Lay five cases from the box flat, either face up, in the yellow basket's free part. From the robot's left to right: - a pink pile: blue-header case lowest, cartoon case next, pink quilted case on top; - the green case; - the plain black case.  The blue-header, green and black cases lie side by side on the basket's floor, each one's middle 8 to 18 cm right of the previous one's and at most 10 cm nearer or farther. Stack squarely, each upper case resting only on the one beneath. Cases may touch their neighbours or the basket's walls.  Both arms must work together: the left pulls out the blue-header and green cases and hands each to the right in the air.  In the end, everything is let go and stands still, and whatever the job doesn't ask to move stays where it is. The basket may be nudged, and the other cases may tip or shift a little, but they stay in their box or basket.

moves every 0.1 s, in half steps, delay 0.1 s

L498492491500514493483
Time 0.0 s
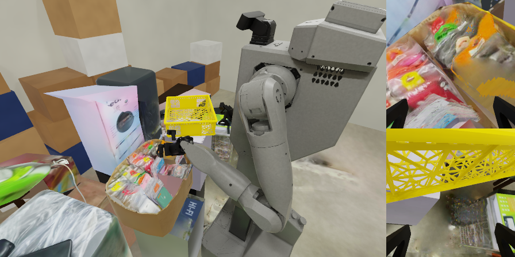C534 R544671533435562544526464589089e681649472 L458676449439563548578536551089e571664354

L494486482497526485483
L481478471495532486474
L475472469495532489484e414490451
L482474476497532485475e421490464
L485478479497530485484
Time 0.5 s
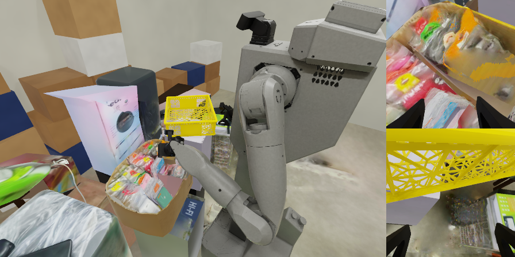C534 R544671533435562544526464589089e681649472 L458673445462571559592525529050e557662343

L485482476495532484478
L479484471495532486488
L475490469495530486486e425478473
L480496470497532485492e431480481
L479502471498530484493
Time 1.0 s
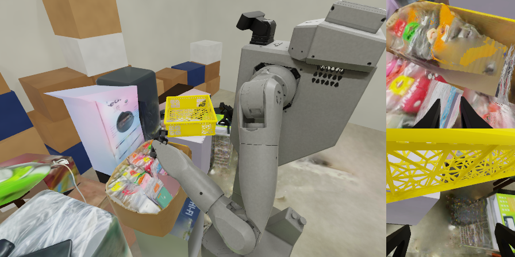C534 R544671533435562544526464589089e681649472 L457670440492576565599510500018e538656334

L478506467495530484500
L474510462495530486500
L474510465498530487500
L481506477498518491500
L485510489498506497500e471480484
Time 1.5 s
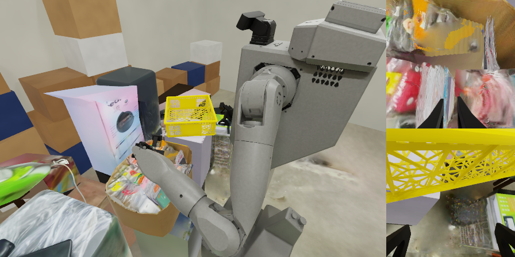C534 R544671533435562544526464589089e681649472 L455673433520576561596496473014e525651329

L493514498e484482485
L495518494
L493518490
L495514494499500498500
L495514496e491492494
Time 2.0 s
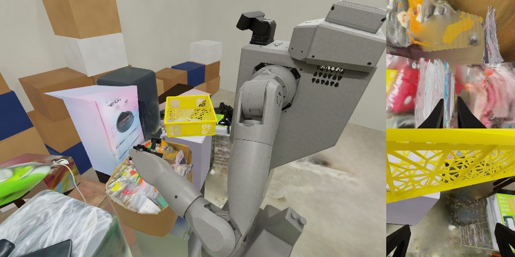C534 R544671533435562544526464589089e681649472 L454677432523576561595495470014e522648327

L496514498e491492494
L495510494499502498500
L492504493
L492500496
L493496498
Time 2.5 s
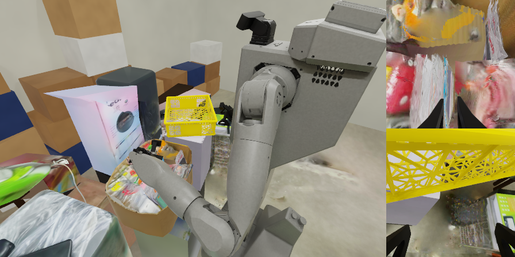C534 R544671533435562544526464589089e681649472 L454680432524576560595494470014e521647326

L493496498
L494498499
L494498499
L493496498
L493496498
L493496498
L493496498
L493496498
L496498498
L497498500
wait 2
L497504500
L496510501
L496510501
L496512501
L498514501
L500516500
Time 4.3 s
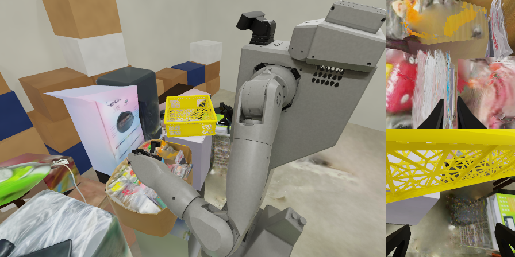C534 R544671533435562544526464589089e681649472 L453682432524576560595494469014e521648327

L501516502
L501518502
L501520502
L503524500
L500500500500500500500
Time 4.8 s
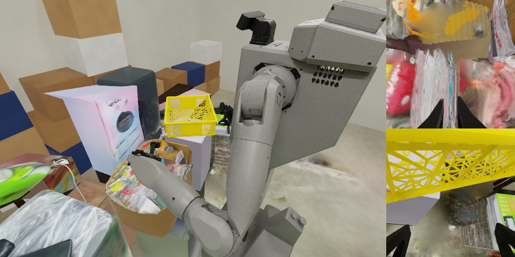C534 R544671533435562544526464589089e681649472 L453683432524576561595495469014e521648327

L500500500
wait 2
L499494498
L499488498
L497488500
L502494499
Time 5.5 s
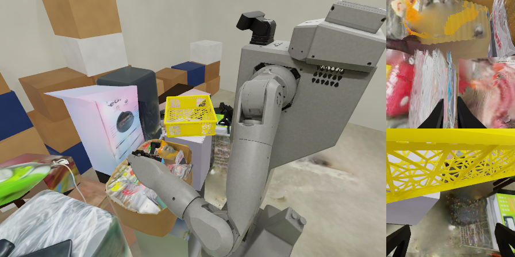C534 R544671533435562544526464589089e681649472 L453683432524576561595494469014e521648327

L504498499498498501500
L504506499
L503514498
L500516497
L500516497
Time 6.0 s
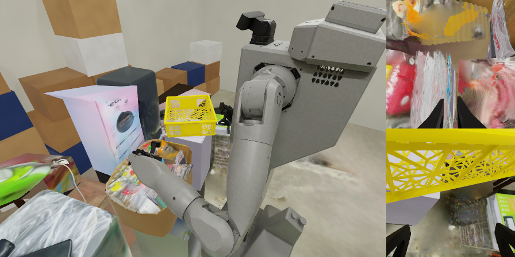C534 R544671533435562544526464589089e681649472 L453682432524576561595495469014e521648327

L503518500
L504522499
L504526499
L503524498
L500516497
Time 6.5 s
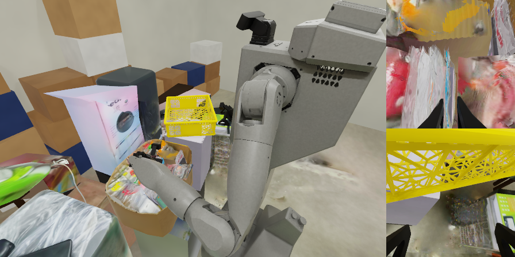C534 R544671533435562544526464589089e681649472 L454685432524576561595494469014e522649327

L499512498
L499508498
L500506500500500500486
L500504500498500501486
hold
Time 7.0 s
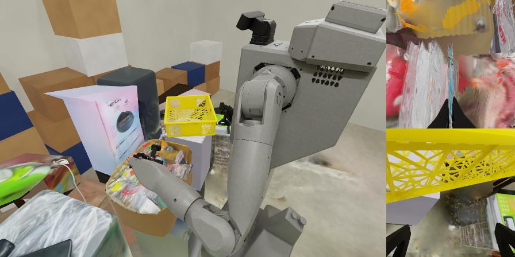C534 R544671533435562544526464589089e681648471 L454687432524576561595494469002e522649327

L500504500
L500504500
L501504502
L501504502
L500504500
L502504499
L502504499
L500504500
hold
hold
L502504499
L502504499
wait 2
R520462483498498504500 L498480501
R542424466496496508500 L498456501
R530416466493490520493 L496420501
R505436469486484528493 L493394500
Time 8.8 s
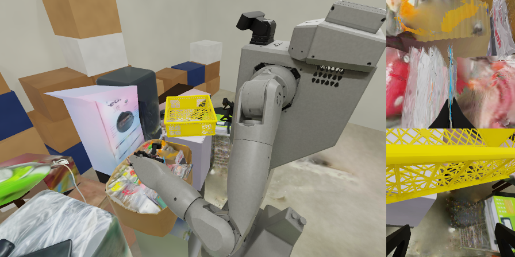C534 R548661530431559542526466590088e685645469 L454683432524577560595494470001e521648327

R494458485486488525490 L492396503
R491460494491490524494 L494412505
R488464491491490524500 L495422504e462466478
R491468492491490522494e494504472 L497422502e459460475
R488466491490490520494e487510472 L496420498
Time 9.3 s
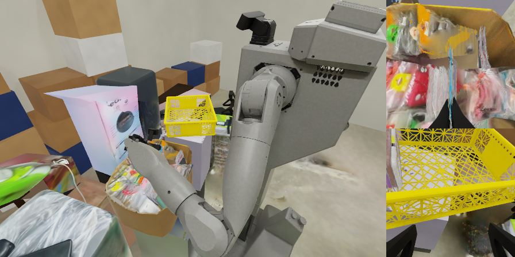C534 R546649527415545528521480596075e689641466 L453661432524576560595494470001e513642324

R487464492488490521500 L494418499
R477454489486486525495 L498404504
R471446487486480528495 L496390505e443440477
R464448484488480524491 L492394503508502497499e445436473
R462458486489482515494e459538522 L488406497508502494499e455442479
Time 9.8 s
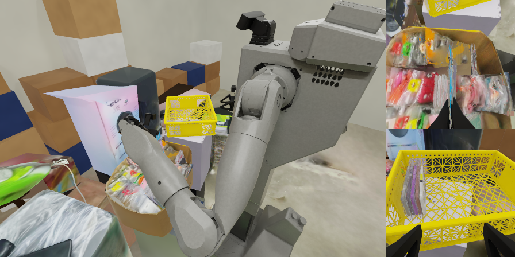C534 R542638523405528511510496599063e686644464 L452640433525575561595493469001e504634320

R461460481489480513500e456540528 L486418495508502491499
R452460476489476508500 L486428495515502487499
R446464470490474503500 L486430495521504482499e482476493
R449468475496476501500 L486444495520502483499e484466485
R448468476497476500493 L489454495515502484499
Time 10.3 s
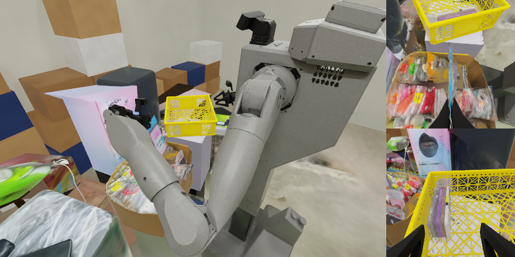C534 R531629517403522489490506599059e675653475 L449620432534563569593487466001e496626318

R444472467494472495493 L489452498517504483499
R447474472494474495500 L494454502519504481499e488482497
R443466473495474496500e431518603 L498458511520502483499e488480494
R440468469495472496500 L505466514517504483499
R447472472496474495500 L505472516517504483499
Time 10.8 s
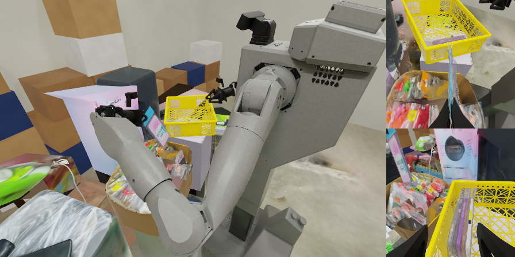C534 R518624508409524467469514594052e661659495 L447610433544547576590478462001e493622317

R443470470495472496494e420502601 L511478529520504483499e495512514
R438466466494470495494e411496608 L521480539523504481499e496514515
R443470473496474495500e416488602 L522486536518504484499
R437466472495472494500e403486601 L524488542518504484499
R431464464492468493500e391480602 L529490553523504481499
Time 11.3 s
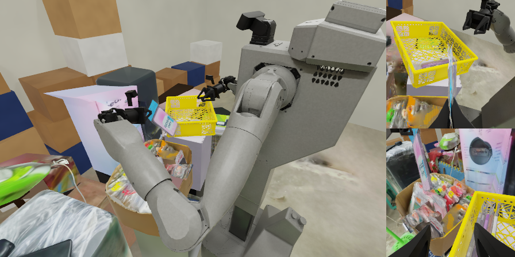C534 R507619500418525448451520585046e645659514 L452607441552528581585471455001e493626322

R435464466494468495500e397474596 L530490550521504482499e507542537
R430462462492466493494e385468597 L531494552521504482499e508540538
R427460462492464493494e379460596 L528492549520504483499
R428462463492466493500e383456591 L526488548521504485499
R444468474496474495500e412454582 L517490530515502489499
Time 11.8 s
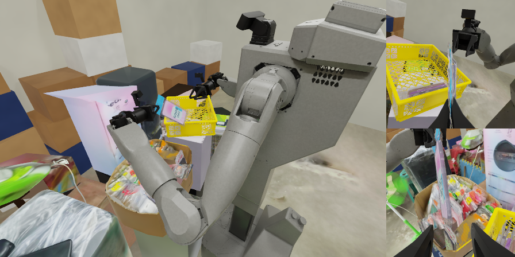C534 R496614493431524431437527573040e628655529 L459607454557506582578466448001e495637331

R449470478496476495500e420452576 L505492511506500495499
R455472483498480497500e431452568 L499490498e491484487
R462476488498484497500e444454559 L498492497e489478481
R470480493499488498500e460458550 L499494496
R480484500500492500500 L499496498
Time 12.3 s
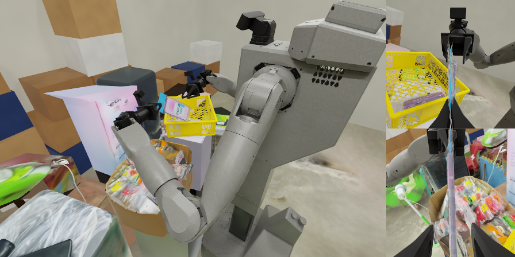C534 R487610486445524420427533560040e613647542 L460607457557501582577466446001e496639333

R486488501500494500500 L502496499
R488492497497494500500e488468534 L502494499
R488494491497494500500e488460541 L502494499e494488492
R488490501502496499500 L502496499e493486490
R485486511
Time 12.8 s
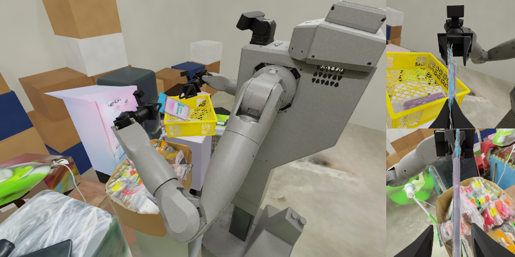C534 R484609484451522416423535554040e609640549 L461607457557501582577466446001e495638332

R492494503e495478521 L499496498
Re501480519 L499494498
L500494497
R497494510 L502494499
L502496499
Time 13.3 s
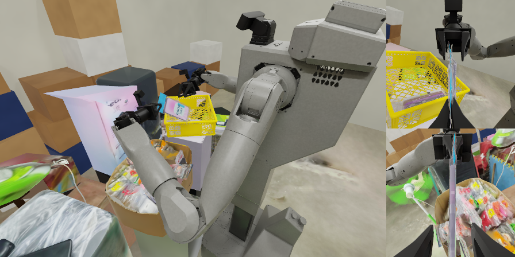C534 R483607484451523416423535554040e607637552 L461607457558501582577466446001e495637331

L499494498
L499494498
L502494499
L502494499
L500494497
L499494498
L499496498
L502496499
L502494499
L500494497
L499494498
L502494499
L502494499
L500496497
L500496497
L500496500
L500494500
L500494497
L500494497
L502496499
R488512474498500501493 L502494499
R475522449498500501493 L499494498
R478518449e474502495 L499494498
R482512451497496502500e474494502 L500494497
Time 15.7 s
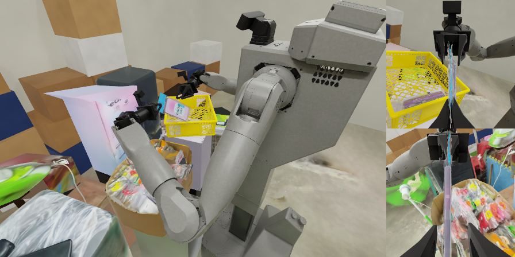C534 R480610480450522416424534555033e605638551 L461607457558501582577466446001e495637331

R478508464 L502496499
R479502478 L502496499
R491504477 L500494497e494488492
R498502487498498501468e494488509 L500494497e494488492
R498500494498500501468e499486513 L499496498
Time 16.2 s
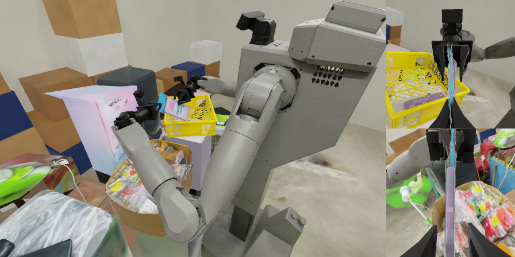C534 R476613472451521416423534554025e600639550 L460607457557501582577466446001e494636331

R500498500500500500483
R501496504500500500494
R501496502500500500494 L502496499
R501498502500500500494 L502496499
L502498499500500500515
L500498500500500500515
L500498500500500500512
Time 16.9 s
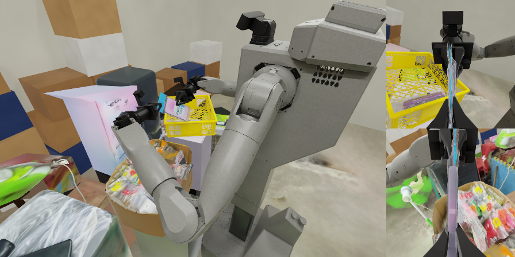C534 R476613472451521415423534553006e600637551 L461607457558501582577466446009e494635330

hold
hold
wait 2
L484502475
L466504450498500501500
L456510440
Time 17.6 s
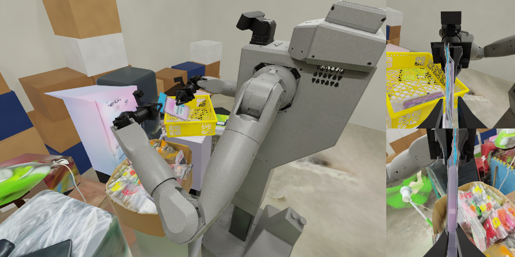C534 R476613472451521415423534553006e601637552 L459606454558501582577467446015e494634329

R506510528500504493495e519474526 L467532452489498508500
R510522555501510484495e536466536 L484552465483498515500
R513528575504514482495 L492560469482498516500
R516530575501514482495 L495560474482498516500e508480474
R518534569499512478495 L496560478480498517500
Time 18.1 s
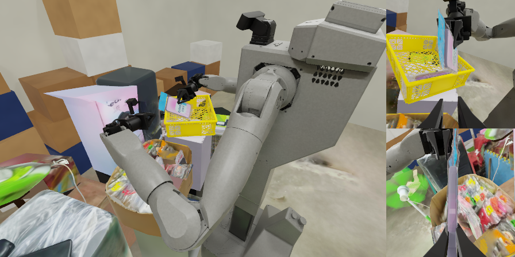C534 R478615482448526419430541558006e606632557 L453615444555515582581469451015e495626320

R519540566499512478495e545460531 L499558481482498516500
R517540567500514480495e543452535 L497556480482498516500
R516534575503514480495 L497558480482498516500
R512520578503514483495 L497558480482498516500
R515530571501512482495 L497558480480498517500
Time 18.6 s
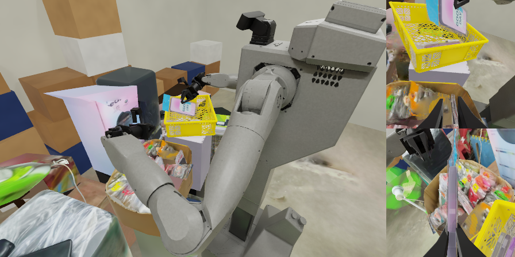C534 R482623498444534424445553565006e616624563 L452630439550535579586474457015e496621315

R518534569500512480495e532454526 L497558480480498517500
R517536567500512480495e531448529 L499556481482498516500e507486485
R516528575503514480495 L500560480482498516500e508490487
R511518579503514483495 L499562481482498516500
R517528570500512480495 L500564483482498516500
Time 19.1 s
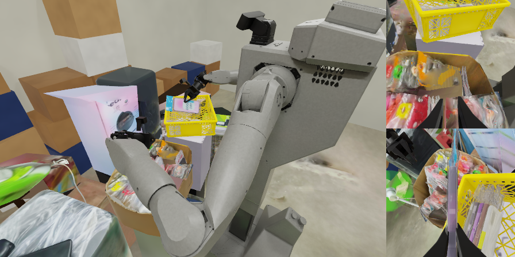C534 R485631515443544430461561570006e623615568 L450644435541554573591481463015e497617311

R517544560499512478495e519462516 L499568486482498516500
R515552554500514480495e516460518 L502572489483498515500
R511548556501514482495 L501572492485500513500
R506548538501512487495 L501570494487500512500
R505564511501508487495 L496570498487498512500
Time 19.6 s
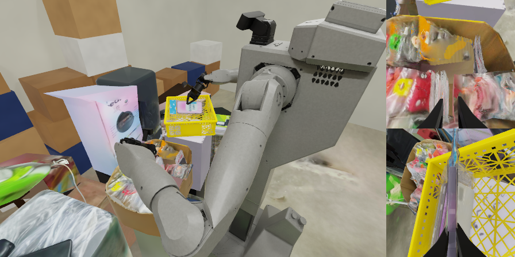C534 R488642529444553436480566573006e627609570 L451662432532570564594488467015e498616310

R507572492499506488495e496498501 L492560499488498511500e504522512
R505552484497502492495e494490505 L493536500495498506500e504520509
R503534490501502494495 L498524504
R488510501 L501522502
R494522495502504499495 L499520498
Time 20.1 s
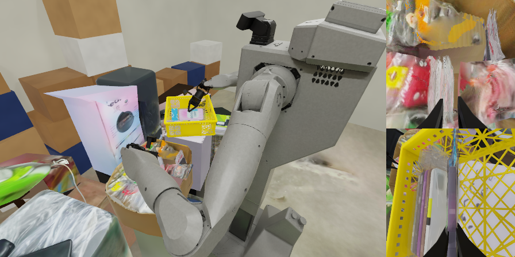C534 R490655528446557439489567573006e627609570 L450674431526575560594492468015e499619311

R501534487e491494504 L500518500
R502530486498500497495e490488507 L498514501498500501500
R500516493 L498512501
R488498504501502502495 L497508500
R493506498 L497510500
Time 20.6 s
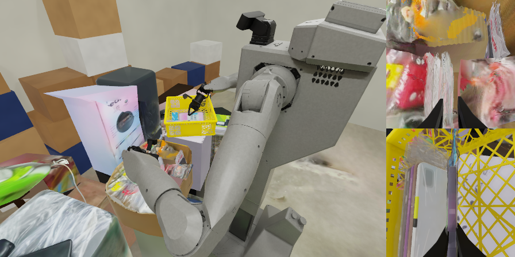C534 R490661527446559440492567573006e626608571 L450677431526576560594492468015e499620312

R500516490499500498495 L500512500
R500518490e492488506 L500512500
R500512493e492486506 L497506500
hold
R489486505
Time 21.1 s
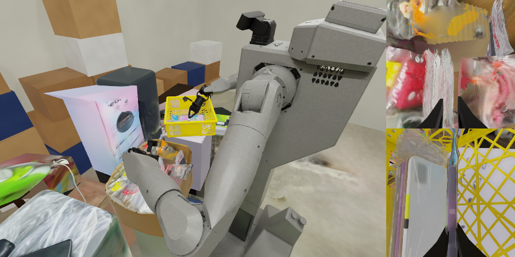C534 R491665525447560440493568573006e624607571 L451679431526576560594492468015e500621312

R496494501
hold
R500504497
R500504497
R502502496
R502502496
R500504497
R501506494 L503506500
R503510490 L504510499
R503510490 L506512498
R503512488 L506514498
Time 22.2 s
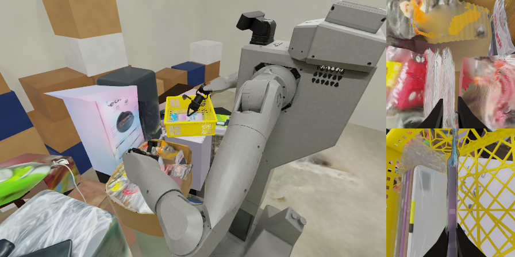C534 R489663526446559440492567574006e624607572 L450680431526576560595493468015e500621312

R503512488e494490505 L506516498
R502514486e492488506 L506518498
R502508489 L503516498
R492494496 L502516499
R497502490 L503520498
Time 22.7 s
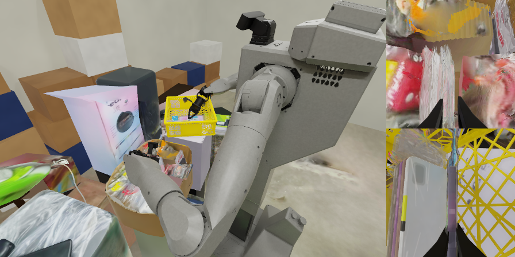C534 R491667524446560440493567573006e624606572 L451683432526575560594493468015e501623313

R502508486 L505524496
R500500500 L500500500500500500500
R500500500 L500500500
L502504499
R502504496 L502504499
R502504496 L503504498
R502504496 L503498498
R500502497 L502490499
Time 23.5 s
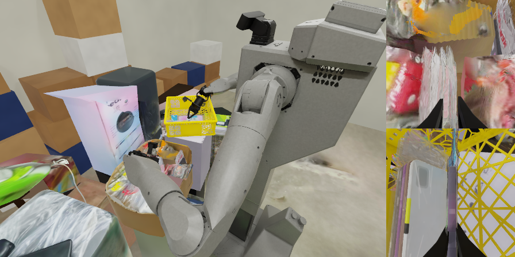C534 R490666524446559440492567573006e623606572 L450683432526575561594494468015e501623313

L503484498
R502502496 L506480495495500496500
R502502496 L506492495
L503504498
L503504500
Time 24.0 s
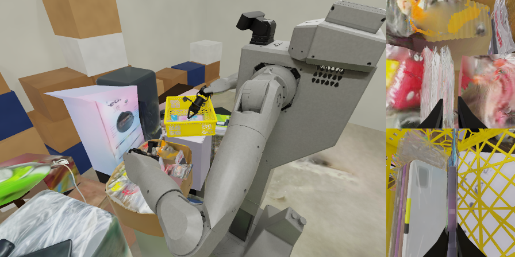C534 R490666524446559440492567573006e623606572 L451681431526577559595492468015e500622312

L504502499
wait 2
R501504494 L503504500
R501506492 L504508499503502500500
R500506493 L503510500
R501508494 L504514499
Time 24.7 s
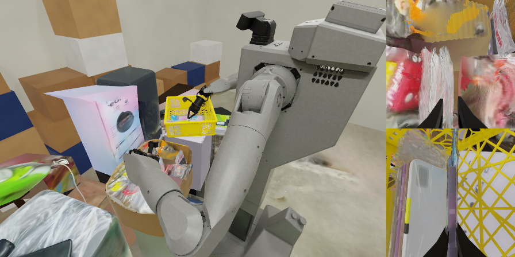C534 R490666524446559440492568573006e623606572 L451682431527576559594492468015e500622313

R501508492500502500495 L502516499
R503510490e495492504 L502514499
R502506493e494488505 L502514499
L502514499
L500514500
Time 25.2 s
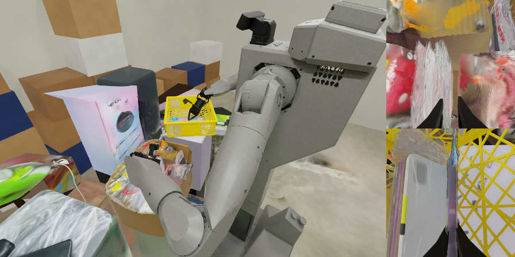C534 R491668522446558440493568573006e623605572 L452686431527576559594492467015e501623313

L500508500
hold
R500500500502500499540 L498498501501500502484
R500500500502500499540 L498498501500500500484
R500498500500500500540
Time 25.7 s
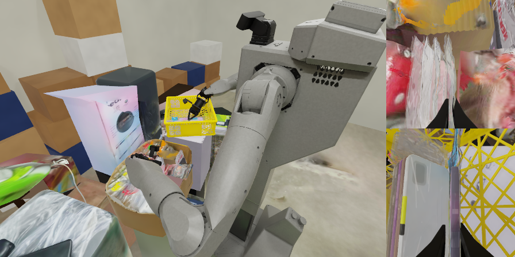C534 R491668522446559440493568573025e623605573 L452688431527576559594492468003e502624313

R500500500500500500540
R500500500500500500532
R500500500500500500517
hold
hold
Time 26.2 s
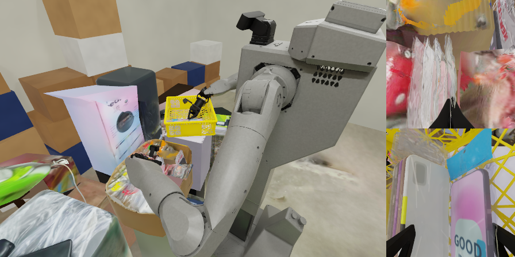C534 R490668522446559441493567573079e622605573 L452687431527576559594492467001e501624313

hold
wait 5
R498500511 L498476501
R498498524 L498454501
R499458536 L496420501
R496420545 L494400499
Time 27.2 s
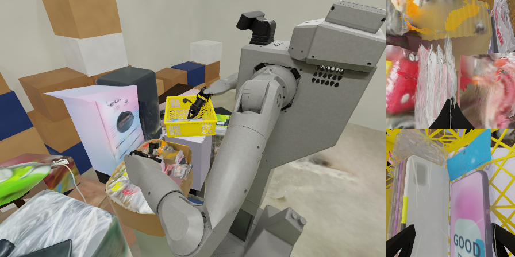C534 R491667523447560440493568573079e623604573 L451682431527576560594492468001e500622312

R491388539501500504500 L494392499
R489380528502498509500 L497394500
R492396486501490519492 L497396500e486468491
R491412454500482527492 L497396500e485472493
R490428433500480530489 L498396501
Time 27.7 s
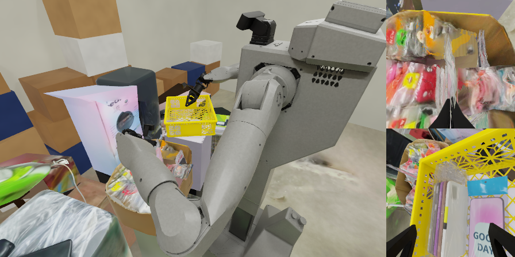C534 R488641527444555438483566573074e625596576 L449654432526576559594493468001e495612309

R488442427501480529494 L500394503
R488442419501478532490 L494392499506502495499
R487438418501478532493 L490392497513502488499
R486438421501480532489 L488406494520502480499
R485438422501480532493 L484420492524504475499
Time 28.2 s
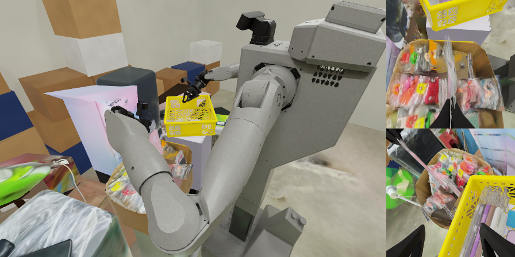C534 R486627508444541428454556568056e621597576 L447626431531570564593489466001e491607309

R486438421499478533489 L486432495527504473499
R488438419499478533493 L488436501528502474499
R488444427501480529490 L497450510525502477499
R489448434502482526493 L505460516523504478499e498518514
R489456448501486522500e464520492 L507472517520504483499e497510510
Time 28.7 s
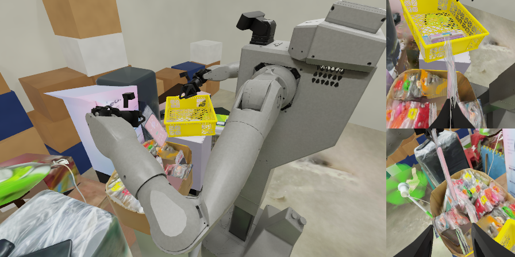C534 R483612490448527419429540558038e613598575 L446610432547546575588476459001e490612313

R494476472498492511500e481518494 L518480531520502480499
R499496488 L528486549525502477499
R504514495 L538492562527504475499
R503506500 L538498559522504479499
L531494549518504484499
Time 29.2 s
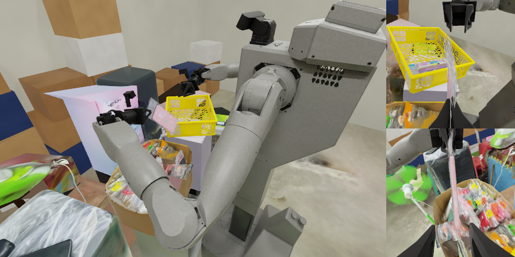C534 R482607484451523416423534554036e608600574 L452608442556522580582468452001e491622320

L517490527513502491499
L514494522510500493499
L517498523508500491499e505518514
L518498524510502490499e503518515
L517500520508502491499
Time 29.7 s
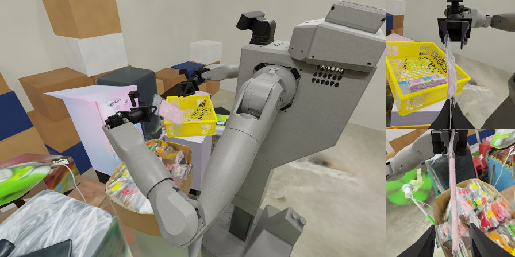C534 R482607484451523416423534554036e608600574 L457607450558509581578466448001e493630326

L510498517506500495499
L509496513506502495499
L509496513506502495499
L509498513506500495499
L511498515506500495499
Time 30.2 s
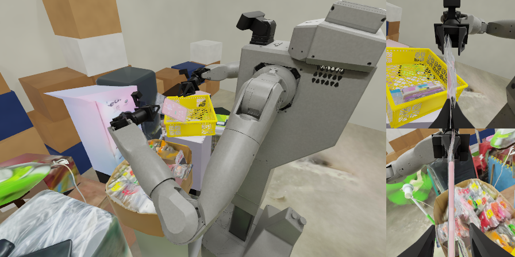C534 R482607484451523416423534554036e608600574 L459607454559503581576465446001e494634329

L509500508
L505498504
hold
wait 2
R485510473
R472518449
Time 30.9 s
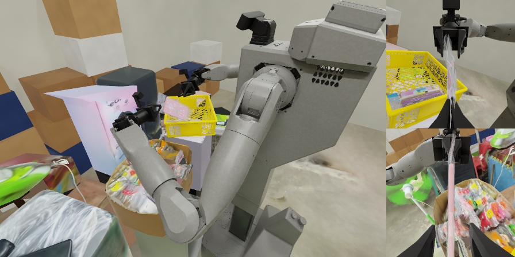C534 R482607484450523416423534555036e608601574 L460608455559500581575465445001e495636330

R474516445
R479516444500498503495
R475516449500500503495
R480512463e470530483
R488506474e479524485
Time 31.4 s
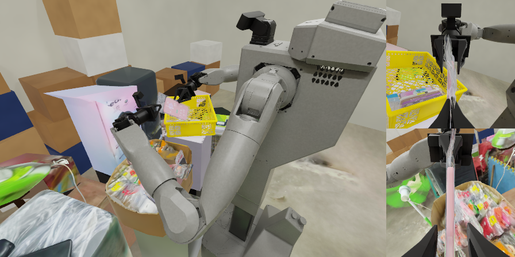C534 R476611473450522416423533555031e599605572 L460608455559499581575465445001e495636330

R496504488500500500469 Le495492494
R496504498502500499469 Le494492495
R496500501501500502484
R499500498501500502494 L500504500
R500500500500500500494 L500504500
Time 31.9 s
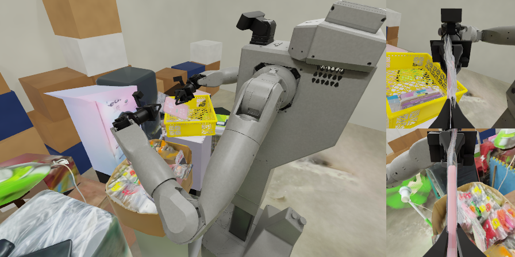C534 R475612471450522416423534554007e597608570 L460607455559499581576465445001e494635330

R499500498500500500494
L500502500499500498515
L500502500500500500515
L500502500500502500512
hold
hold
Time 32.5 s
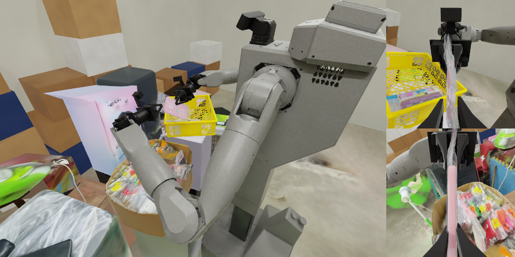C534 R475612471450522416423534554007e597608570 L461607455559499581575465444015e494635330

hold
hold
L482502476498500501500
L464506452
L455510442495496504500
R506510528501504492494 L468534456489496508500
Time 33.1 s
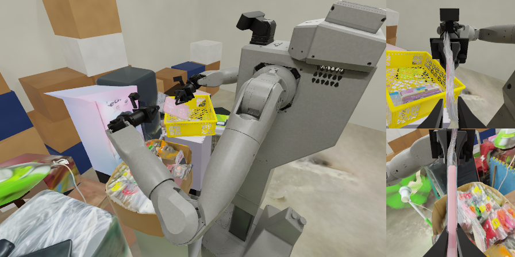C534 R475612471450522416423534554007e598608570 L456607450560500580575465444015e494632327

R513520555501510484494 L485554469483498515500
R517526574500514483494 L491560474482498516500
R516528580500516483494 L493558478482498516500
R518528576500514480494 L494560482482496516500
R518528571500512480494e550500503 L495556484482496516500
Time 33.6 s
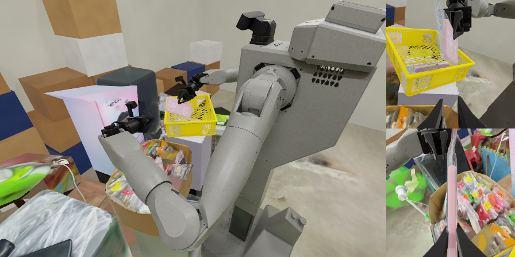C534 R478617483447529420432543560007e606606572 L452619442557518581581468450015e494625319

R517526574499514481494e548500502 L495556484480496517500
R518532571497514480494 L498558484481498519500
R522538571499514478494 L498556484483498517500e507488485
R517528574499514481494 L498556484482498516500e508492487
R519524573499514481494 L498556487482496516500
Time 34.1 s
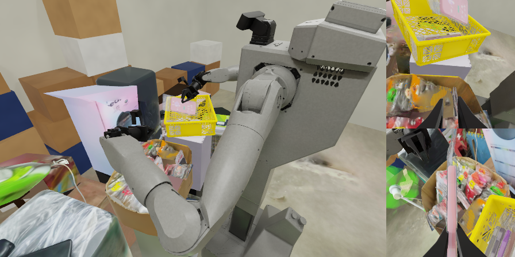C534 R482624500444537426448554566007e616604573 L450633438550539577587474457015e494619314

R517526574500514480494 L499556486483496517500
R517526574500512480494 L498558484483498517500
R517524574499512481494 L501562484482498516500
R517524574500514483494 L498562487482498516500
R519536566501514482494 L502568489482498516500
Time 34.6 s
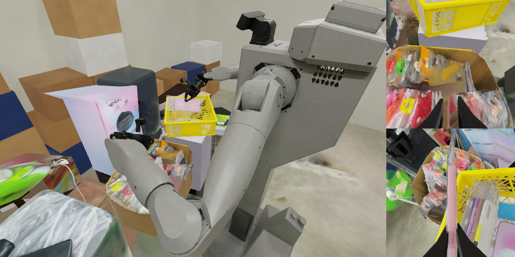C534 R486631517444546431465562570007e623601574 L449647434540557571591482463015e496616312

R518544559500514480494 L498574491482498516500
R516548553497514480494 L500572493485498513500
R513558531498512484494 L500570497488498514500e508518507
R509568508498508487494e498500501 L498568501488498514500e510524510
R510572493498506487494e494502499 L498562504491498512500
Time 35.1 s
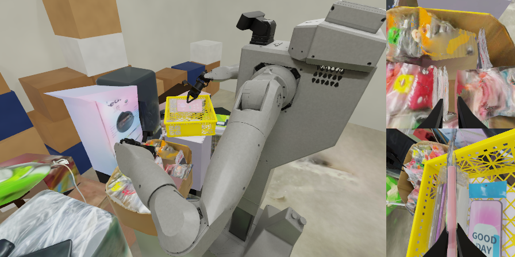C534 R489643530444555438483566573007e627600574 L449665432531572562594489466015e496616311

R503538498500504493494 L501540504496498505500
R490512497500504500494 L497524502
R492520493 L495520504
R500532490498502497494 L497520502
R502530489498502497494e491498502 L502520503
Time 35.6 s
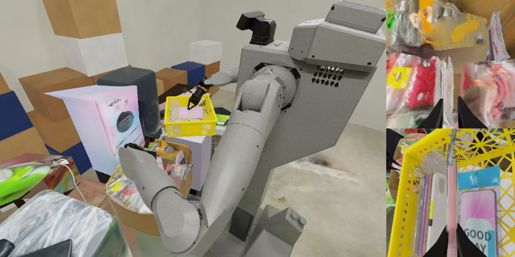C534 R490653529445558439489567574007e626601574 L448674432527575560594492468015e497619312

R501526492499502496494e492492503 L501514502
R498512497 L498512501498500501500
R488494501 L498510501
R493502498500502500494 L500510503
R496512495 L500510503
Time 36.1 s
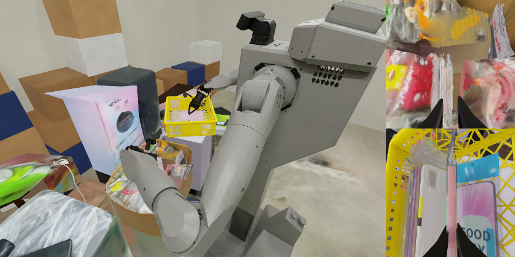C534 R491660527446559440492567574007e625601574 L449678432527576559594491467015e498621313

R498514494 L501510502
R499506496e495492504 L501508502
Re498490504
hold
R491484504
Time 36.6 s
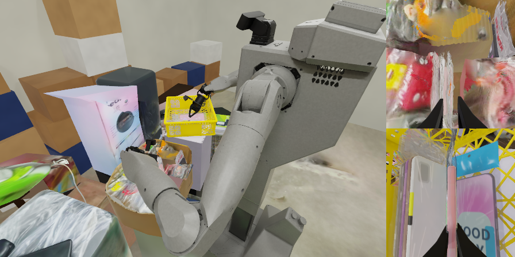C534 R492664526448561440493567574007e624601574 L449679432527576559594491468015e498621313

R495490504
hold
hold
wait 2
R499504496 L502504499
R501510492 L506510498
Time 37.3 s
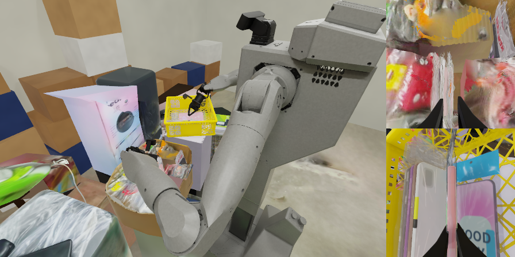C534 R491662526447560440493567574007e623601574 L449679433527576560594492468015e498622314

R502510493 L508512497
R502512489 L508514497
R502514489 L506516498
R503516488 L502516499
R503516488 L502514499
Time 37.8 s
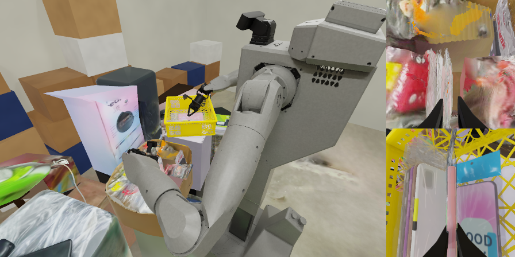C534 R490663525446559440492568573007e623601574 L450682432527576560594492468015e499622314

R502514489e494494502 L502514499
R502514489e492494503 L500514500
R501506494 L500514500
L501514502
L501512502
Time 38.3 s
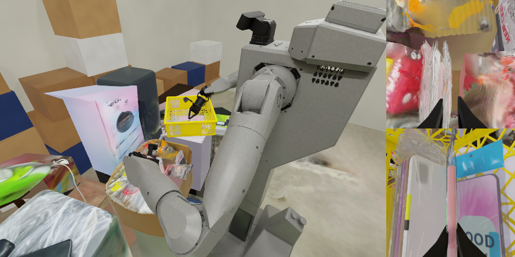C534 R491666523446559440493568573007e623601574 L450686432527576559594491468015e500624314

L498506501
hold
R499500498500500500540 L498498501501500502484
R499500498500500500540 L498498501501500502484
R500500500500500500540
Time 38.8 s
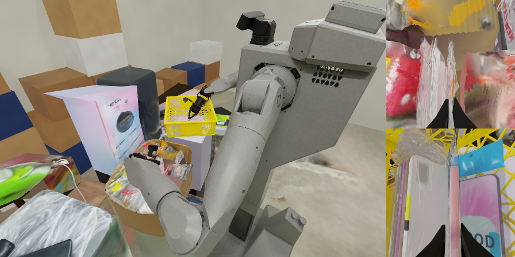C534 R491666523446559440493568573025e622601574 L450687432527576560594492468002e500625314

R500500500500500500540
R500500500500500500531
R500500500500502500517
R500500500500500500505
hold
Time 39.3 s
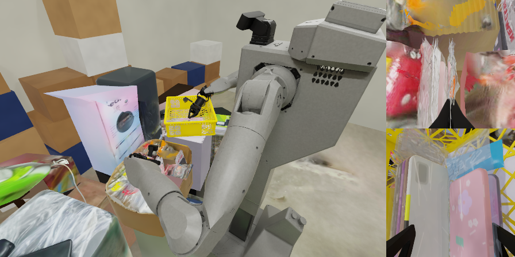C534 R491667523446560440493567574079e622601574 L450688432527576560594492468001e500624314

hold
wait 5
R499500513 L499476498
R499498526 L497454500
R497460540 L496420501
R496418545 L493398500
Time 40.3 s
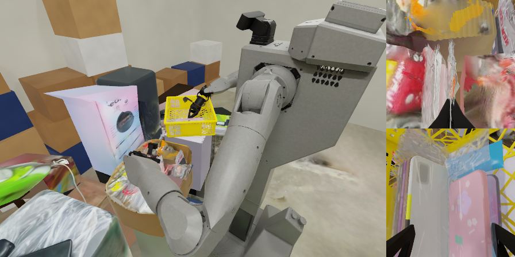C534 R491666524447559439493568573080e623600574 L450682432526575560595493468001e500622313

R491388539502500506500 L493388500
R491382529503498510500 L494392499
R492402486503490518492 L496394501
R493416453501484524492 L497394500e481470494
R489430431501480529488 L496392501e479472498
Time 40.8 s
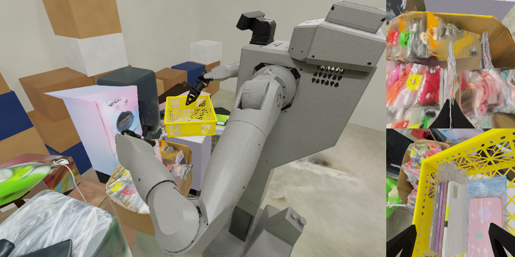C534 R489639528444554437483566573074e625593577 L447654432526576560595493468001e494612310

R489444424503480530493 L497392502
R486448421503480530490 L497394500504502492499
R487446418501480532493 L492386499512504489499
R487444418501480532489 L486398495520504483499
R487446418501478532493 L486414491525502477499
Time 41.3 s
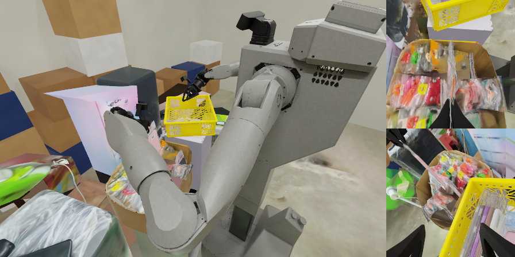C534 R486625509443540428453556568056e621593577 L446627432531570564593489466001e490607310

R487446418501478532490 L488428494527502473499
R485444419501480532493e458524494 L492436499527504473499
R487446425501482529489e460526492 L500446507525504477499
R491454430499482526493 L505456516523504481499
R497478442500486517500 L510468517519504481499e497514512
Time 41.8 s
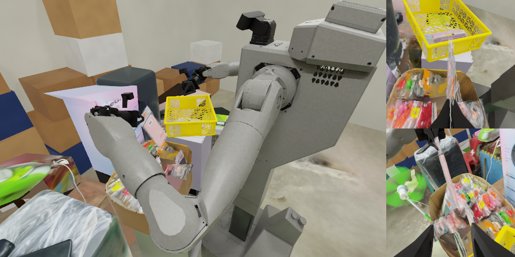C534 R482609491448526419428538558038e612596576 L444611432545547576589478460001e490612313

R497488470500494510500 L522476533522504479499e499526518
R498498491 L530482547525504477499
L539488560525504477499
L541494559522504479499
L537492550520504483499
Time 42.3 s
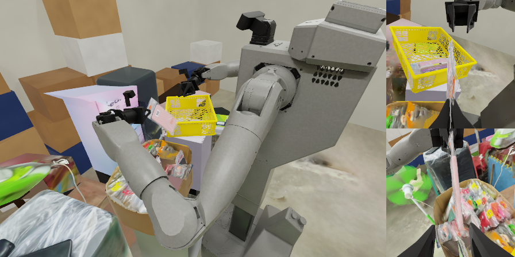C534 R482607484451523416423534554036e608598575 L451608443555522581583469453001e491622320

L520490527513502491499
L515492524510502493499
L518496524508502491499
L519494526510502490499e503518515
L517496520508502491499e503512510
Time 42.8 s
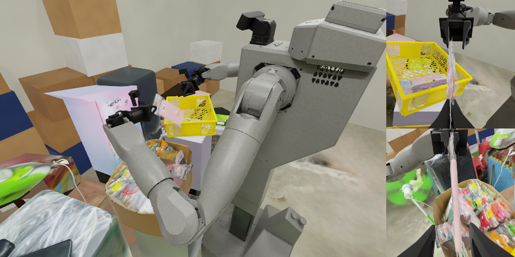C534 R482607484450523416423534555036e608598575 L456607451557509582579467449001e493631327

L512496513506502495499
L509492513508502497499
L511494515506502495499
L511496515506502495499
L511496512506502495499
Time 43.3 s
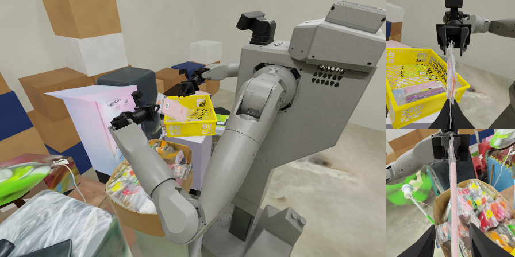C534 R482607484450523416423534555036e608598575 L459607455558503582577466447001e494634329

L509494508
L505494504
L501494502e495492496
L501494502e494492495
L502496499
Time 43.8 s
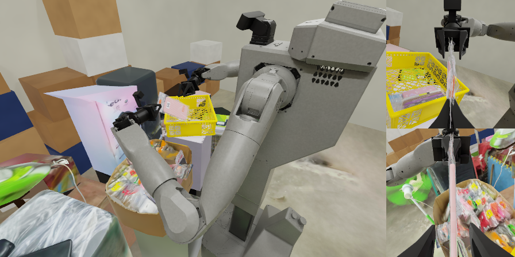C534 R482607484450523416423534555036e608598575 L460607456558500581576466445001e495636331

L502494499
L502496499
L502496499
L502496499
L500496500
L502496499
L500496500
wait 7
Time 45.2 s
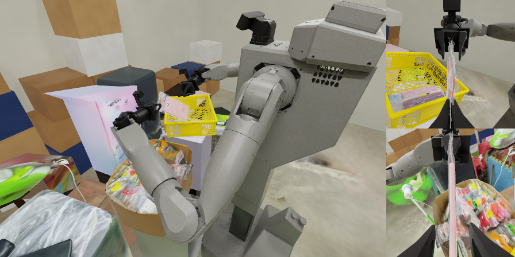C534 R482607484450523416423534555036e607598575 L460607456558500581576466445001e494635330

hold
R484506475
R469510451
R474508452
R480506450500496500495
R475508456500498500495
R478506467e467524485
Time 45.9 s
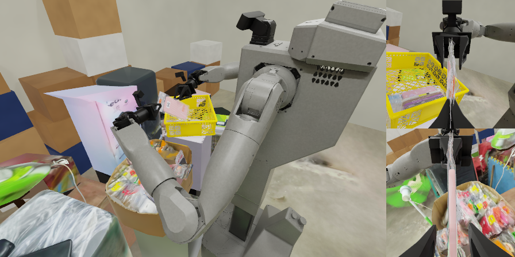C534 R477609477450523417424533555032e600601573 L460607456558500581576466445001e494635330

R488504474e476522488
R498506487500500497469
R497504500502502499469
R499500498500500500484
R500500497500498500494
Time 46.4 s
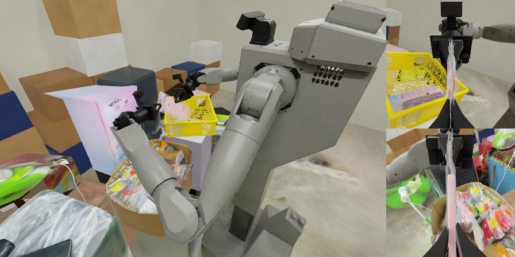C534 R474610472450523416423534555006e596604572 L460607456558500581576466445001e494635330

R500500497500500500495
R500500500500500500495
L500500500500500500515
L502500499500500500515
L500500500500500500512
hold
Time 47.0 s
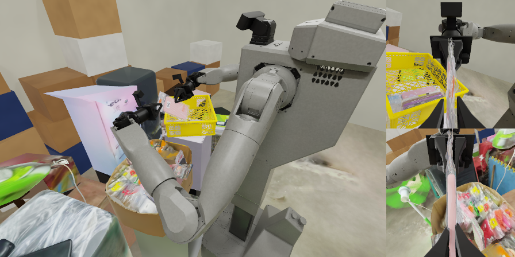C534 R474610472450523416423534555005e596604572 L460607456558500581576466445014e494635330

hold
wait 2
L484504475
L468506449497500500500
L455512436
L470514460
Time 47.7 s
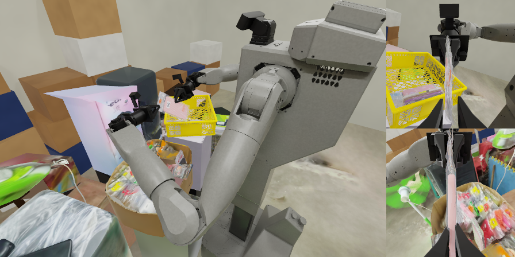C534 R474610472450523416423534555005e597604572 L457606450559500581576466445015e494633327

R507510527500504493496 L488532467490500503505
R513520552499510486496 L498550460485504506505
R518526571500514480496 L495566449479504508500
R510518550501510487496 L492542466486500505500
R510514547500508490496e534502502 L497542470486502505500
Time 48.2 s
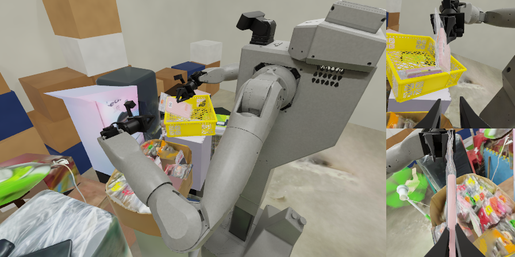C534 R477614481448528419430540559005e602602573 L453615440560510580577464447019e495626319

R512518553498510487496 L501556464483504507500
R519530566497512480496 L500568456479504508500
R514524549499510486496 L499546468486502505500e500460470
R510518550500510490496 L500544470486502505500e499458471
R511518556499510486496 L499554461482502506500
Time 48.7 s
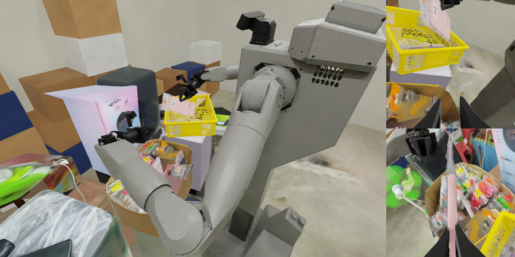C534 R479619494445534423440548564005e611601574 L453626432561522576577462449019e496618313

R516524565499512481496 L500566453479504508500
R511516552501510487496 L501548467486502505500
R510516550502510489496 L502546469486502505500
R514518557499510486496 L499554461483504507500e495454479
R517522567497512482495 L498564454479504508500e491446477
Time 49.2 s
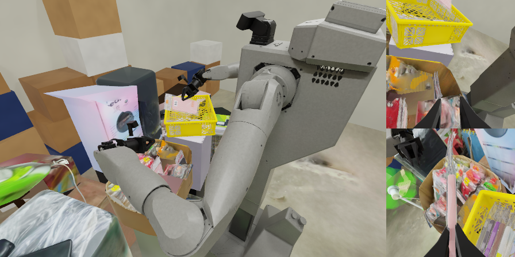C534 R483623505445540427451555567005e617599575 L453638424561535571579461452019e496611308

R511516552499510488495 L498544467484502505500
R510516550502510489496 L501546467486502505500
R514520557501512484495 L502556462483502507500
R516524565499512481495 L501568454479504508500e495462486
R511518552499510488495 L502546469485502503500e491466492
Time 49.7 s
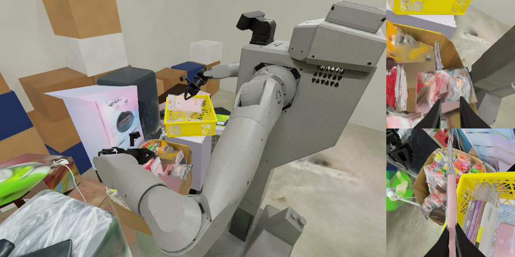C534 R486629518444546431464562570006e623597576 L453651415560548564580459456019e495603305

R509526546502510489495 L499542471482502506500
R512538543499512486495 L495550469480504510500
R516546548499512481495 L494556465477506512500
R512558533500512483495 L495550474475504511500
R508570511499510486495e497502500 L493542483475504511500
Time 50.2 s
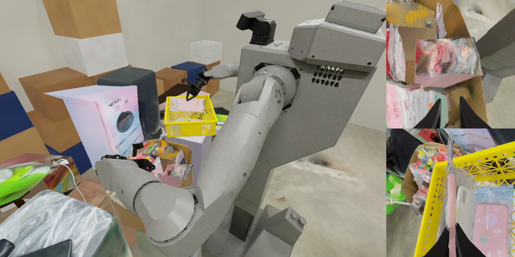C534 R488637530444554437480565573006e626596575 L453664407558562552581457460019e492596304

R508574494498508487495e492506499 L490532490477506512500
R502568486500506490495 L483524497478504514495
R493554483499506496495 L482518503478504514495
R495560479498504494495 L486516508481504514500
R500546483498502494495 L490508510489504508500
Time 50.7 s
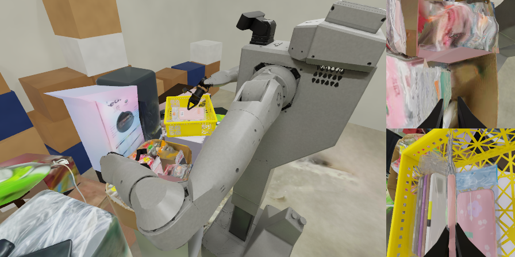C534 R490654529445559440491566574006e625598575 L451673403553577534584457467014e488595306

R502522489 L492516509484504509500
L491530504475504513500
R495492504e495484506 L492522509481504511500
R495494504e493482508 L499510513495502504500
R492488506 L502512506
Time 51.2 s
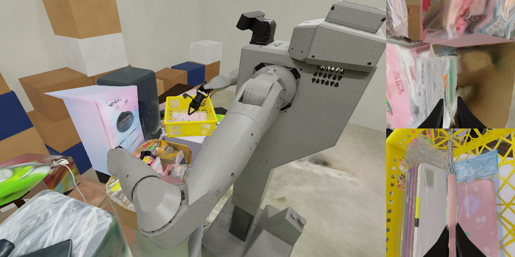C534 R491661527447560440493568573006e624600574 L450679404548585519586458470014e487601310

R491484504 L506520498497500502500
R494490502 L506522495
R496494501 L508520497
R497496500 L506518498
R498496501e496488505 L506518498498500501500e497498502
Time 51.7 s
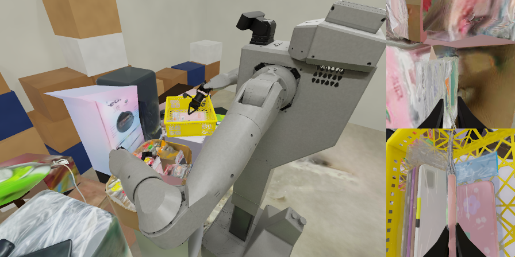C534 R491660527447560440493567574006e623599575 L451682404547586519586459470014e487603311

Re496488505 L508520497e497498502
R497496502 L503510498
R497496502 L493498500
L494498499
hold
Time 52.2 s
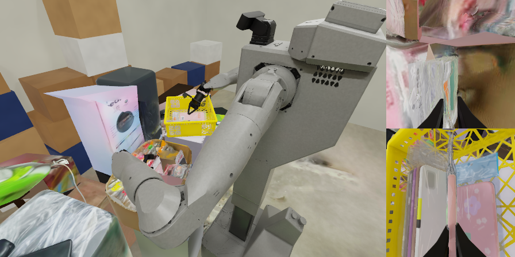C534 R490660527447560440493567574006e623597575 L453686403547586517586459471014e487603311

hold
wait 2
R499502496 L504504499
R498506494 L509506498
R498506494 L510508497
R498510491 L512510496
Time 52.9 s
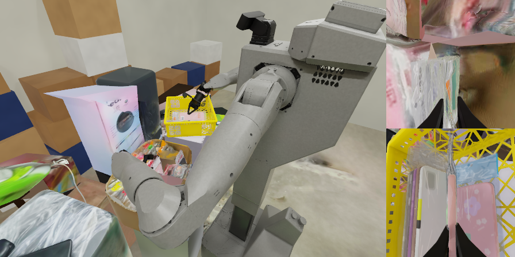C534 R490660527446560440493567574006e622597575 L452686403547587518587459471014e487603310

R499512488 L510512497
R500512490 L510512497
R500512490 L510514497
R500514490 L509516498
R502514489 L509516498
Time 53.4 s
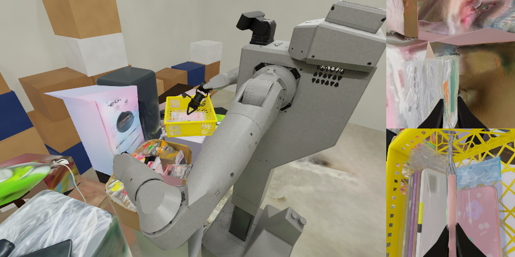C534 R489660526446559440492567574006e622598575 L454688402546587518587460471014e488603310

R502512493 L512516499
R502508496 L510516497
R502508496 L510516497
R502508496 L510516497
R502508496 L512518496
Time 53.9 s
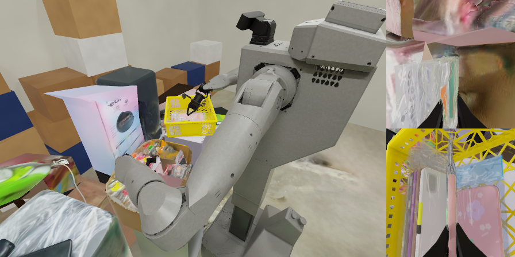C534 R489661525446559440492567574007e621598575 L455690402547587518587459471014e489604310

R502508496 L510518497
R503506498 L509512498
L504506499
R500500500500500500540 L503506498497502500485
R500500500500500500540 L503504498497502500485
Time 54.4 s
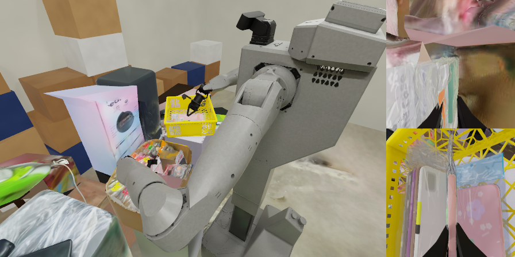C534 R489662524446559440493567573011e621599575 L456693402547586518586459471009e489605310

R500500500500500500540
R500500500500500500540
R500500500500500500531 L503504500
R500500500500500500517
hold
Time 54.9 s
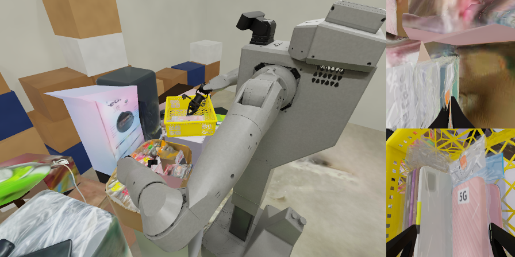C534 R489662524446559440493567573077e621599575 L456693402547587517586459470002e489605310

hold
hold
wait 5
R499500513 L492476503
R499498526 L482454506
R497458537 L465420510
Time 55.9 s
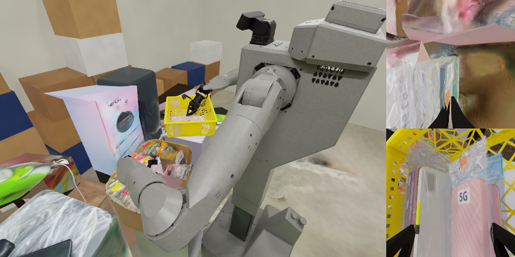C534 R489662525446559440493568573079e621598575 L457692402548586516586458470001e488605310

R498420541 L447392516
R493386538502500506500 L440378519
R489376528503498510500 L441380518
R494398485501488519492 L449384518
R494416448502482526492 L447384519
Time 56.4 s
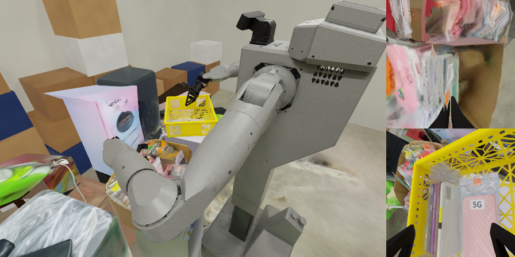C534 R487641532445557439488567573078e623592577 L447668405549586516585457470001e483597311

R494442438501482524488 L452398516e474464512
R497462442500484520493 L455412513502498506499e477464509
R494468448503486520500 L460416510
R497478465502492513500 L472436509
R496476461499490513493 L473440507507498502499
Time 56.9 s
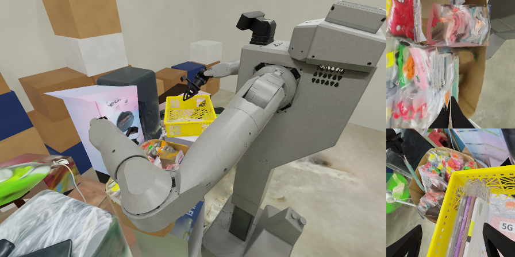C534 R486629519443547433466561571064e623590577 L438647408548586516586458470001e478592314

R496472454500488517493 L479436505510498497499e490462497
R494466448501486522500 L478424504512500496499e489456498
R499476458499490513500 L474430502510500500499e490460497
R496480461499490513493 L471416501517498500499
R494474455500488517493 L479412498523496498499
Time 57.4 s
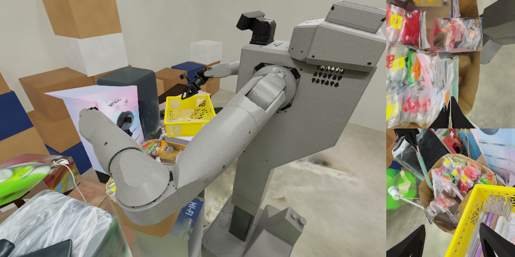C534 R485622509444539427452556568056e620591577 L434635410550584523585458468001e476587314

R494466445500486520500 L484420492524496495499
R498476460499490513500 L489456488512498496499
R496472451500488517493 L493446500518498494499
R493460433502482526493 L502420516532496489499
R493454426503480528489 L514422532532496489499
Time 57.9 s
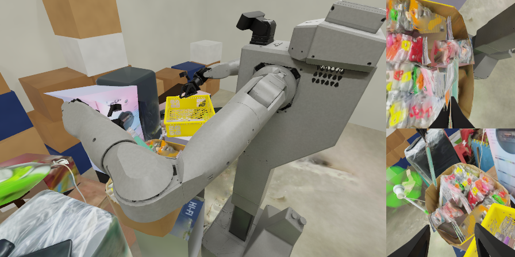C534 R483615499445531422437546563045e616593577 L432619411554574540583460462001e477579312

R496456426501482524493 L518442539524496495499
R495464442500486520500e467522492 L527460547522498496499
R496480468501492512500e481520494 L540476555520500493499
R501498484 L539490556514500495499
R505512494 L542492561514500495499
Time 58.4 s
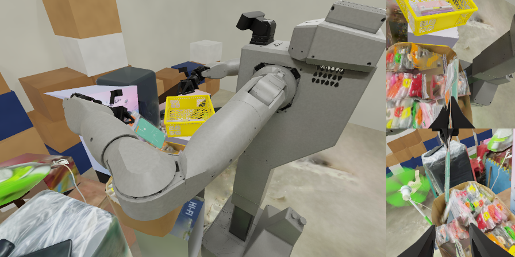C534 R481606485449522417423533555036e608596576 L437608422556561556583464457001e478576310

R503504500 L532494544510500497499
L532492541510500497499
L534490550512500496499
L542488564515500494499
L533492545512502496499
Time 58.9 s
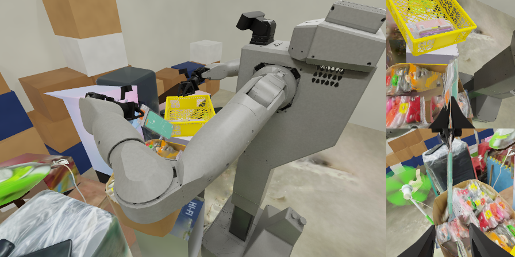C534 R482607485450523416424534555036e608596576 L445607435557554562582466454001e477582313

L532494544510500497499e494522512
L535492551512498496499
L538486559515500497499
L534490542512502496499
L524492537508500497499
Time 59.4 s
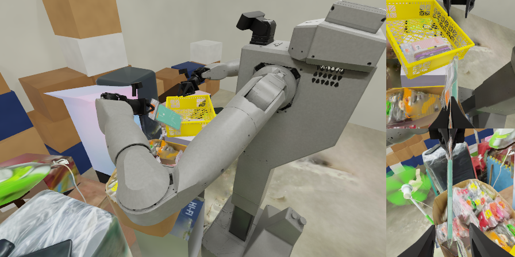C534 R482607485450523416424534555036e608596576 L454607448559545567581468451001e475591317

L523492531508500497499
L521488532509500498499
L521490525508500497499
L514492519
L512492516504500499499
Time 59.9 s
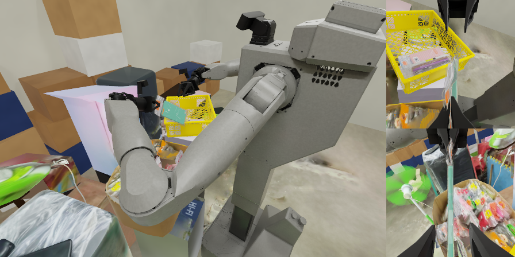C534 R482607485450523416424534555036e608596576 L459606455559540570581469450001e474597320

L511492515
L509492513504500499499
L508492511
L509492513504500499499
L507492510
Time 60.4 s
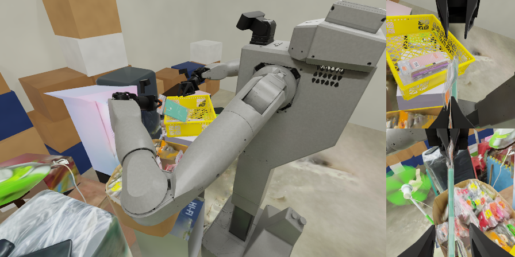C534 R482607485450523416424534555036e608596576 L461606458559539571581470450001e474600322

L504492505
L500492500
L499492498
L500494500
L500494500
L500492500
L499492498
L500494500
L500496500
L500496500
L499494498
L499494498
hold
R488512474
R478524449
R479522448
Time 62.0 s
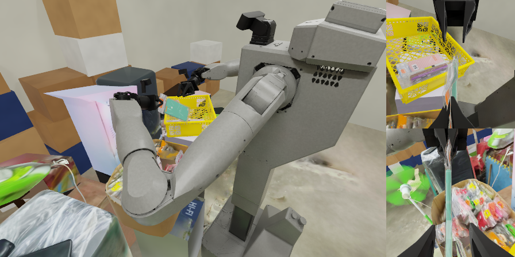C534 R480608484449524417424533556036e607597575 L462606459559537571580470449001e474601323

R483522446497496500495
R476520451498498501495
R480514465e468532484
R488508474e481526487
R496508488497500500469
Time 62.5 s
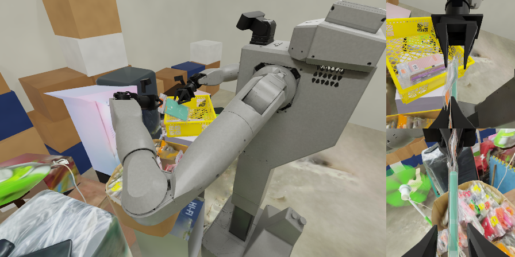C534 R476612472451522416422533554031e598602573 L462605459559537571581470449001e474601323

R498506497499502498469
R497502500499502498484
R499502498499500498494
R500502500500500500494
R500502500500500500494
L498502501500500500515
L498502501500500500515
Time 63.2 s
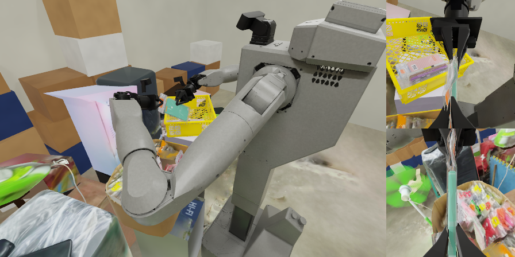C534 R476613472451522416423533554006e597604572 L462605459560537571580470449002e474601323

L501500502500500500512
hold
hold
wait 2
L485494476
L467488452
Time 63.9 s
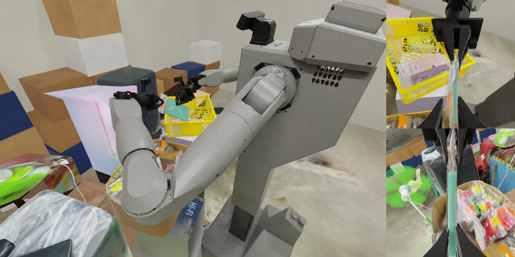C534 R476613472451522416423534554006e597604572 L462605459559537571580470449015e474600322

L456488443497498502500
R506508528500504493495 L482524461492496506500
R511516556499508488495 L514556482490496507500
R513520575501510487495 L535574490488498507500
R512522581502512486495 L536578491486498505500
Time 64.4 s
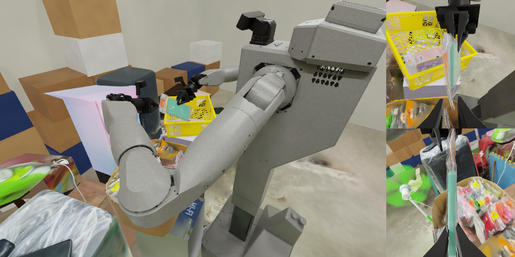C534 R478615477450525417426537556006e601603573 L458608451556542572583472452015e476591315

R512520578499512486495 L531574492488496507500
R514516574499510486495e548498504 L531568495490496507500
R514516577501510487495e547498503 L534570492489498505500
R514524574499510486495 L534572492489498505500
R518526571501510484495 L532570494490496507500
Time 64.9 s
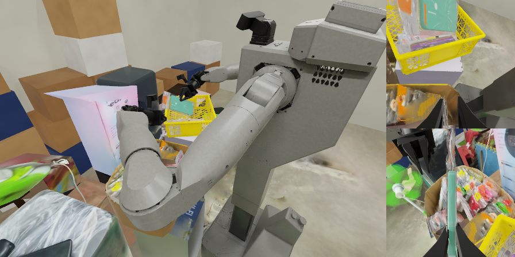C534 R480619495446531422436545562006e612601575 L465625450551551569586473457015e479588312

R514520574499512486495 L534568495489496508500
R514516574499510486495 L535570494488498507500e511518495
R514518574501510487495 L534568495490498507500e510524497
R514518574501510487495e532496499 L533572498491496504500
R514516574499510486495e532496499 L534574495491498504500
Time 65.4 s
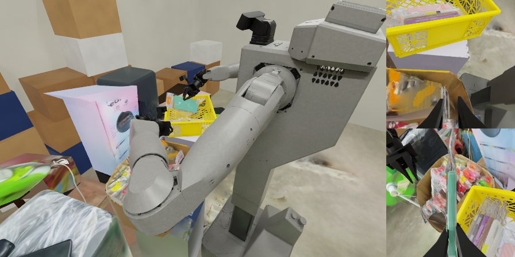C534 R484626512444539427448553567006e620598575 L472641449543561566590476463015e481591311

R513518572499510486495 L530572497491498504500
R518524571499510486495 L522570499492498506500
R516520573501510487495 L516572501492498506500
R514516574501512487495 L510572500494496505500
R514516574499512486495 L504574502494496505500
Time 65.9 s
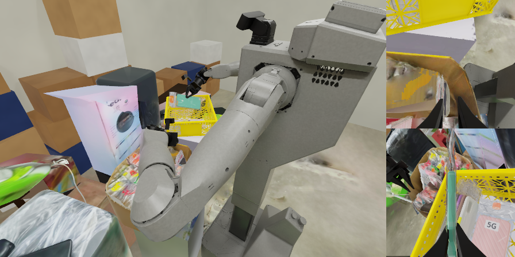C534 R487631530443546431461558571006e626596576 L477659449538568562592479467015e483599312

R514516574499510486495 L500576500492498503500
R513514572501510487495 L500574503494498502500
R513524568501510487495 L502560503
R513536562499512486495 L506550501
R513542555499512486495 L509546498498500501500e518532504
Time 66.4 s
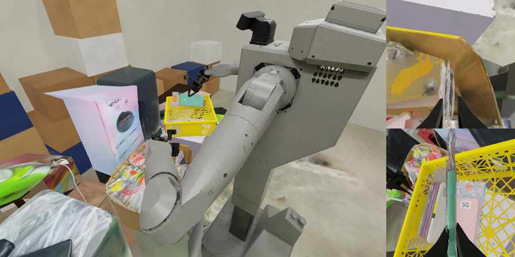C534 R491637547444553436475563574006e629594576 L477675448535572560593479470015e486609314

R509552528501510487495e497494502 L506530498e514524502
R506562508500508490495e491498502 L510514500
R503562498500506490495 L504504499
R493522500
R492524493500502497495
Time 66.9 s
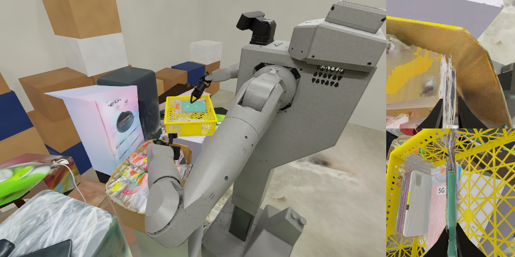C534 R494652552446559440488565575006e629594576 L478681448535572560593480470015e488613315

R496530491
R497532490500502497495
R502530489
R498522491498502497495e492492503
R496516495e491488504
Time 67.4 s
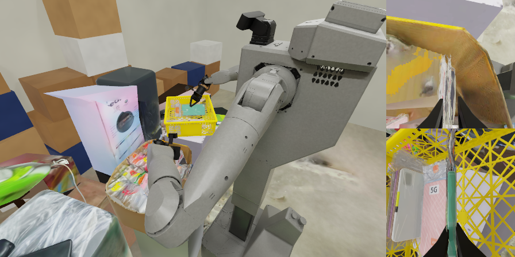C534 R494659550446561441491565576006e628596575 L478681448535572559593480470015e488613315

R493506500
R485492503502502503495
R492500499
R496508495
R496504495
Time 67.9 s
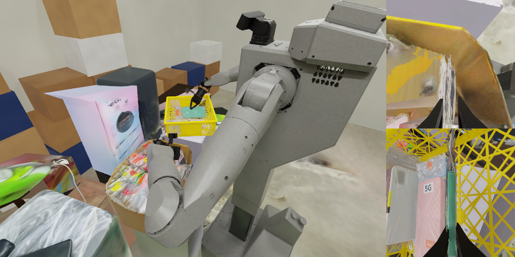C534 R494662550446561442492565576006e626596576 L478681448535572559593480470015e488612315

R496500498
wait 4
R499504496 L504504499
R501508492 L509508498
R503508490 L507508500
R505510489 L506510498
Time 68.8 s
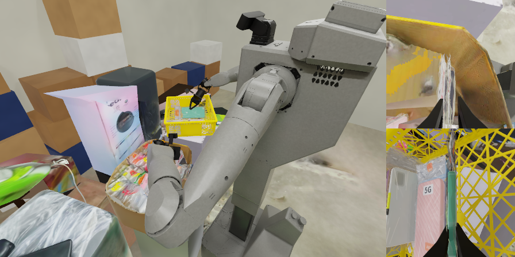C534 R493663549446561443492564576006e626596575 L478681448535572559593480470015e488613315

R505512486 L506514498
R505510489 L506514498
R505510489 L506514501
R505508489 L504516502
R503508488 L504514502
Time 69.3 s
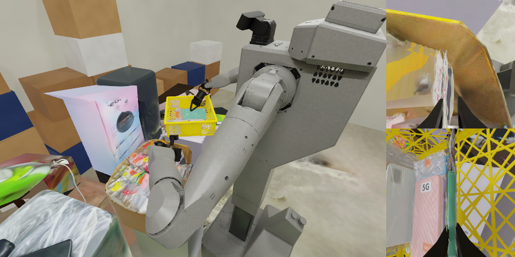C534 R494665548446561443492564576006e626597575 L479683447535573559593480470015e489613315

R501506492 L504514502
R502502496 L503516500
L503514500
L506514501
L506516501
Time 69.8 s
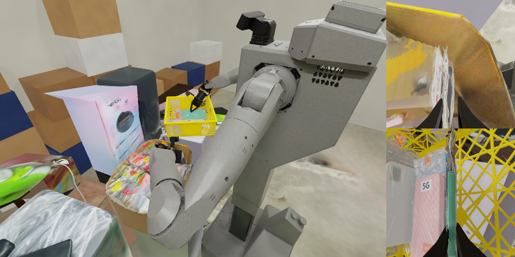C534 R494666546446561442492564576006e626597575 L480686447535573559593480470015e490614315

L504516502
L501510502
L500504500
R500500500499502498540 L500502500501498502484
R500500500499502498540 L500502500501498502484
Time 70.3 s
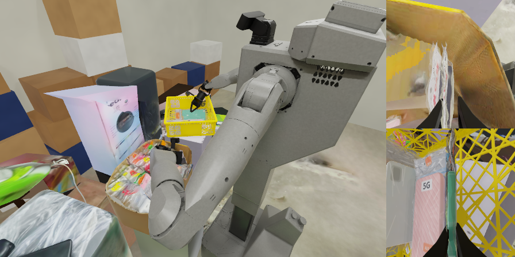C534 R494666546446561442492565576011e626597575 L480688447535573559593480470009e490615315

R500502500500500500540 L504504499
R500502500500500500540 L504502499
R500502500500500500532 L504502499
R501502502500500500517 L504502499
L504502499
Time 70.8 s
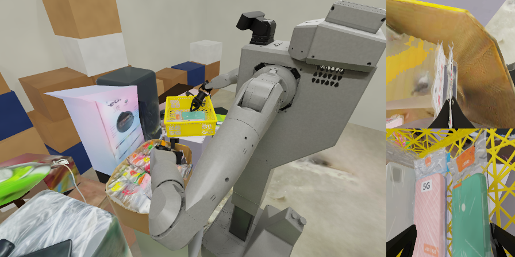C534 R494666546446561442493565576078e626597575 L480688447534573560594481471002e490615315

L504502499
L503502500
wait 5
R499498513 L506472498501500504499
R498496524 L511442495504500509499
R497498522 L509450496503502508499
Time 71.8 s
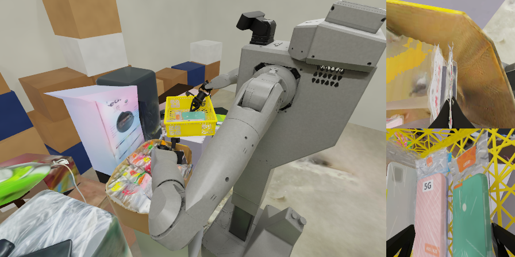C534 R494666547446560442493566575079e627597575 L481686447532573560594483471001e490614314

R497458527 L501444494503502508499
R498416534 L500430497504500509499
R491382532502498506500 L501398494503500508499
R486372525503498510500 L490388490500500507499
R488396477502490516493 L486384491500500507499
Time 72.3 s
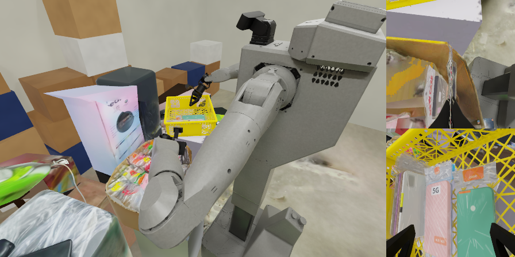C534 R494652553445560442492565575079e628593576 L483667446529572562595488470001e487600309

R487418435501484522493 L487392489500500507499
R492458449501488514500 L491432492
R494476452500490510494 L491446492
R490474453502492513494e494488505 L491438494499500506499
R488468437500488517500e491490504 L488424494499500506499
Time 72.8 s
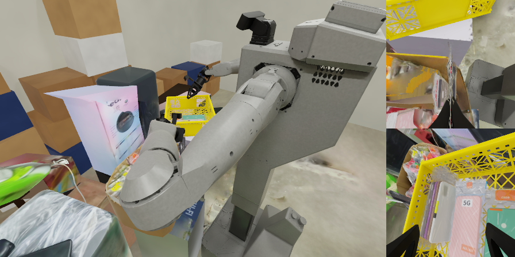C534 R491637542443553437476563574068e629589577 L482647445528572563595490470001e482579307

R492472456501490512500 L485446496499500508499
R486466461502492513494 L479452495502500503499
R491480477502496509494 L483468497
R493478460501492512500 L481452494504500499499e501412504
R489470444502490516500 L476434495507500500499e506398505
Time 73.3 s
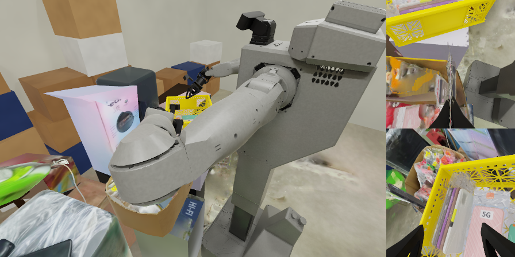C534 R490632532443547433465560572060e628588577 L480635444528572564595491469001e481561307

R491474454501492512500 L481450491e508418504
R492474452498490511494 L466452488508502497499
R490472445501488514494 L461446491516502488499
R487466435501488519500 L451442487518500487499
R487460425500486520494 L446438487519500489499
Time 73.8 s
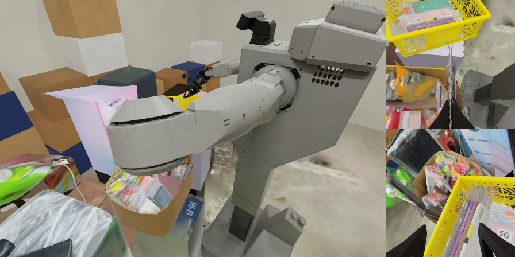C534 R487625520443541429453555569054e625589577 L475623441535563569593485467001e483547307

R488462427499486518494 L449440488521502487499
R488466429500486517500 L450444490519502486499
R488466429501486519494 L457454499519502486499
R488464427501486519494e466524495 L466462508521500485499
R489464428500486517500e465528493 L472466513523502483499
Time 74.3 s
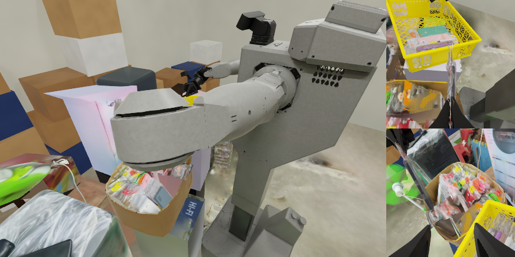C534 R484616503445532423437545563044e618591577 L464611438544546577590478462001e485545306

R491470427497486517494 L481474521521502485499
R493476426499486516494 L484482529521502485499
R491470430500488517500 L489486533520502483499
R493478453501492512500 L497494522513502488499
R496490481501496504500 L498496524513500488499
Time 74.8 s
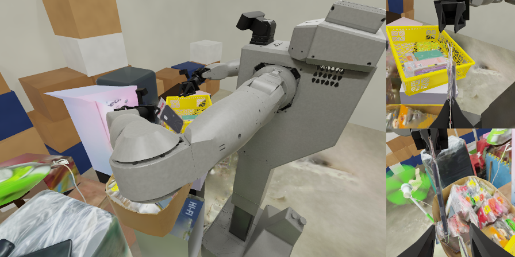C534 R482608486450523416424535555036e610596576 L461607444551526582585473456001e482562306

R498496497 L498494521511502492499
L496494532516502488499
L499496536517502485499
L499496526513500491499
L499494523511502492499
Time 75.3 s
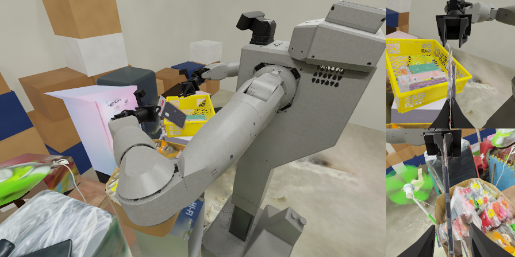C534 R483607484451523416423535554036e608596576 L461607450554512583582468452001e480580309

L497492520510502493499
L495490524512500493499
L498494521511500495499
L497494517508502494499
L496494515508500494499
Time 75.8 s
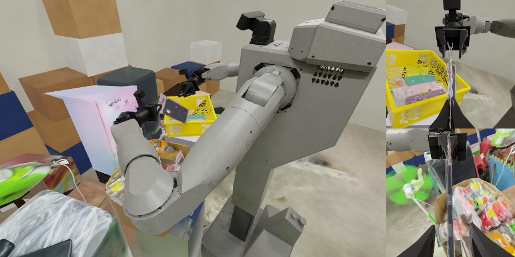C534 R483607484451523416423535554036e608596576 L461607454556502583579467448001e480592312

L497494517508500494499
L498496514505500496499
L496494508
L497492502
L496494501
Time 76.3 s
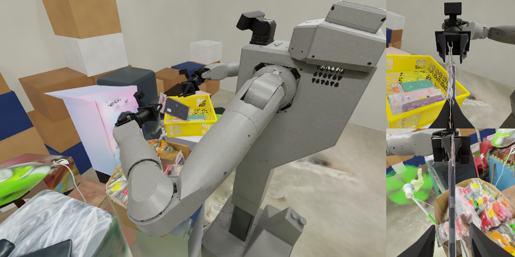C534 R482607484451523416423535554036e607596576 L461607457556497583577466447001e480599315

L496494501
L497492500
L498492501
L498494501
L496494501
L496494501
L498494501
L498494501
L498494501
L497494500
L496494501
L498496501
L498494501
L498494501
L496494501
L496494501
L498494501
L498494501
L498496501
L497496500
L498494501
L498496501
R485510476 L498496501
R472518451 L497496500
R476514451 L497496500
R482512449497496500495 L498496501
R480516453497498500495 L498496501
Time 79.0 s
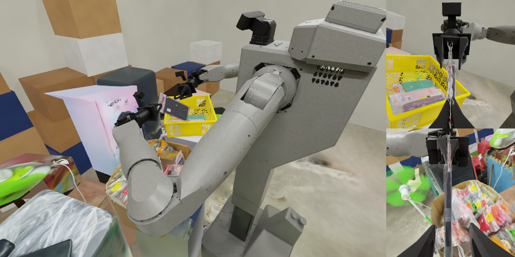C534 R478608478450523416423533555035e601598574 L461607457556497583577466447001e480599315

R484514465e471530484 L497496500
R493510473e482526489 L497496500
R499508486496500498469 L498496501
R501508494499500498469 L498496501
R502504496499500498484 L498496501
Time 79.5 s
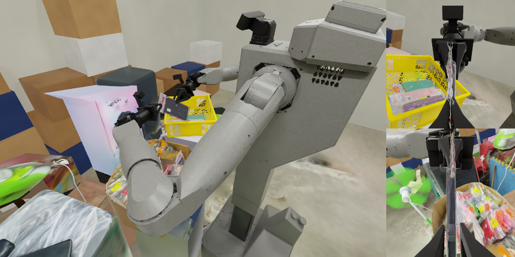C534 R475610473451522416423534554012e596602572 L461607457556497583577466447001e480599315

R502504496499500498494 L497494500
R502504496499500498495 L497496500
R502504496499500498496 L498496501
R500504497 L498496501
R500504497 L498494501503500500515
R502504496 L497494500501500502515
R502504496 L498496501501500502512
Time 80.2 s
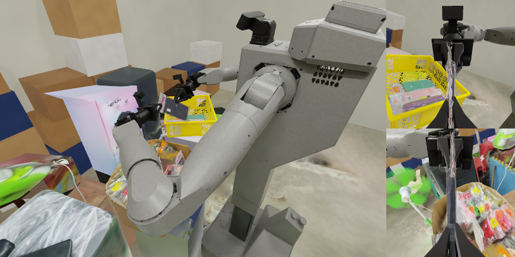C534 R475610473450522416423534554005e596602572 L461607457556497583577466447009e480599315

R502504496
R502502496
R500502497
hold
L481498474
L465500449
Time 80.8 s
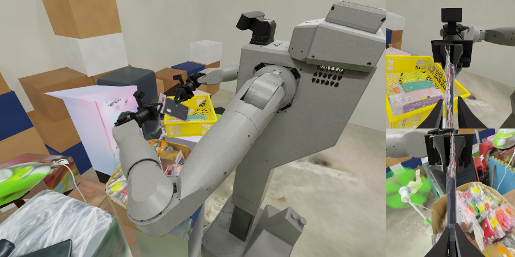C534 R475611473450523416424534555005e597603572 L461606456556497583577467446015e480598315

L464506452
R509506528502504496496 L469510458
R516512555506508491496 L474506457
R520518577506512488496 L470508453
R514510557504510492496 L475508469
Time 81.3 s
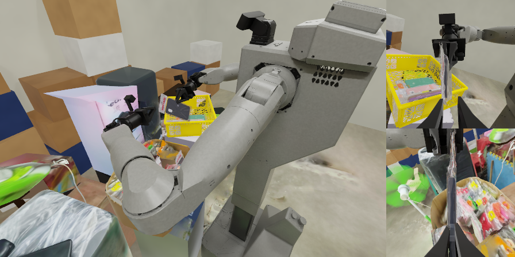C534 R477613478449526418427537557005e601601573 L453606445557496582577467446015e481589311

R512508553504508492496 L491502487
R515510558506508491496
R519510570506510491496e551494505
R513506555505510494496e540500503
R513510552502508493496
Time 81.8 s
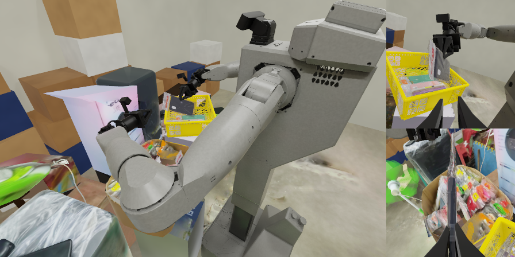C534 R480615494444534424435539565005e611598575 L450607443556497583578467447015e481585309

R520522557503508488496
R522518571506512488496
R513510558505510494496
R511508556505508494496
R515510561506510491496
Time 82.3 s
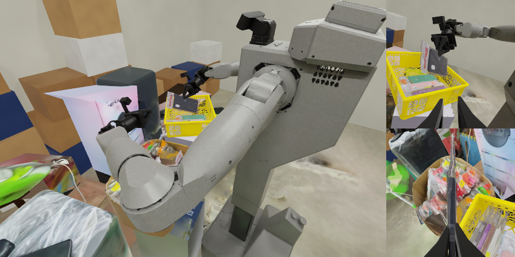C534 R484620506442541430443542571005e620596576 L451607442556497583578467447015e481585309

R518510571506512488495e537490500
R513506558504510492495e529494499
R511508556504510495495
R519522560505510489495
R522520571506510488495
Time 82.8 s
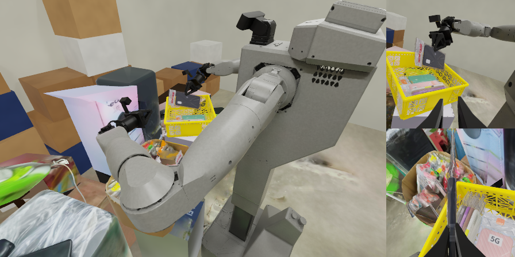C534 R487622520440548436452542577006e626593576 L451607442556497583578467447015e481585309

R513510555504508492495
R513508555504508492495
R516508563506510491495
R518508571506512491495
R513506558505510494495
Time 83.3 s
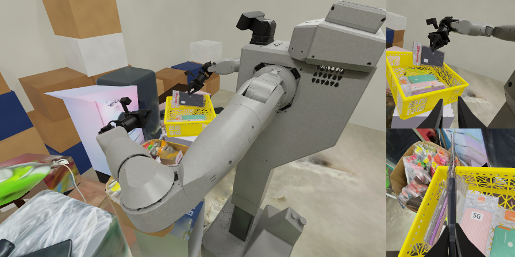C534 R491626534440556442462544581006e632591576 L451607442556497583578467447015e481585309

R513508555505508494495
R515510561506508491495
R518512571506510488495
R513506558505510494495
R511518549505510494495
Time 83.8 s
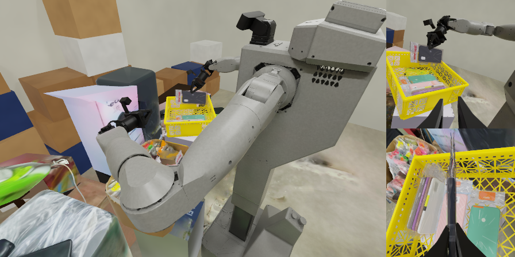C534 R495630549441563449473543586006e635588576 L451607442556497583578467447015e481585309

R512534551506510491495
R514546559506510488495e504488502
R509530543505508494495e501486502
R500528527505506496495
R493534525506506498495
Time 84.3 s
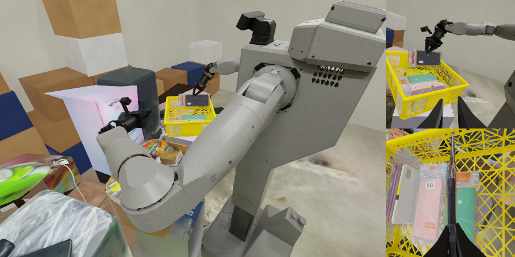C534 R499641559443570456483542589006e637587576 L451607442556497583578467447015e481585309

R497558522504506495495
R498548514502504496495
R501542504502504496495
R498536507
R495532504502502499495
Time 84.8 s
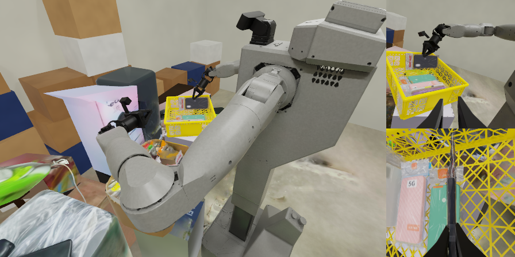C534 R498650564443573461488539591006e635589576 L451607442556497583578467447015e481585309

R497530502
R498526501500502497495e490494503
R498520504e491490504
R494506505
R485492511502502503495
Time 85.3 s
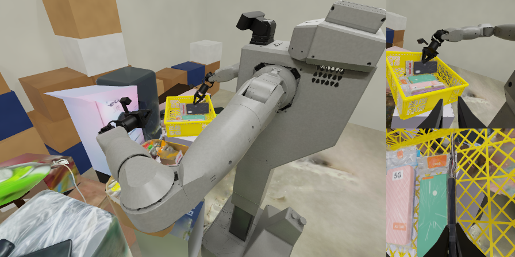C534 R500660564445575462491540591006e634590576 L451607442556497583578467447015e481585309

R492502506
R495510504
R496508501502500499495
R497502500
hold
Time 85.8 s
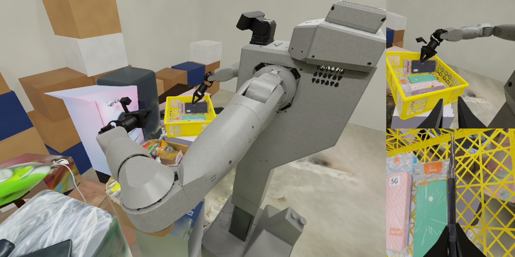C534 R498660565444575464492539592006e633590576 L451607442556497583578467447015e481585309

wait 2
R498504501
R500510500
R502514499
R500516500
R500512500500500500517
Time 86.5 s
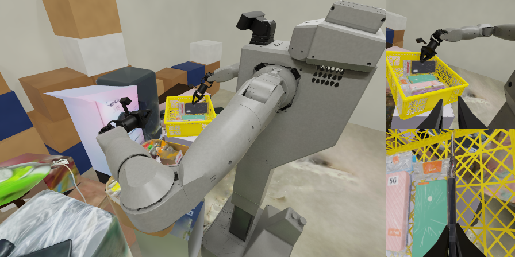C534 R498661565444575464492538592006e632590576 L451607442556497583578467447015e481585309

R500506500500500500517
R499502498500500503513
hold
hold
hold
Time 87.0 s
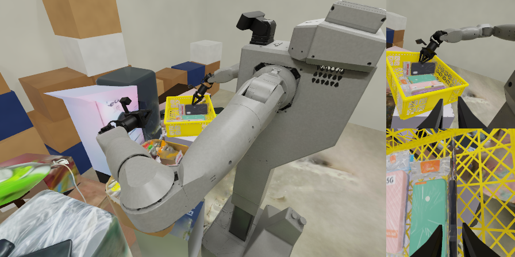C534 R498662565444574464492538592021e632591576 L451607442556497583578467447015e481585309

hold
R500504507516500501500
R499506516533500501500
R499504516537498503500
R499504516537498503500
R501508512521500502521
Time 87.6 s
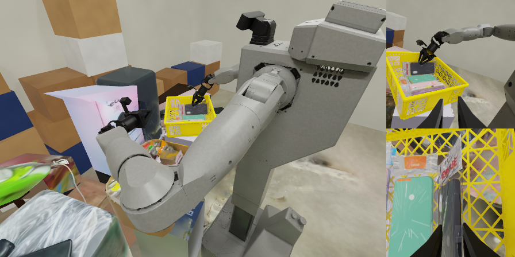C534 R498665568443580480491518598021e633591576 L451607442556497583578467447015e481585309

R498508501507500502521
R500482503501500502511
R501456504
R502430509
R495406516
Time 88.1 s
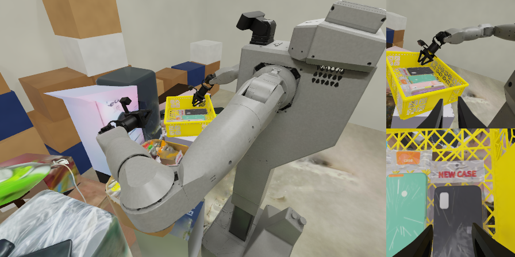C534 R498662568444581485491512599041e634590576 L451607442556497583578467447015e481585309

R494392519
R497390520
R499388518
R497388520
R499430513
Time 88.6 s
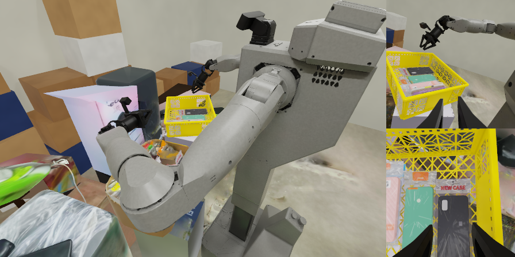C534 R498637572443581485491511599041e636583577 L451607442556497583578467447015e481585309

R499472506
hold
R505508496
hold
hold
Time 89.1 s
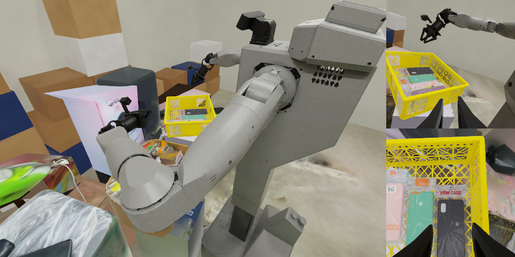C534 R497630574442580486491510599041e637580577 L451607442556497583578467447015e481585309

hold
hold
hold
hold
hold
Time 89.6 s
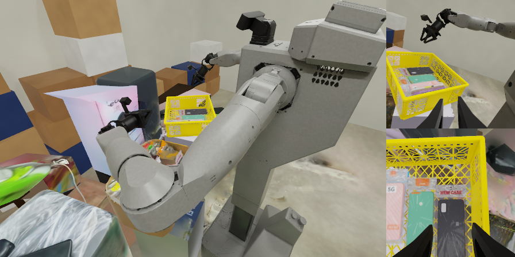C534 R497630574442580486491510599041e637580577 L451607442556497583578467447015e481585309

hold
hold
hold
hold
hold
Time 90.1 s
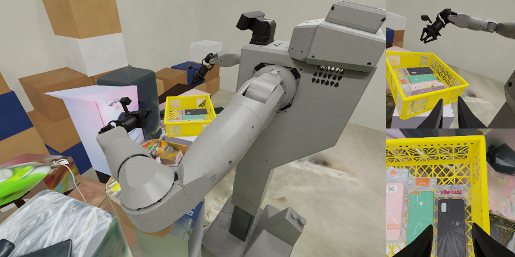C534 R497630574442580486491510599041e637580577 L451607442556497583578467447015e481585309

done
